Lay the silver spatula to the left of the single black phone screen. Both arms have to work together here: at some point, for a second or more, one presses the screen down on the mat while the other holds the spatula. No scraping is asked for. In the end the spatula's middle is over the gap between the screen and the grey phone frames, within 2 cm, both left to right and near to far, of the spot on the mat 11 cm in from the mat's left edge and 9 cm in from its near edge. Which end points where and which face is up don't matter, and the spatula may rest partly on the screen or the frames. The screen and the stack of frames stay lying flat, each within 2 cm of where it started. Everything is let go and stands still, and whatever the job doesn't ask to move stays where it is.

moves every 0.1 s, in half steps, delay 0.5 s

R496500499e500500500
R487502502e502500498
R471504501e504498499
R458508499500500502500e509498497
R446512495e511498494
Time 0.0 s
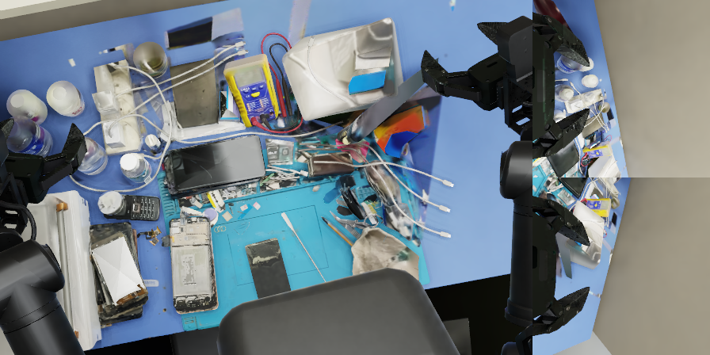C581 R574757352463560571589500546095e589715223 L415760319508559580600497492095e452717195

R435520487498500502500e514496492
R425526477496500501500e514496492
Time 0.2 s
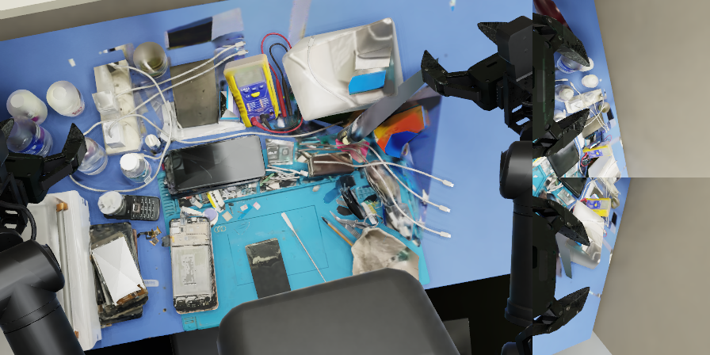C581 R573757352463560571589500546095e589715223 L415760319508559580600497492095e452717195

R419532463494500501500e516496491
R415540451490498498500e518494491
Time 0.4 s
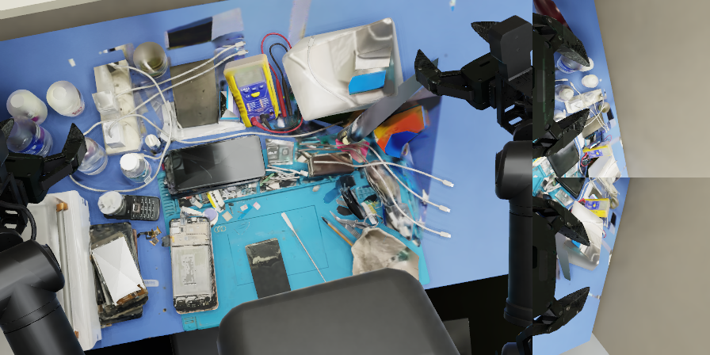C581 R570757352463559572589500546095e590715223 L415760319508559580600497492095e452717195

R412548436486498498500e520494491
R410552421484498497500e520494491
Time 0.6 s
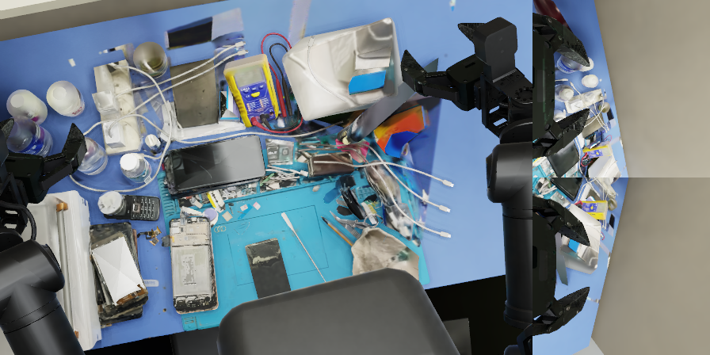C581 R564759352463559572589501545095e591715222 L415760319508559580600497492095e452717195

R415556404483496495500e520492489
R424560389479496492500e520492487
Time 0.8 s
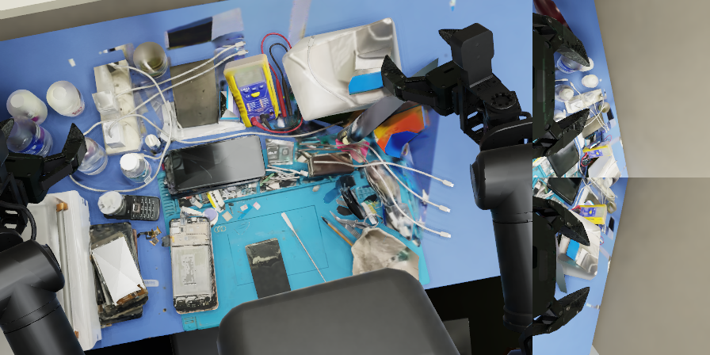C581 R557761350464560572590502544095e592714222 L415760319508559580600497492095e452717195

R432560376477496490500e520492487
R440558366478494488500e520492487
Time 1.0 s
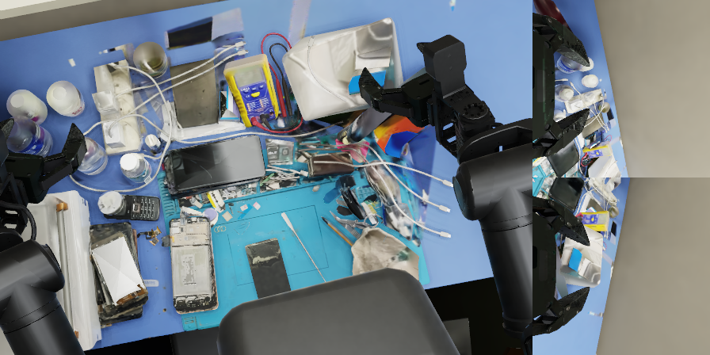C581 R548765345464562569590503543095e594714221 L415760319508559580600497492095e452717195

R452554358478492488500e521490485
R464550356478490486500e520490487
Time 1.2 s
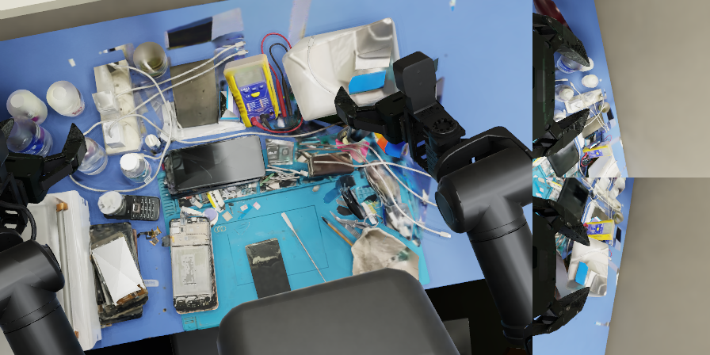C581 R540770337465567566590505543095e595713220 L415760319508559580600497492095e452717195

R473558339472488485500e519490485
R500500500500500500500
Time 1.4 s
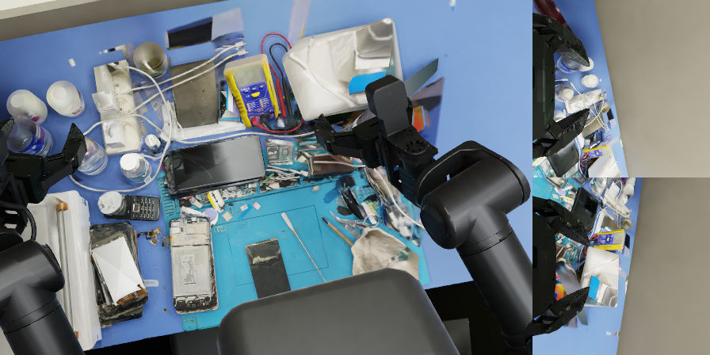C581 R533776326467572561590506543095e597713219 L415760319508559580600497492095e452717195

R500500500500500500500
R533488534508508489500
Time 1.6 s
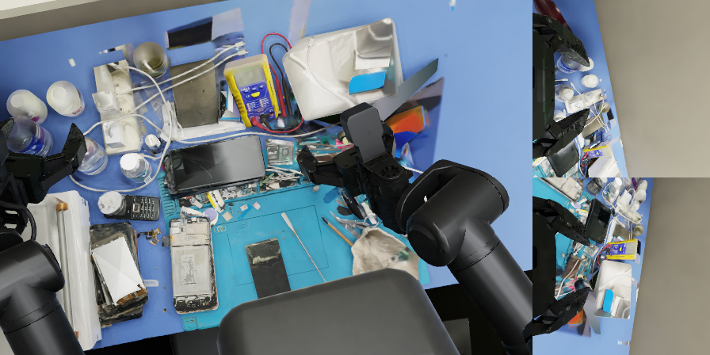C581 R527781314470577556590504543095e599712218 L415760319508559580600497492095e452717195

R500512476495500495500
hold
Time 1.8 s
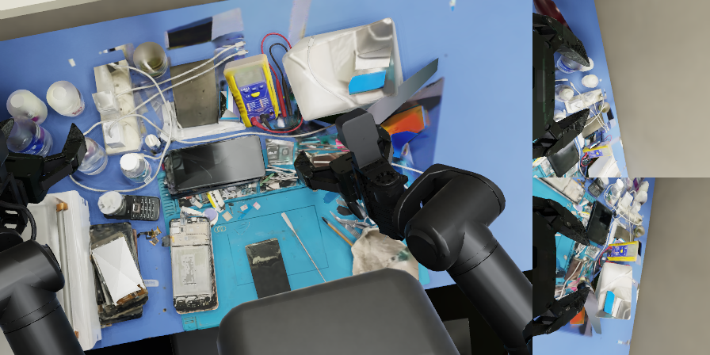C581 R527782309472579554590503543095e600711218 L415760319508559580600497492095e452717195

Re484504485
Re486504485
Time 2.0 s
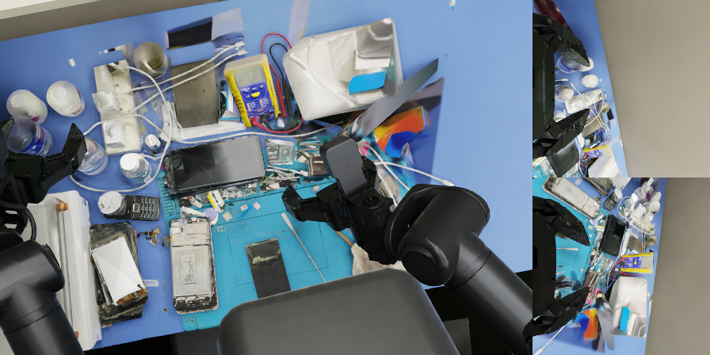C581 R524784304470581550589506544095e603711219 L415760319508559580600497492095e452717195

R496500497
hold
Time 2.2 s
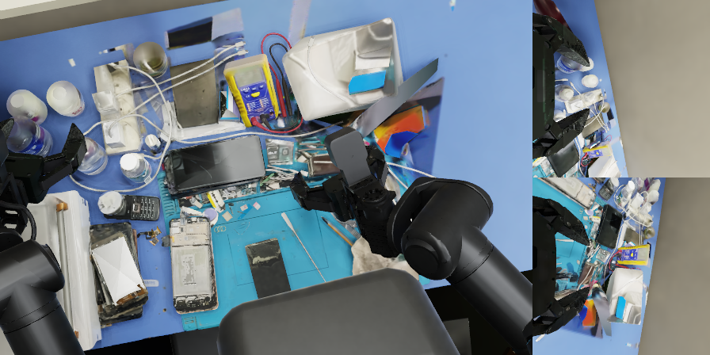C581 R526784305474582551590502543095e602711220 L415760319508559580600497492095e452717195

hold
hold
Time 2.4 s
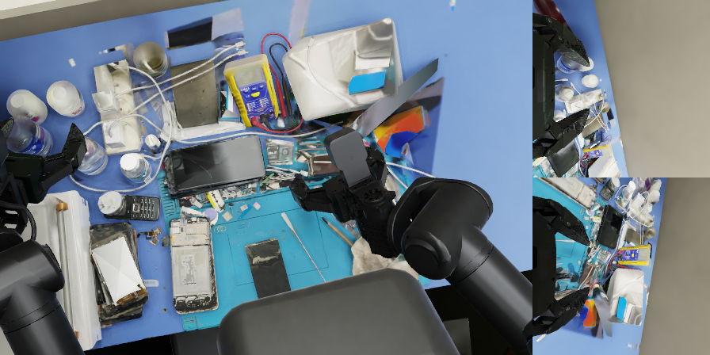C581 R526784305474582551590502543095e602711219 L415760319508559580600497492095e452717195

hold
hold
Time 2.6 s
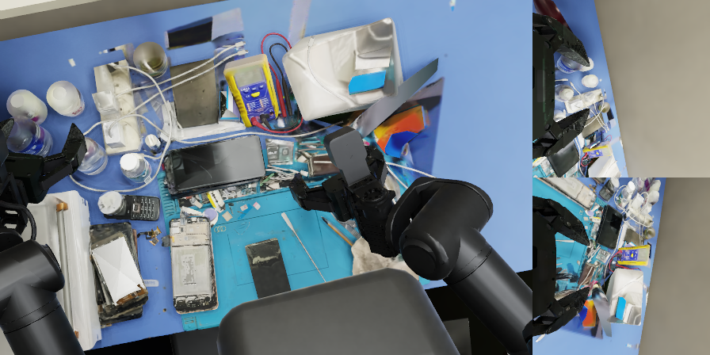C581 R526783305474582551590503543095e601711218 L415760319508559580600497492095e452717195

hold
hold
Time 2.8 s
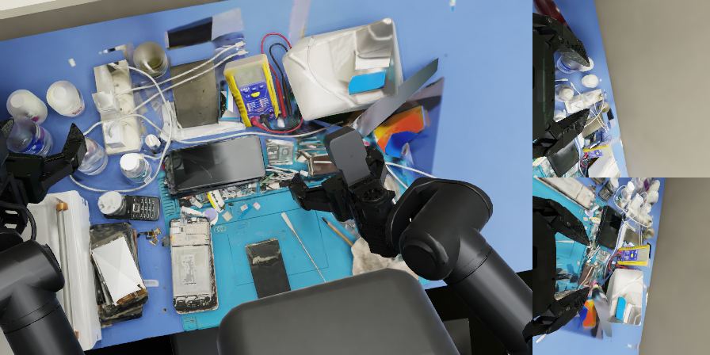C581 R526783305474582551590503543095e601711218 L415760319508559580600497492095e452717195

hold
R498506479498500498500e503498496
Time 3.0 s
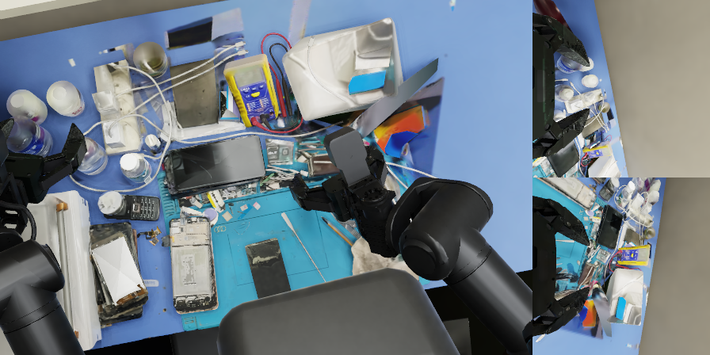C581 R526784305474582551590502543095e601711218 L415760319508559580600497492095e452717195

R488522429489494494500e508496491
R477538366478488488500e515492486
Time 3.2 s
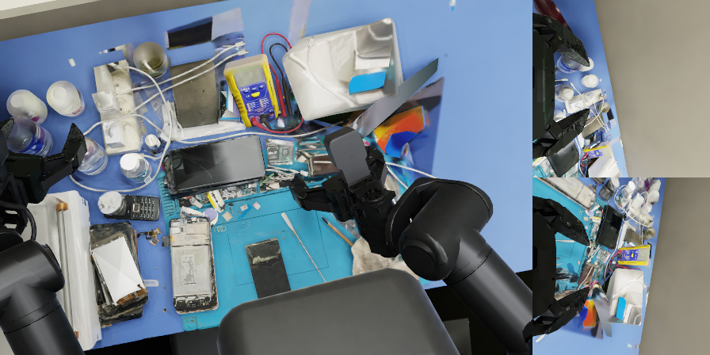C581 R526784305474582551590502543095e601711218 L415760319508559580600497492095e452717195

R482542334474484483500e519490485
R490534338476482484500e521488485
R500522386484486489500e516490489
R501508449494492497500e509494495
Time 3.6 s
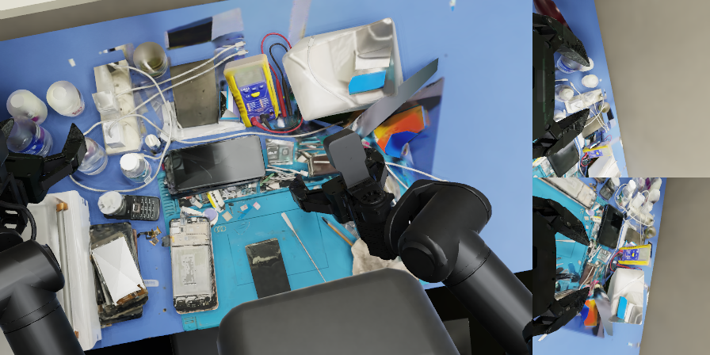C581 R526785302475583550590502543095e601711218 L415760319508559580600497492095e452717195

R502502488
hold
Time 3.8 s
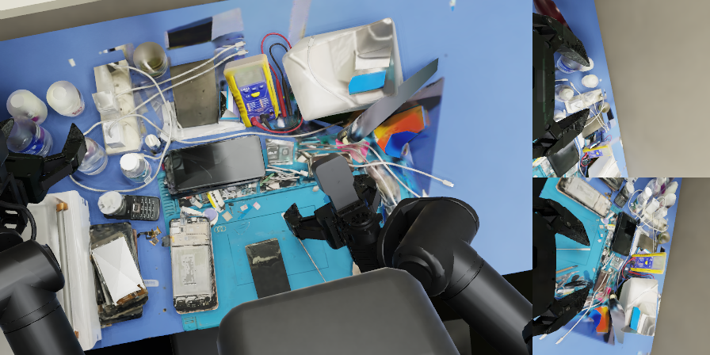C581 R524789287477588542589501546095e602710216 L415760319508559580600497492095e452717195

hold
hold
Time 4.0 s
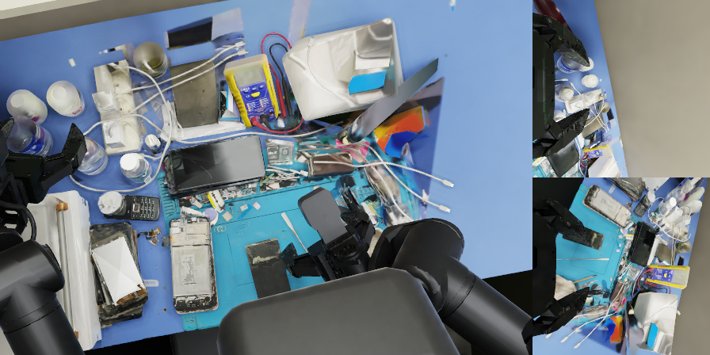C581 R523792273480592534586500551095e603710215 L415760319508559580600497492095e452717195

R500502498498500498495 L519500487496500497494
R498504498498500498495 L537502474494502497494
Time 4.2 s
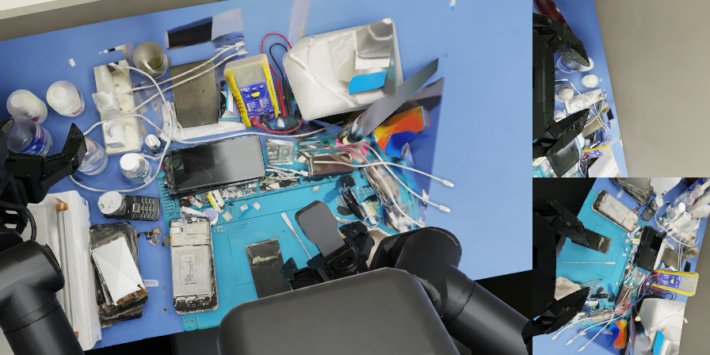C581 R523792269480593532585500553095e604709214 L415760319508559580600497492095e452717195

R496506499498500500488 L557504463493502495483e499492457
R498508500496500499490 L563510456491502492485e493490450
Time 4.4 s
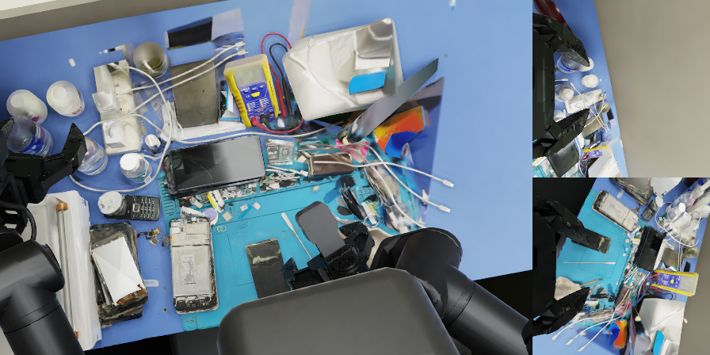C581 R523792269480592532585500553095e604709214 L415760319508559580600497492095e452717194

R496508497496500497492 L561510452491504494489
R496506499498502498488 L563514454491504494484
R496506499498502498491 L564514456491502494488
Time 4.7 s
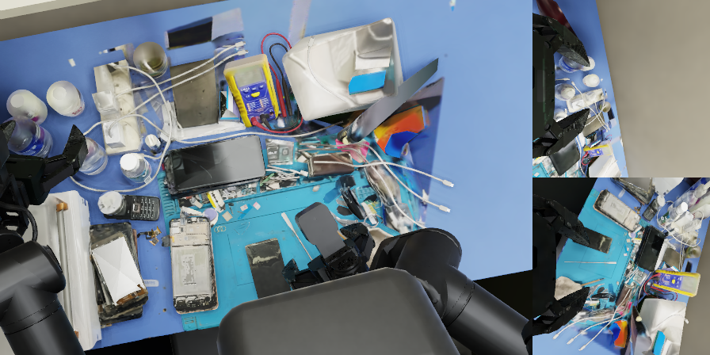C581 R523793268481593532585500553094e604709214 L417760317508561579600497492093e452717193

R498508498496500497493 L564516456491502494491e495486457
R496508497496500499489 L564516456491502492485e486484455
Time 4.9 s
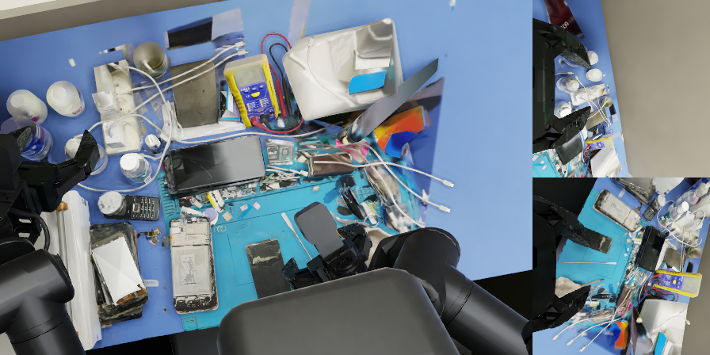C581 R523793268481593531585500553088e604709214 L423760314510562578600494492085e453717189

R498508502496500499491 L559520452489504494487
R498508500496500497493 L563520454491504494490
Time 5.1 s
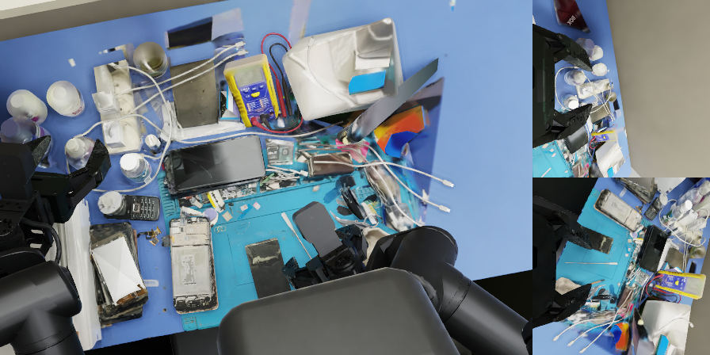C581 R523794268482594530585500553082e603710215 L428761309512564576599492491077e453716185

R498508502498500498489 L562522458491502494484
R496508499498500500491 L563524456489502492487e500486467
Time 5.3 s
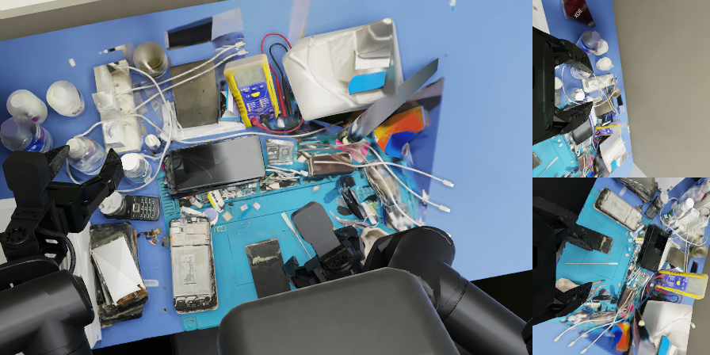C581 R523795267482594529585500553076e602710215 L435763305514566574599489492068e455715182

R496508499496500497493 L562522458491502492490e491484468
R496506499496500497489 L557526455491504494485
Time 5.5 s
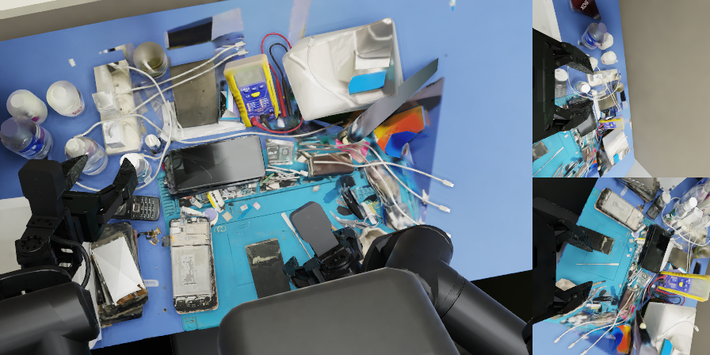C581 R523796267483595528585500553071e601711215 L440765301516568571599487491061e454713178

R496506501498502500490 L563528454489504492487
R500508502498502498493 L562526458491502492491
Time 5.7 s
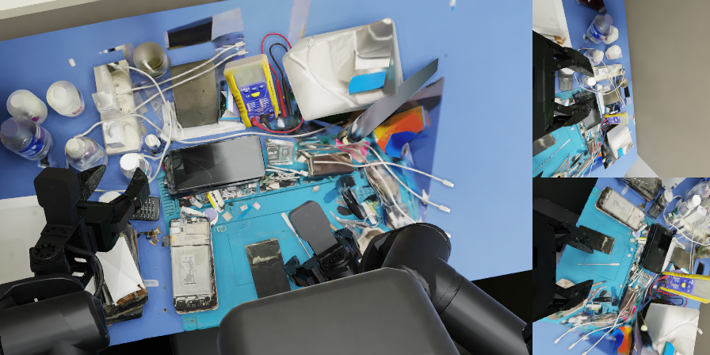C581 R523797267483595527585500553066e600711215 L446766296517570569598485491054e455712175

R498508500496500497489 L562528458491502492485e496486475
R498508502496500497491e495504515 L562530458491502492487e488484476
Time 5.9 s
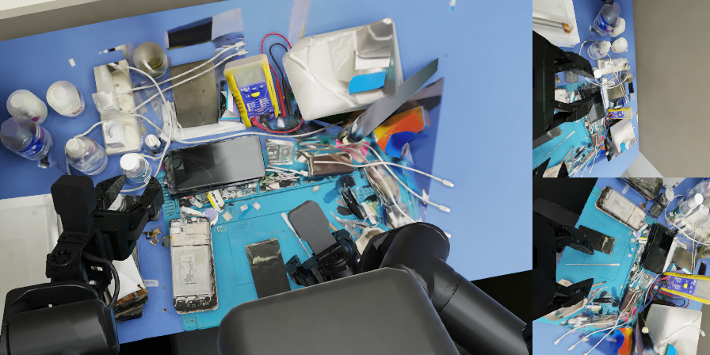C581 R523798266484595526585500553060e599711216 L452769293520572567598481491045e456711172

R497508504498500498493e499502516 L555534455489504496490
R500508502498500498488 L561536456489502494485
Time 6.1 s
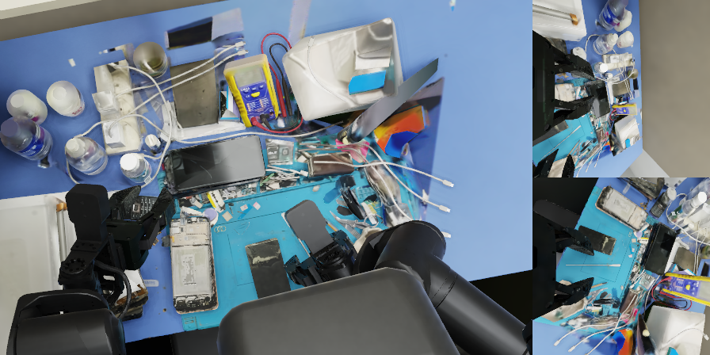C581 R522798266484596525585500553055e598712216 L458771288522574564597479491038e457710169

R500508500496500497490 L560536458489502492488
R500508500496500499493 L561536456489502492491e491490484
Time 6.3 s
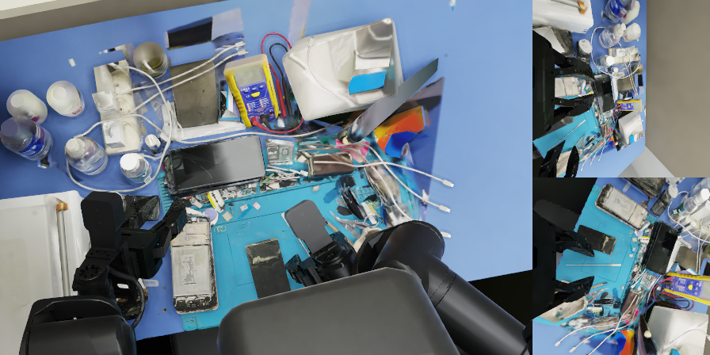C581 R522799266485596524585500553050e598712216 L464774285524575562597476491031e458709167

R498508502498500500489 L556536459491502494488e482490487
R500508502498500498491 L554540457491504494490
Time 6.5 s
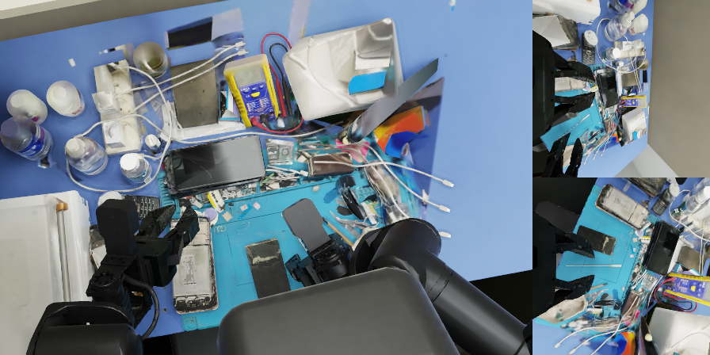C581 R522800266486596523585500552044e597712217 L469777281526576559596474491022e457707164

R498508502496500497493 L558540457489504492495
R496508501496500497494 L556542459489502492500
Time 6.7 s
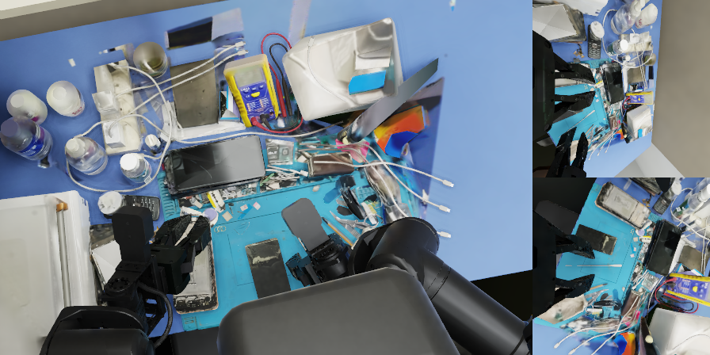C581 R522801265487597522585500553038e597713218 L475780277528578557596472492015e458706163

R498508502e499502518 L556542461491502492500e490498500
R498506502498500498500e503502519 L554544461489502494500e484500501
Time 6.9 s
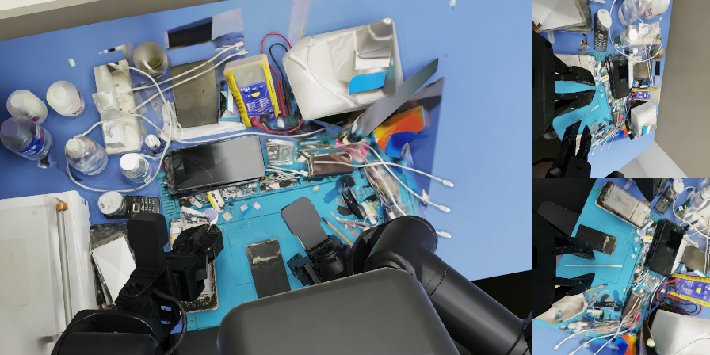C581 R522802265487597521585500553033e596713219 L481783273530579554595469492007e458706162

R504506503 L529530473492502497500
R501506504498500498500 L527522484496502497500
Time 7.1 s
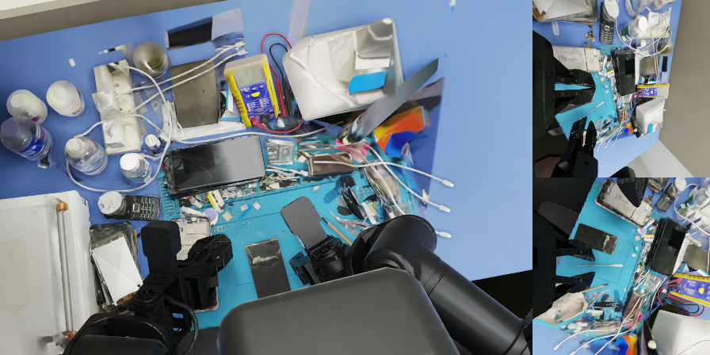C581 R522803265488597520585500553027e595713219 L486787269532580551594467492000e458705161

R500508500 L527526482496502497500
R498506500496500499500 L532528479495502495500e482504509
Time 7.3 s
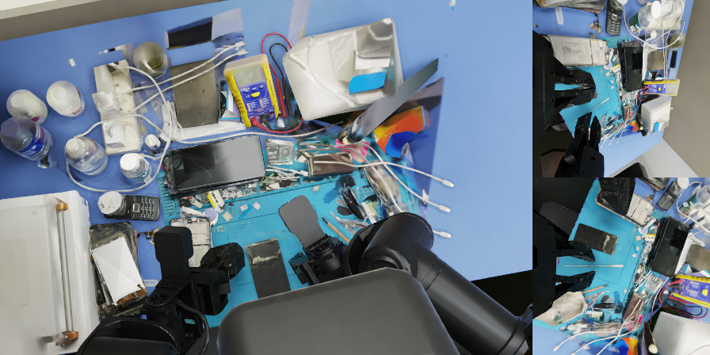C581 R521804265488597519585500552024e595714220 L491791266535580549593464493000e458705161

R498504502 L522520488e474504512
R497502504 L512520488496502499500
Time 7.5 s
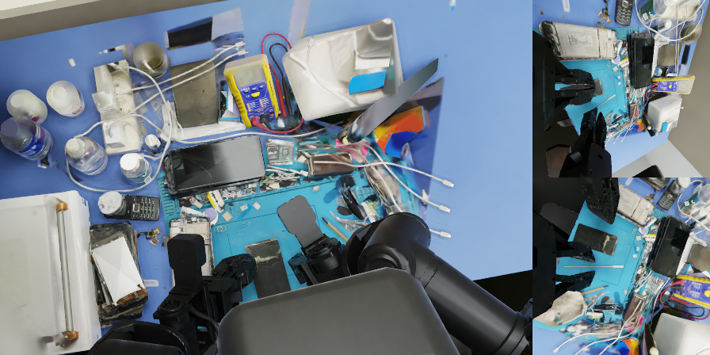C581 R521804265489598518585500553023e595714221 L496795262536581545592462494000e457705161

R500502502 L516516491
R500504502498500498500e503500517 L514514492
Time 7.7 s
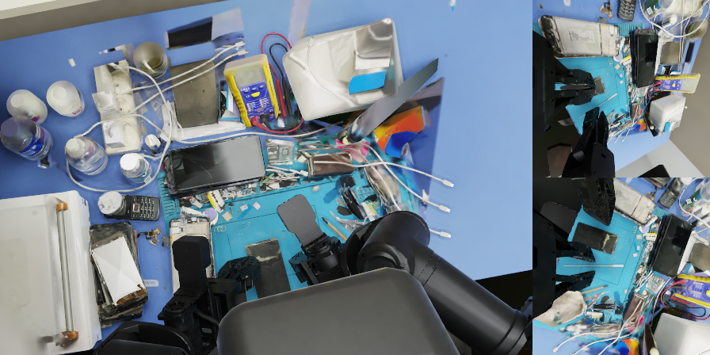C581 R522805265490598518585500553023e594714222 L498797260537582544592462494000e457705161

R500504502e503500519 L513510494498500498500e482504509
R503504507 L511510494e476504512
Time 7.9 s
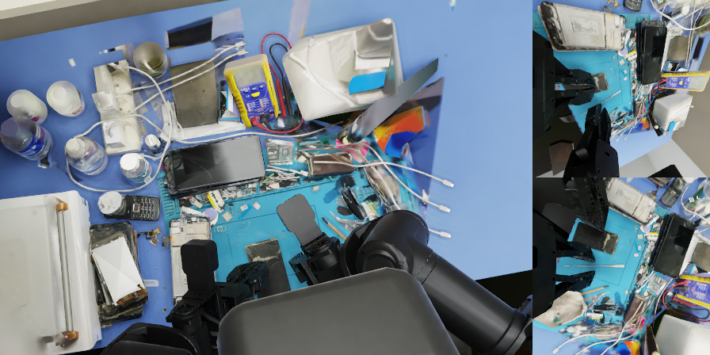C581 R522806265490598517585500553023e594714222 L501799259539581543591460494000e456705162

R502504502 L505512495498502500500
R502504500 L509512494
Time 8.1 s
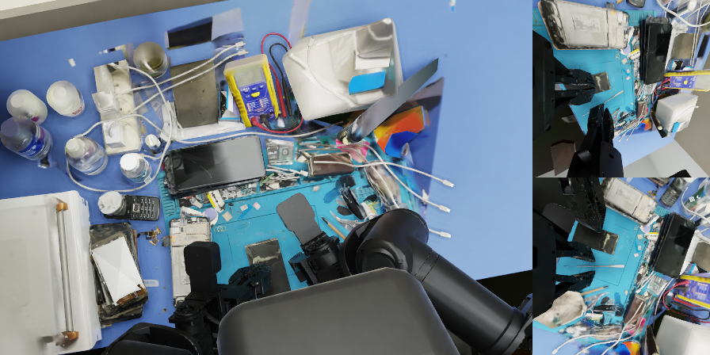C581 R522806265490598516585500553023e594714223 L502801258539582542591459494000e455706162

L507508495
L506504499
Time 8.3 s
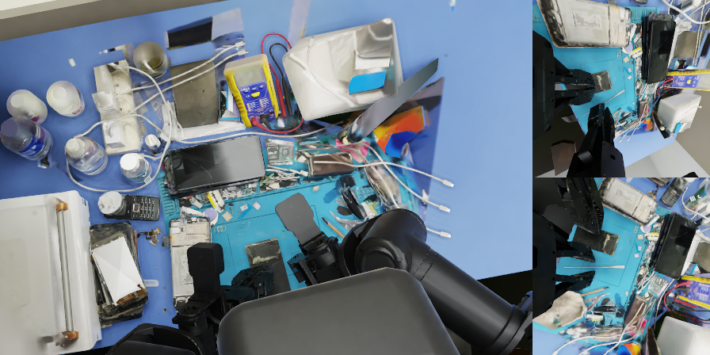C581 R521806265490598515585500552023e594714224 L504802257540582542591459495000e454706163

L504502501e488502508
Le488502508
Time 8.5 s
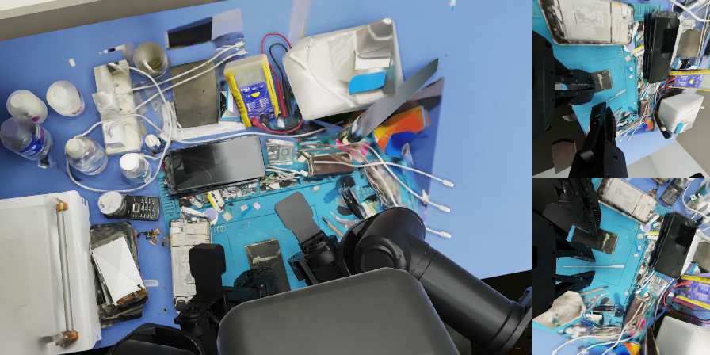C581 R521807265490598516585500552023e594714225 L504803256540582541591458495000e452706164

hold
hold
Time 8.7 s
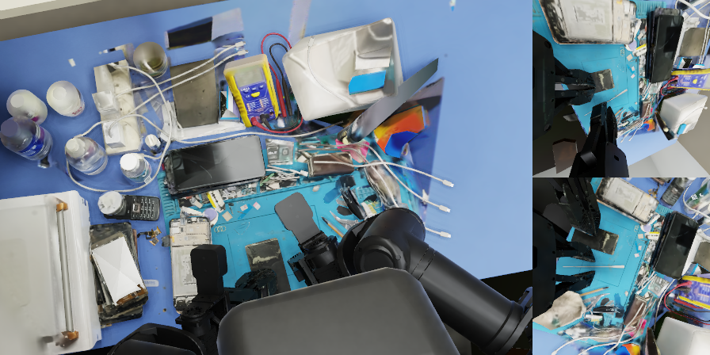C581 R521807265490598515585500553023e594714225 L505804256540582541591458495000e452706164

hold
hold
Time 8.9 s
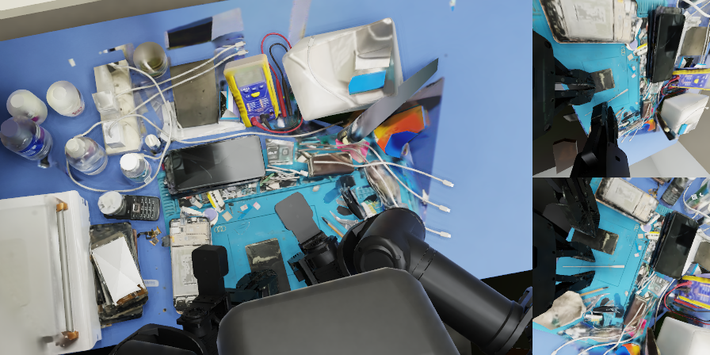C581 R521807265490598515585500553023e594714225 L505805256540582541591458495000e452706164

hold
R500508500 L500506500
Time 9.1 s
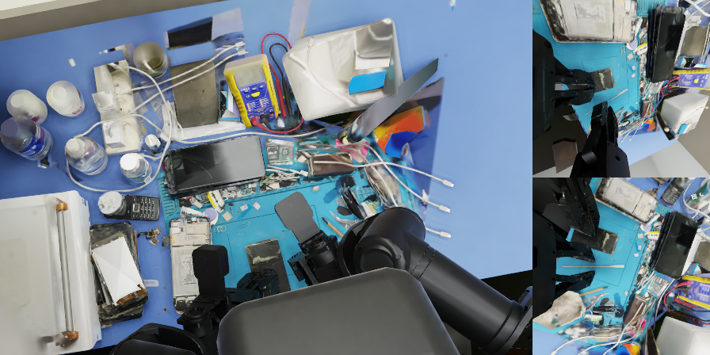C581 R521807265490598516585500553023e594714225 L505805256540582541591458495000e451706165

R500514500 L500514500
R500514500 L500516500
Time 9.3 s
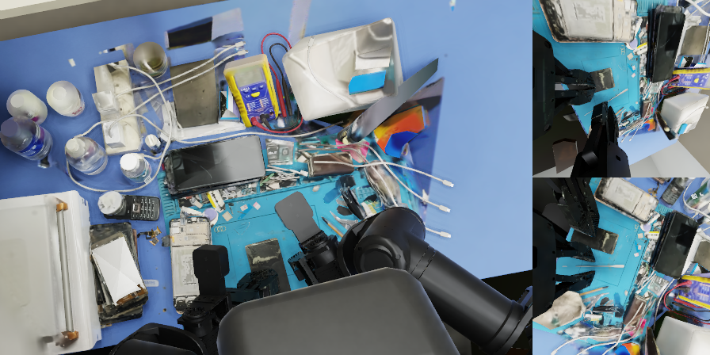C581 R521807265491598516585500553023e594714225 L505805256540582541591458495000e451706165

R498510500 L500514500
R498506500 L498512498e484502509
R498504502 L497512491e479500506
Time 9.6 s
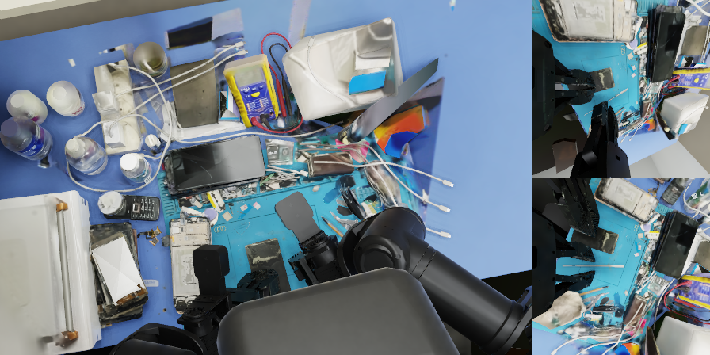C581 R522807265491598516585500553023e594714225 L506805256540582541591458495000e451707165

R498504500498500500477e502500513 L494510491
R500504500498500500477e502500511 L494508491
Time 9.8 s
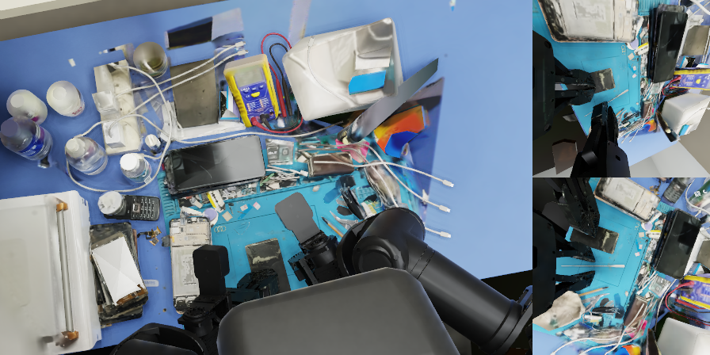C581 R522809265491598515585500553023e594714226 L505806256540582541591458495000e451707165

R504504503500500500484 L494508491
R506500499 L494508491
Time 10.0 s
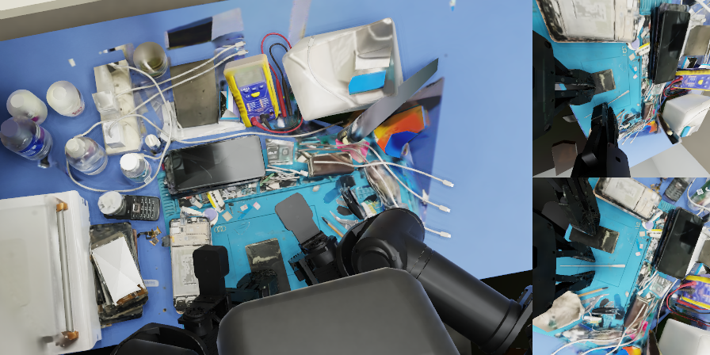C581 R522810265491598516585500553023e594714226 L505808256540582541590458495000e450707166

R507500497 L494508491
R505500497 L494508491
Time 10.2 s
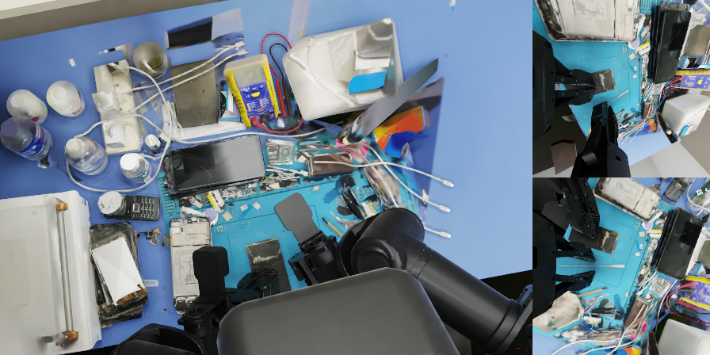C581 R521810265491598515585500553019e594714226 L506808256541581542590457495000e449707166

R500494498 L495508493
R500488498 L495508493
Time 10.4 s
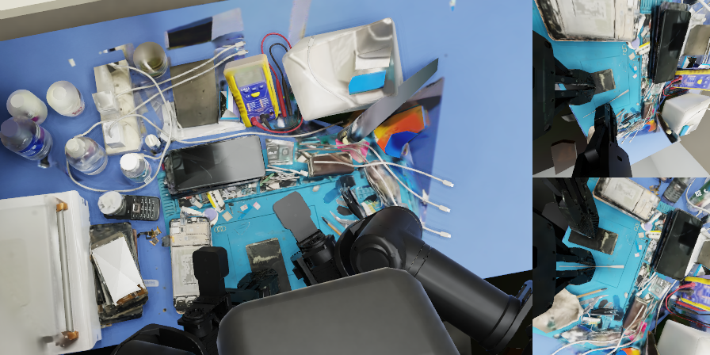C581 R521809265490598515585500553004e594714227 L506808256541581542590457495000e448707166

R498482498 L495508491
R500480498 L494508491
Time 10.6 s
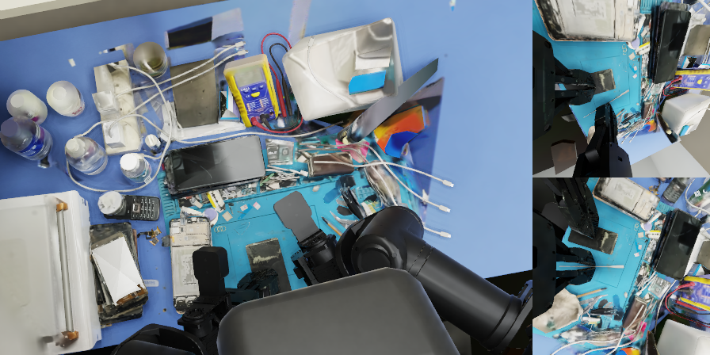C581 R521809265490598515585500553004e594714227 L506808256541581542590457495000e448707166

R498484498 L493508493
R498486500 L495508493
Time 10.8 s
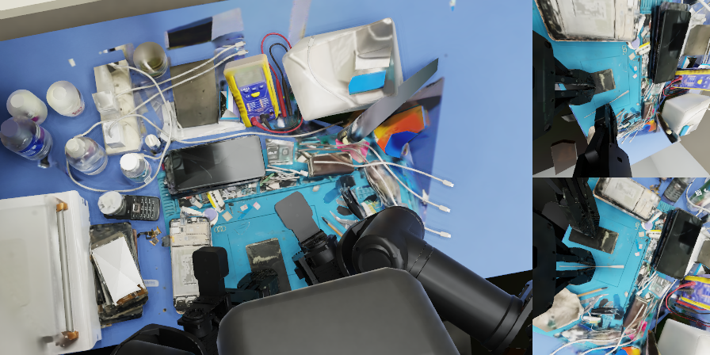C581 R522809265491598515585500553004e594714227 L506808256541581542590457495000e448707166

R498486498 L495508491e487500506
R498484500 L494508491e484500507
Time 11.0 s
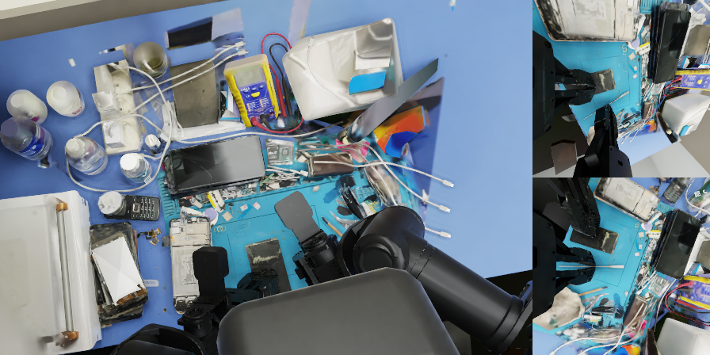C581 R522808265491598515585500553004e595714227 L506808256541581542590457495000e448707166

R498488498 L494508491
R498490500 L495508493
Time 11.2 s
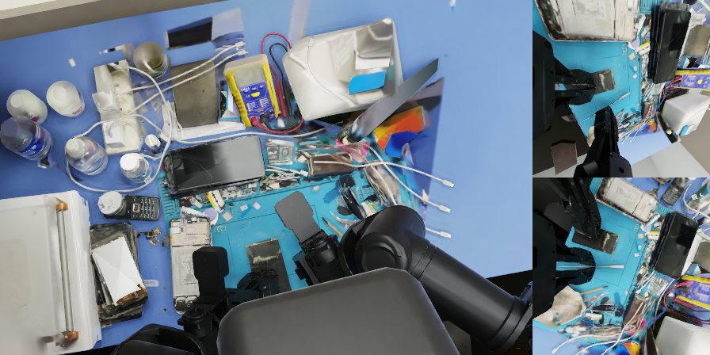C581 R522806265491598515585500553004e595714227 L506808256541581542590457495000e448707166

R498488498e505498509 L495508493
R496490499e505498509 L495508493
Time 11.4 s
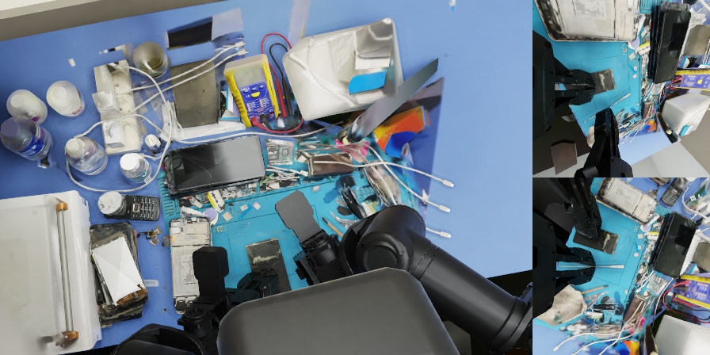C581 R522805265491598515585500553004e595714226 L506808256541581542590457495000e448707167

R498496502 L495508491
L495508491
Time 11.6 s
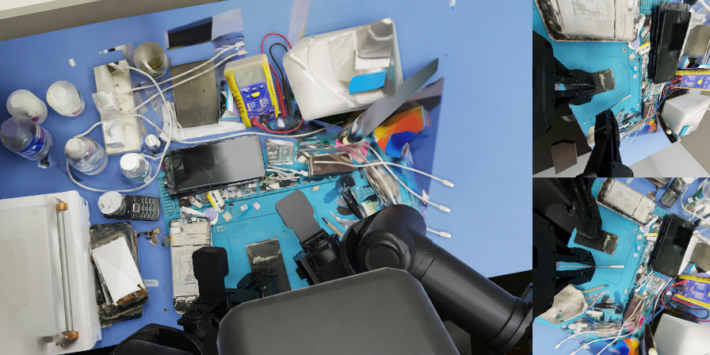C581 R522803265491598515585500553004e595714226 L506808256541581542590457495000e447707167

L495508493
L495508493
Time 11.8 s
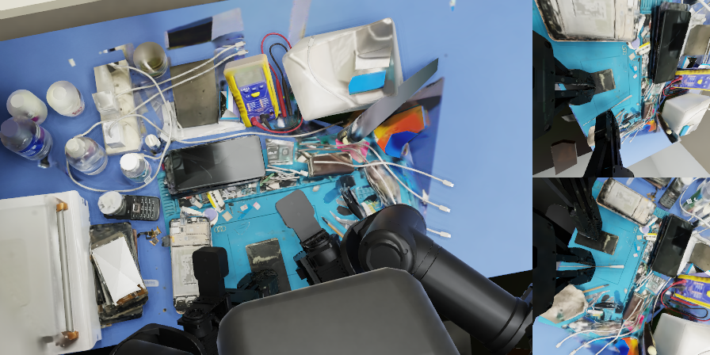C581 R522802265491598515585500553004e595714226 L506808256541581542590457495000e446707167

L495508491
L495508491
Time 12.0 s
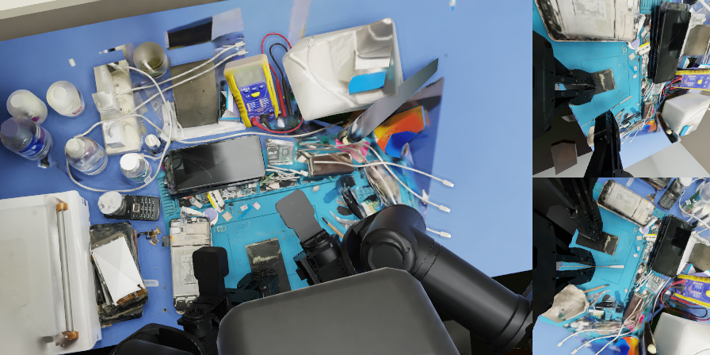C581 R522802265491598515585500553004e596713227 L506808256541581542590457495000e446707167

L495508493
L495508493
L495508491
L495508491
L495508493
L495508493
L498502498
L502496502
R486498498498504502496 L493472503
R473496493497508506496 L485448503502500502500
R455494490496512510496 L464438508
R448494487496514510496 L453442502504498503500
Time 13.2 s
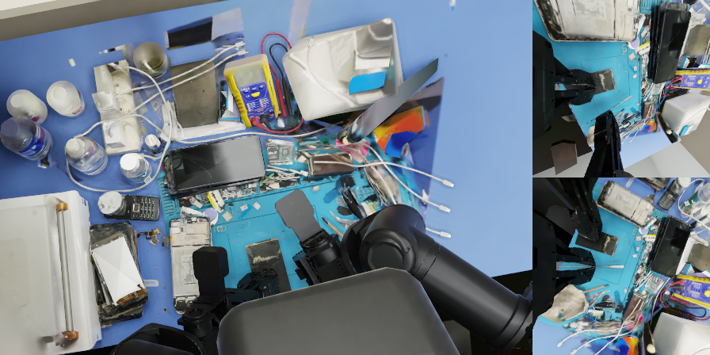C581 R522802265491598515585500553004e596713227 L506808256541581541590457495000e446707167

R445494488496516510496 L444450504505498505500
R446496486496516510496e476506496 L445456502506498503500
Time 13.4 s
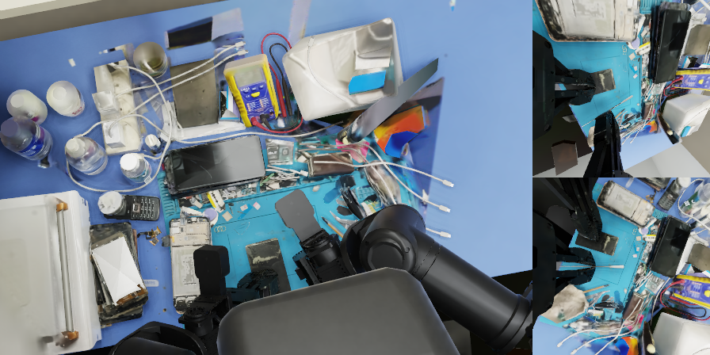C581 R521802265490598515585500552004e596714227 L505807255540582540591458495000e446707167

R446498486494514509496e480504500 L437460501506498503500
R446498486494512509496 L435464501
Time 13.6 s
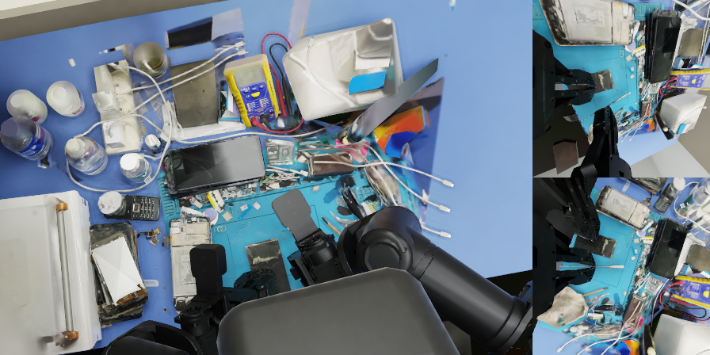C581 R518801264488598514587503550004e594714226 L503802256540582540591459495000e444706166

R445498490496514510496 L433468502504498503500
R444504486496514510496 L428472504505498505500
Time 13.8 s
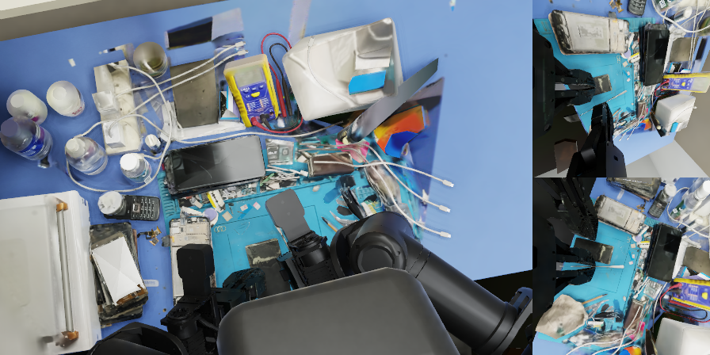C581 R513800263486598514589507545004e592715224 L498797256538582542591460495000e441703163

R444506482496514510496e481504503 L431474502505498505500
R448514483496514511496e486502510 L431478502
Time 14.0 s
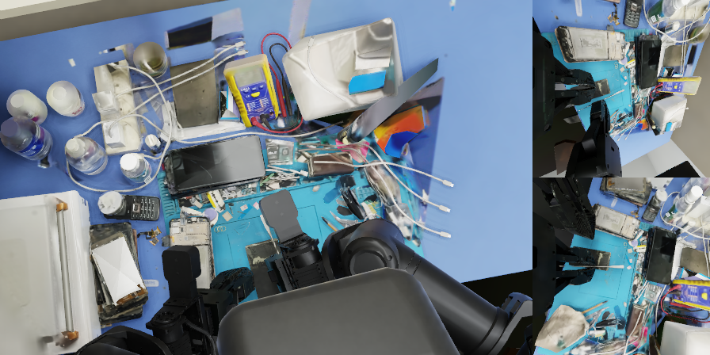C581 R507800262483598513591511539004e589715223 L493793256537582543592461494000e438700161

R455526488496512510496 L429482502504498503500e482472485
R476520496497508504496 L453488504e494484489
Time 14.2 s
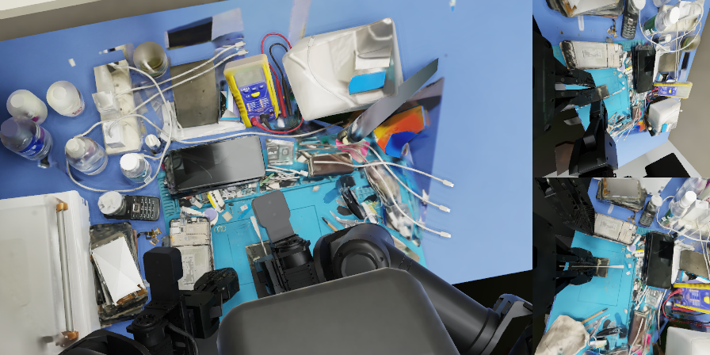C581 R502800261481597513593514535004e587716223 L486790256537582544592462495000e434697160

R482516497497506504496 L469492501
R490524500499506506496e503500517 L473490501502500500500
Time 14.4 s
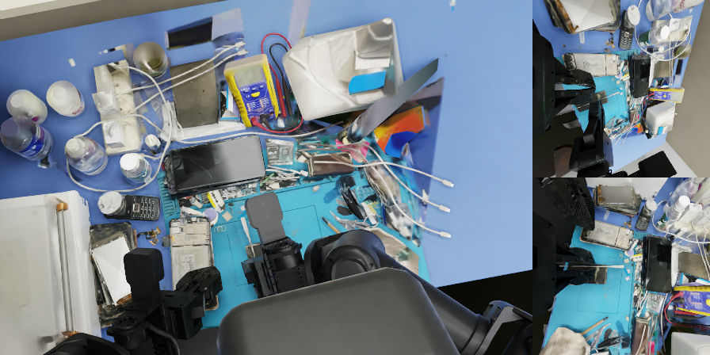C581 R496800260478597512594518529004e584716222 L479787256535582546593463495000e431694158

R496526497e508500524 L475494504
R506522501 L492496501
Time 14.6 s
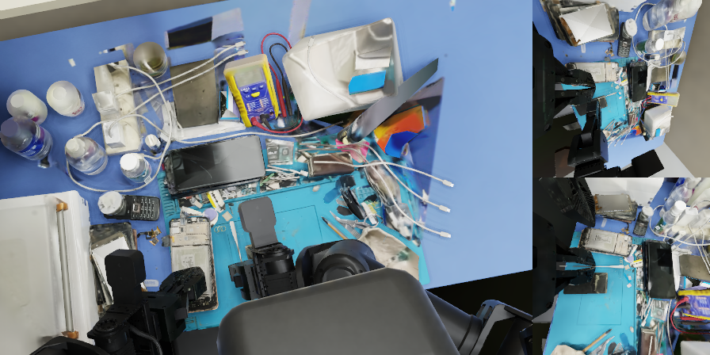C581 R491802258474596512594522524004e583716222 L472785256534582546593464494000e428691157

R503512505
R501508504
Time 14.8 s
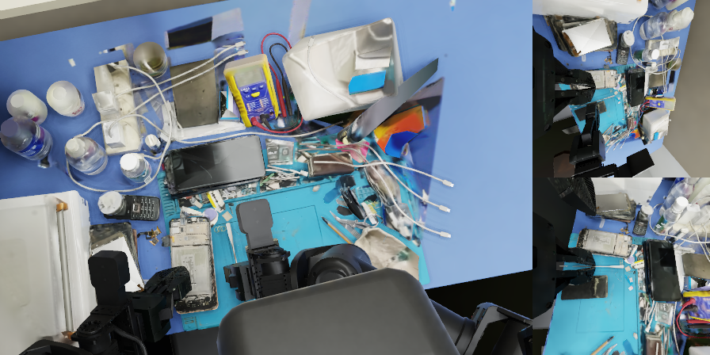C581 R489804258473595512595524522004e581716222 L468785256533582547594465495000e427690156

R502504502500500498514
R500502502500500498511e502500514
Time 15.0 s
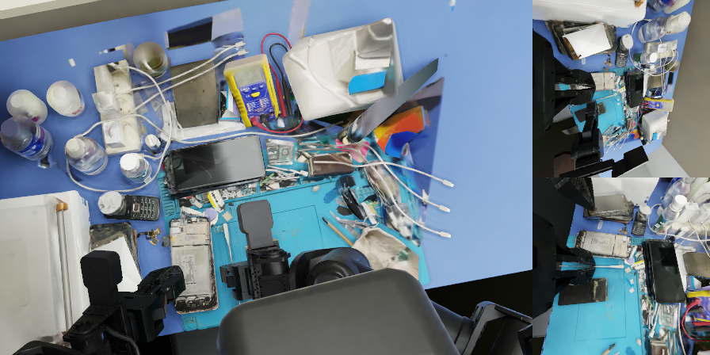C581 R488806257471595512594527519004e582717223 L465784257533582548594466495000e426689156

R498500502500500500509e503500515
R503502505
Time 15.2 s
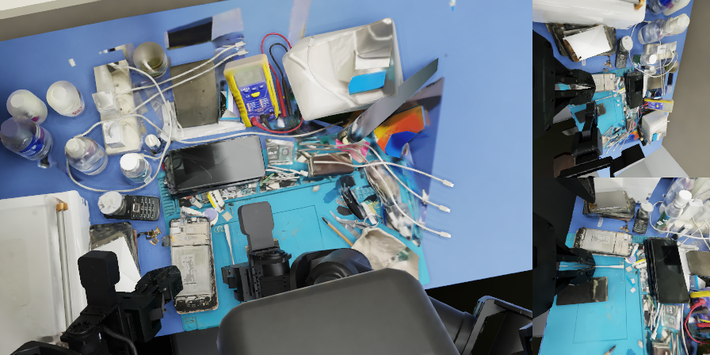C581 R488808257471595512594527519004e582717224 L464784256532582548594466495000e426689156

R503502505
hold
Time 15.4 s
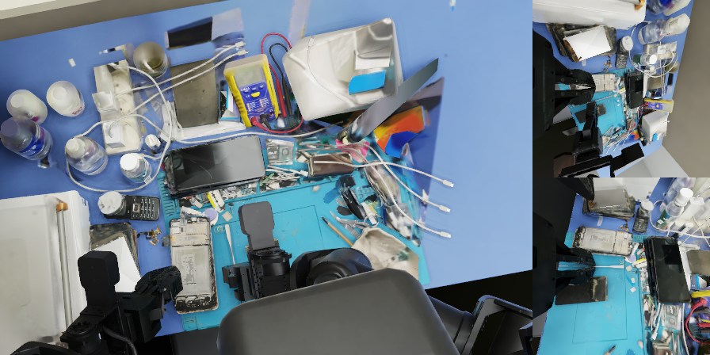C581 R488808257471595512595526519005e582717225 L464784256532582548594466495000e426688156

hold
R502486500502502500500
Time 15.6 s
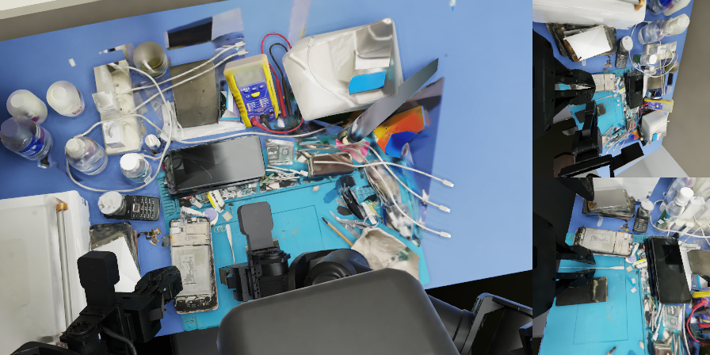C581 R488808257471595512595526519013e582717226 L464784256533582548594466495000e426688156

R504472503
R510450502506502501500
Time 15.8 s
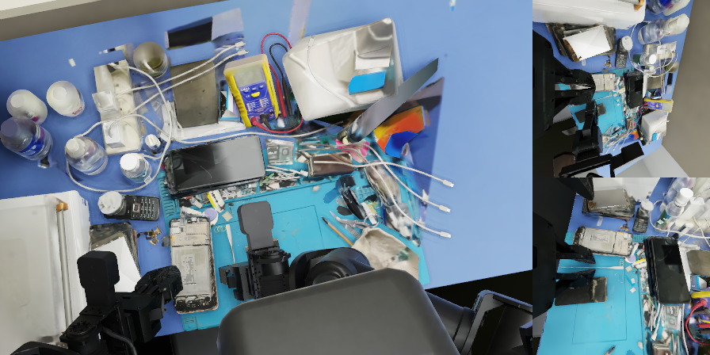C581 R488808257471595512594526520014e582717226 L465784257533582548594466495000e426688156

R517436507510502502500
R514456502508502503500e536494502
R521464506506502503500e541492507
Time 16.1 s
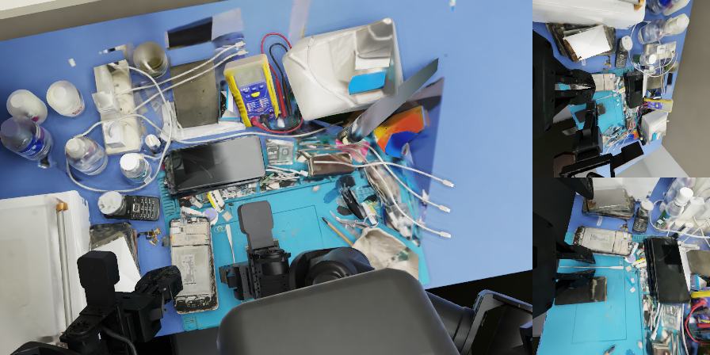C581 R488808258471595512595526519014e583716226 L465784257533581548594466495000e426688156

R531462509506500501500
R528460513508500501500
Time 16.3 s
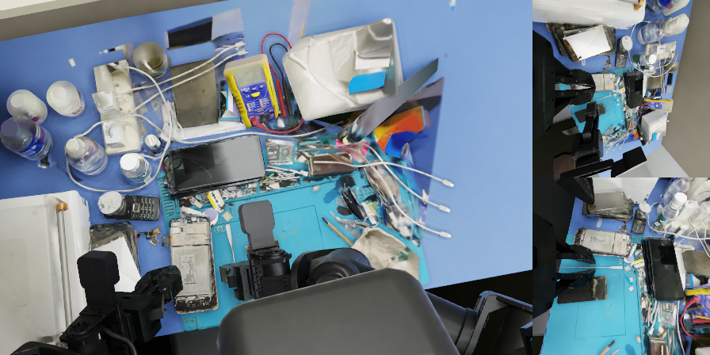C581 R489804258472595514595525519014e584716226 L465784257533581548594466495000e426688156

R525470506
R516480503502502500500
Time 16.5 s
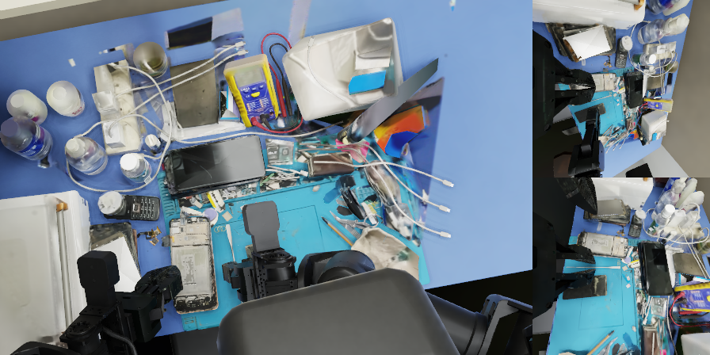C581 R490799259471594517595526519014e588716225 L465784257533581548594466495000e426688156

R513484504502502502500
R514486502504500503500
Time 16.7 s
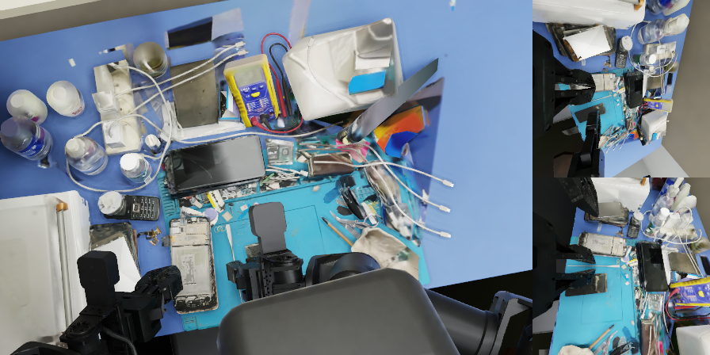C581 R493795260471594519595526519014e591715225 L465784257533581548594466495000e426688156

R515488505
R512490502
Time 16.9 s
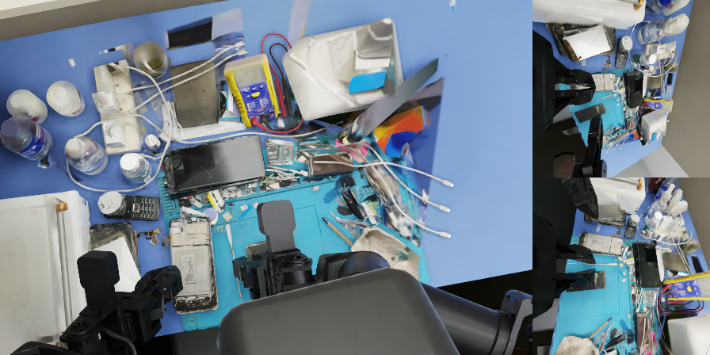C581 R495791261470593522595525520014e595714225 L465784257533581548594466495000e426688156

R511490504502502500500
R512490502
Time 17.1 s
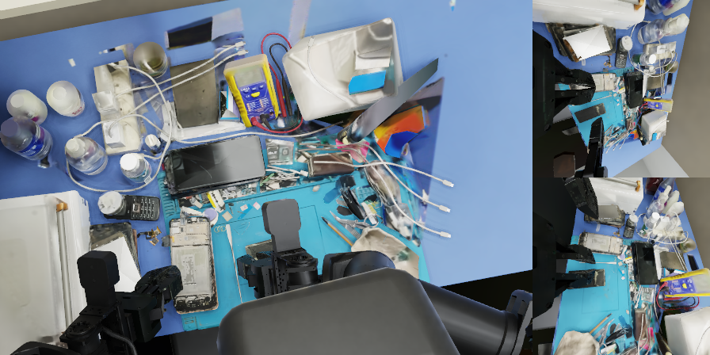C581 R497790262470593522595526519014e597713225 L465784257533581548594466495000e426688156

R512490502
R508492501
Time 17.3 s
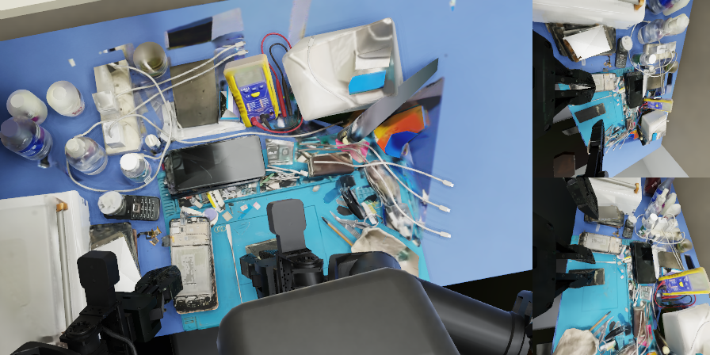C581 R498788262470592524595526520014e598713225 L465784257533581548594466495000e426688156

R504496501
hold
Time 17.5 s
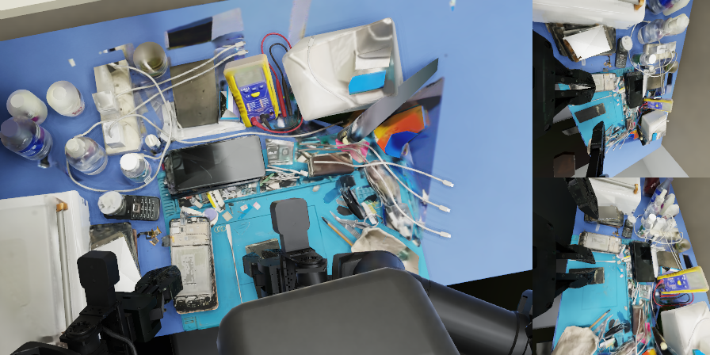C581 R499787263470592524595526520014e600712225 L465784257533581548594466495000e426688156

hold
hold
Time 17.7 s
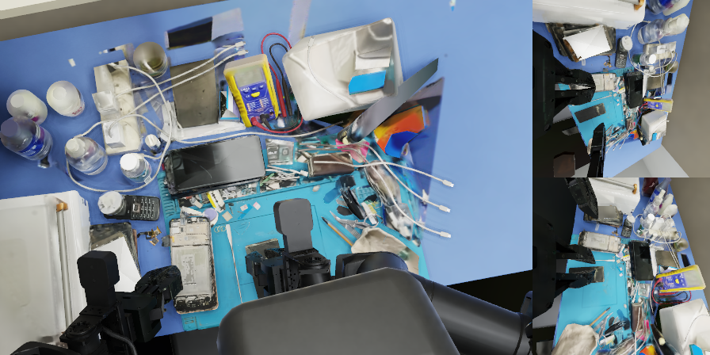C581 R500787263470592525595526519014e601712224 L465784257533581548594466495000e426688156

hold
hold
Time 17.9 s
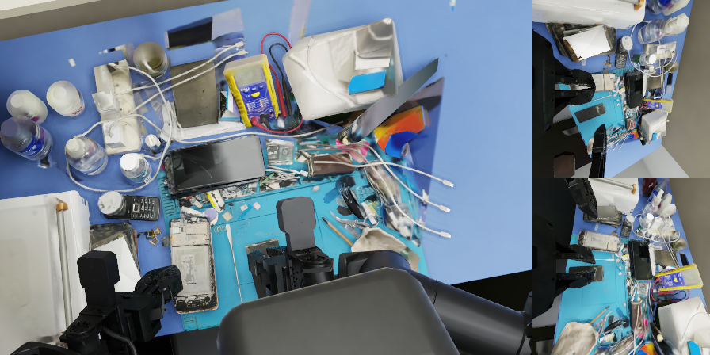C581 R501786263470592525595526519014e601712225 L465784257533581548594466495000e426688156

hold
hold
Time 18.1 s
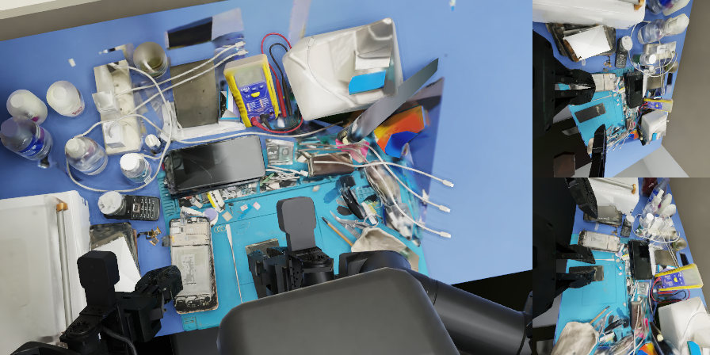C581 R501786263470592525595526519014e601712225 L465784257533581548594466495000e426688156

hold
hold
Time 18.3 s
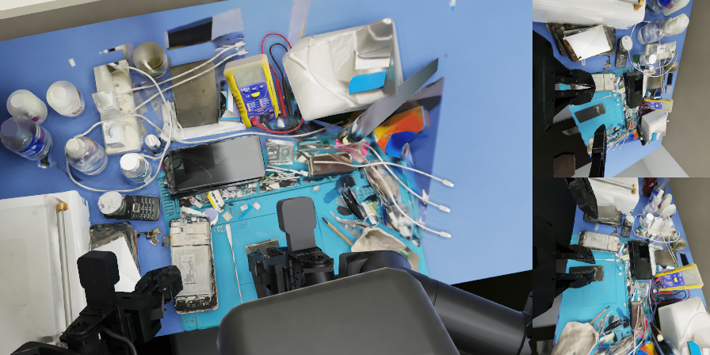C581 R501786263470592525595526519014e601711225 L465784257533581548594466495000e426688156

hold
hold
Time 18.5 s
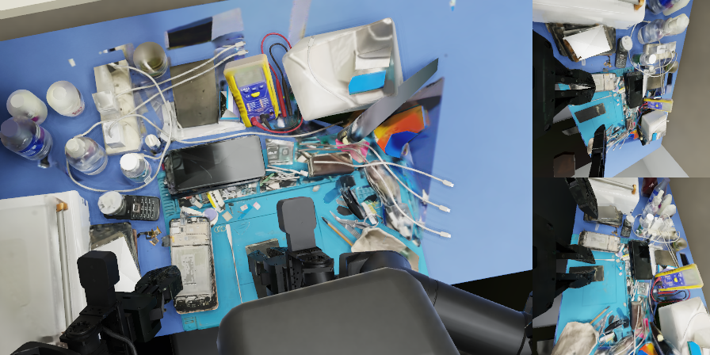C581 R501786263470592525595526519014e601711225 L465784257533581548594466495000e426688156

hold
hold
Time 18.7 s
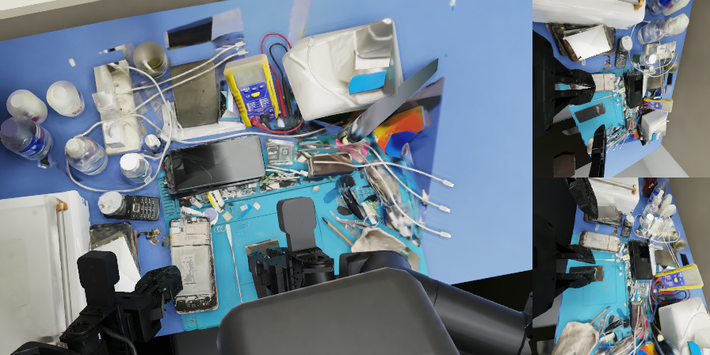C581 R501786263470592525595526519014e601711225 L465784257533581548594466495000e426688156

done
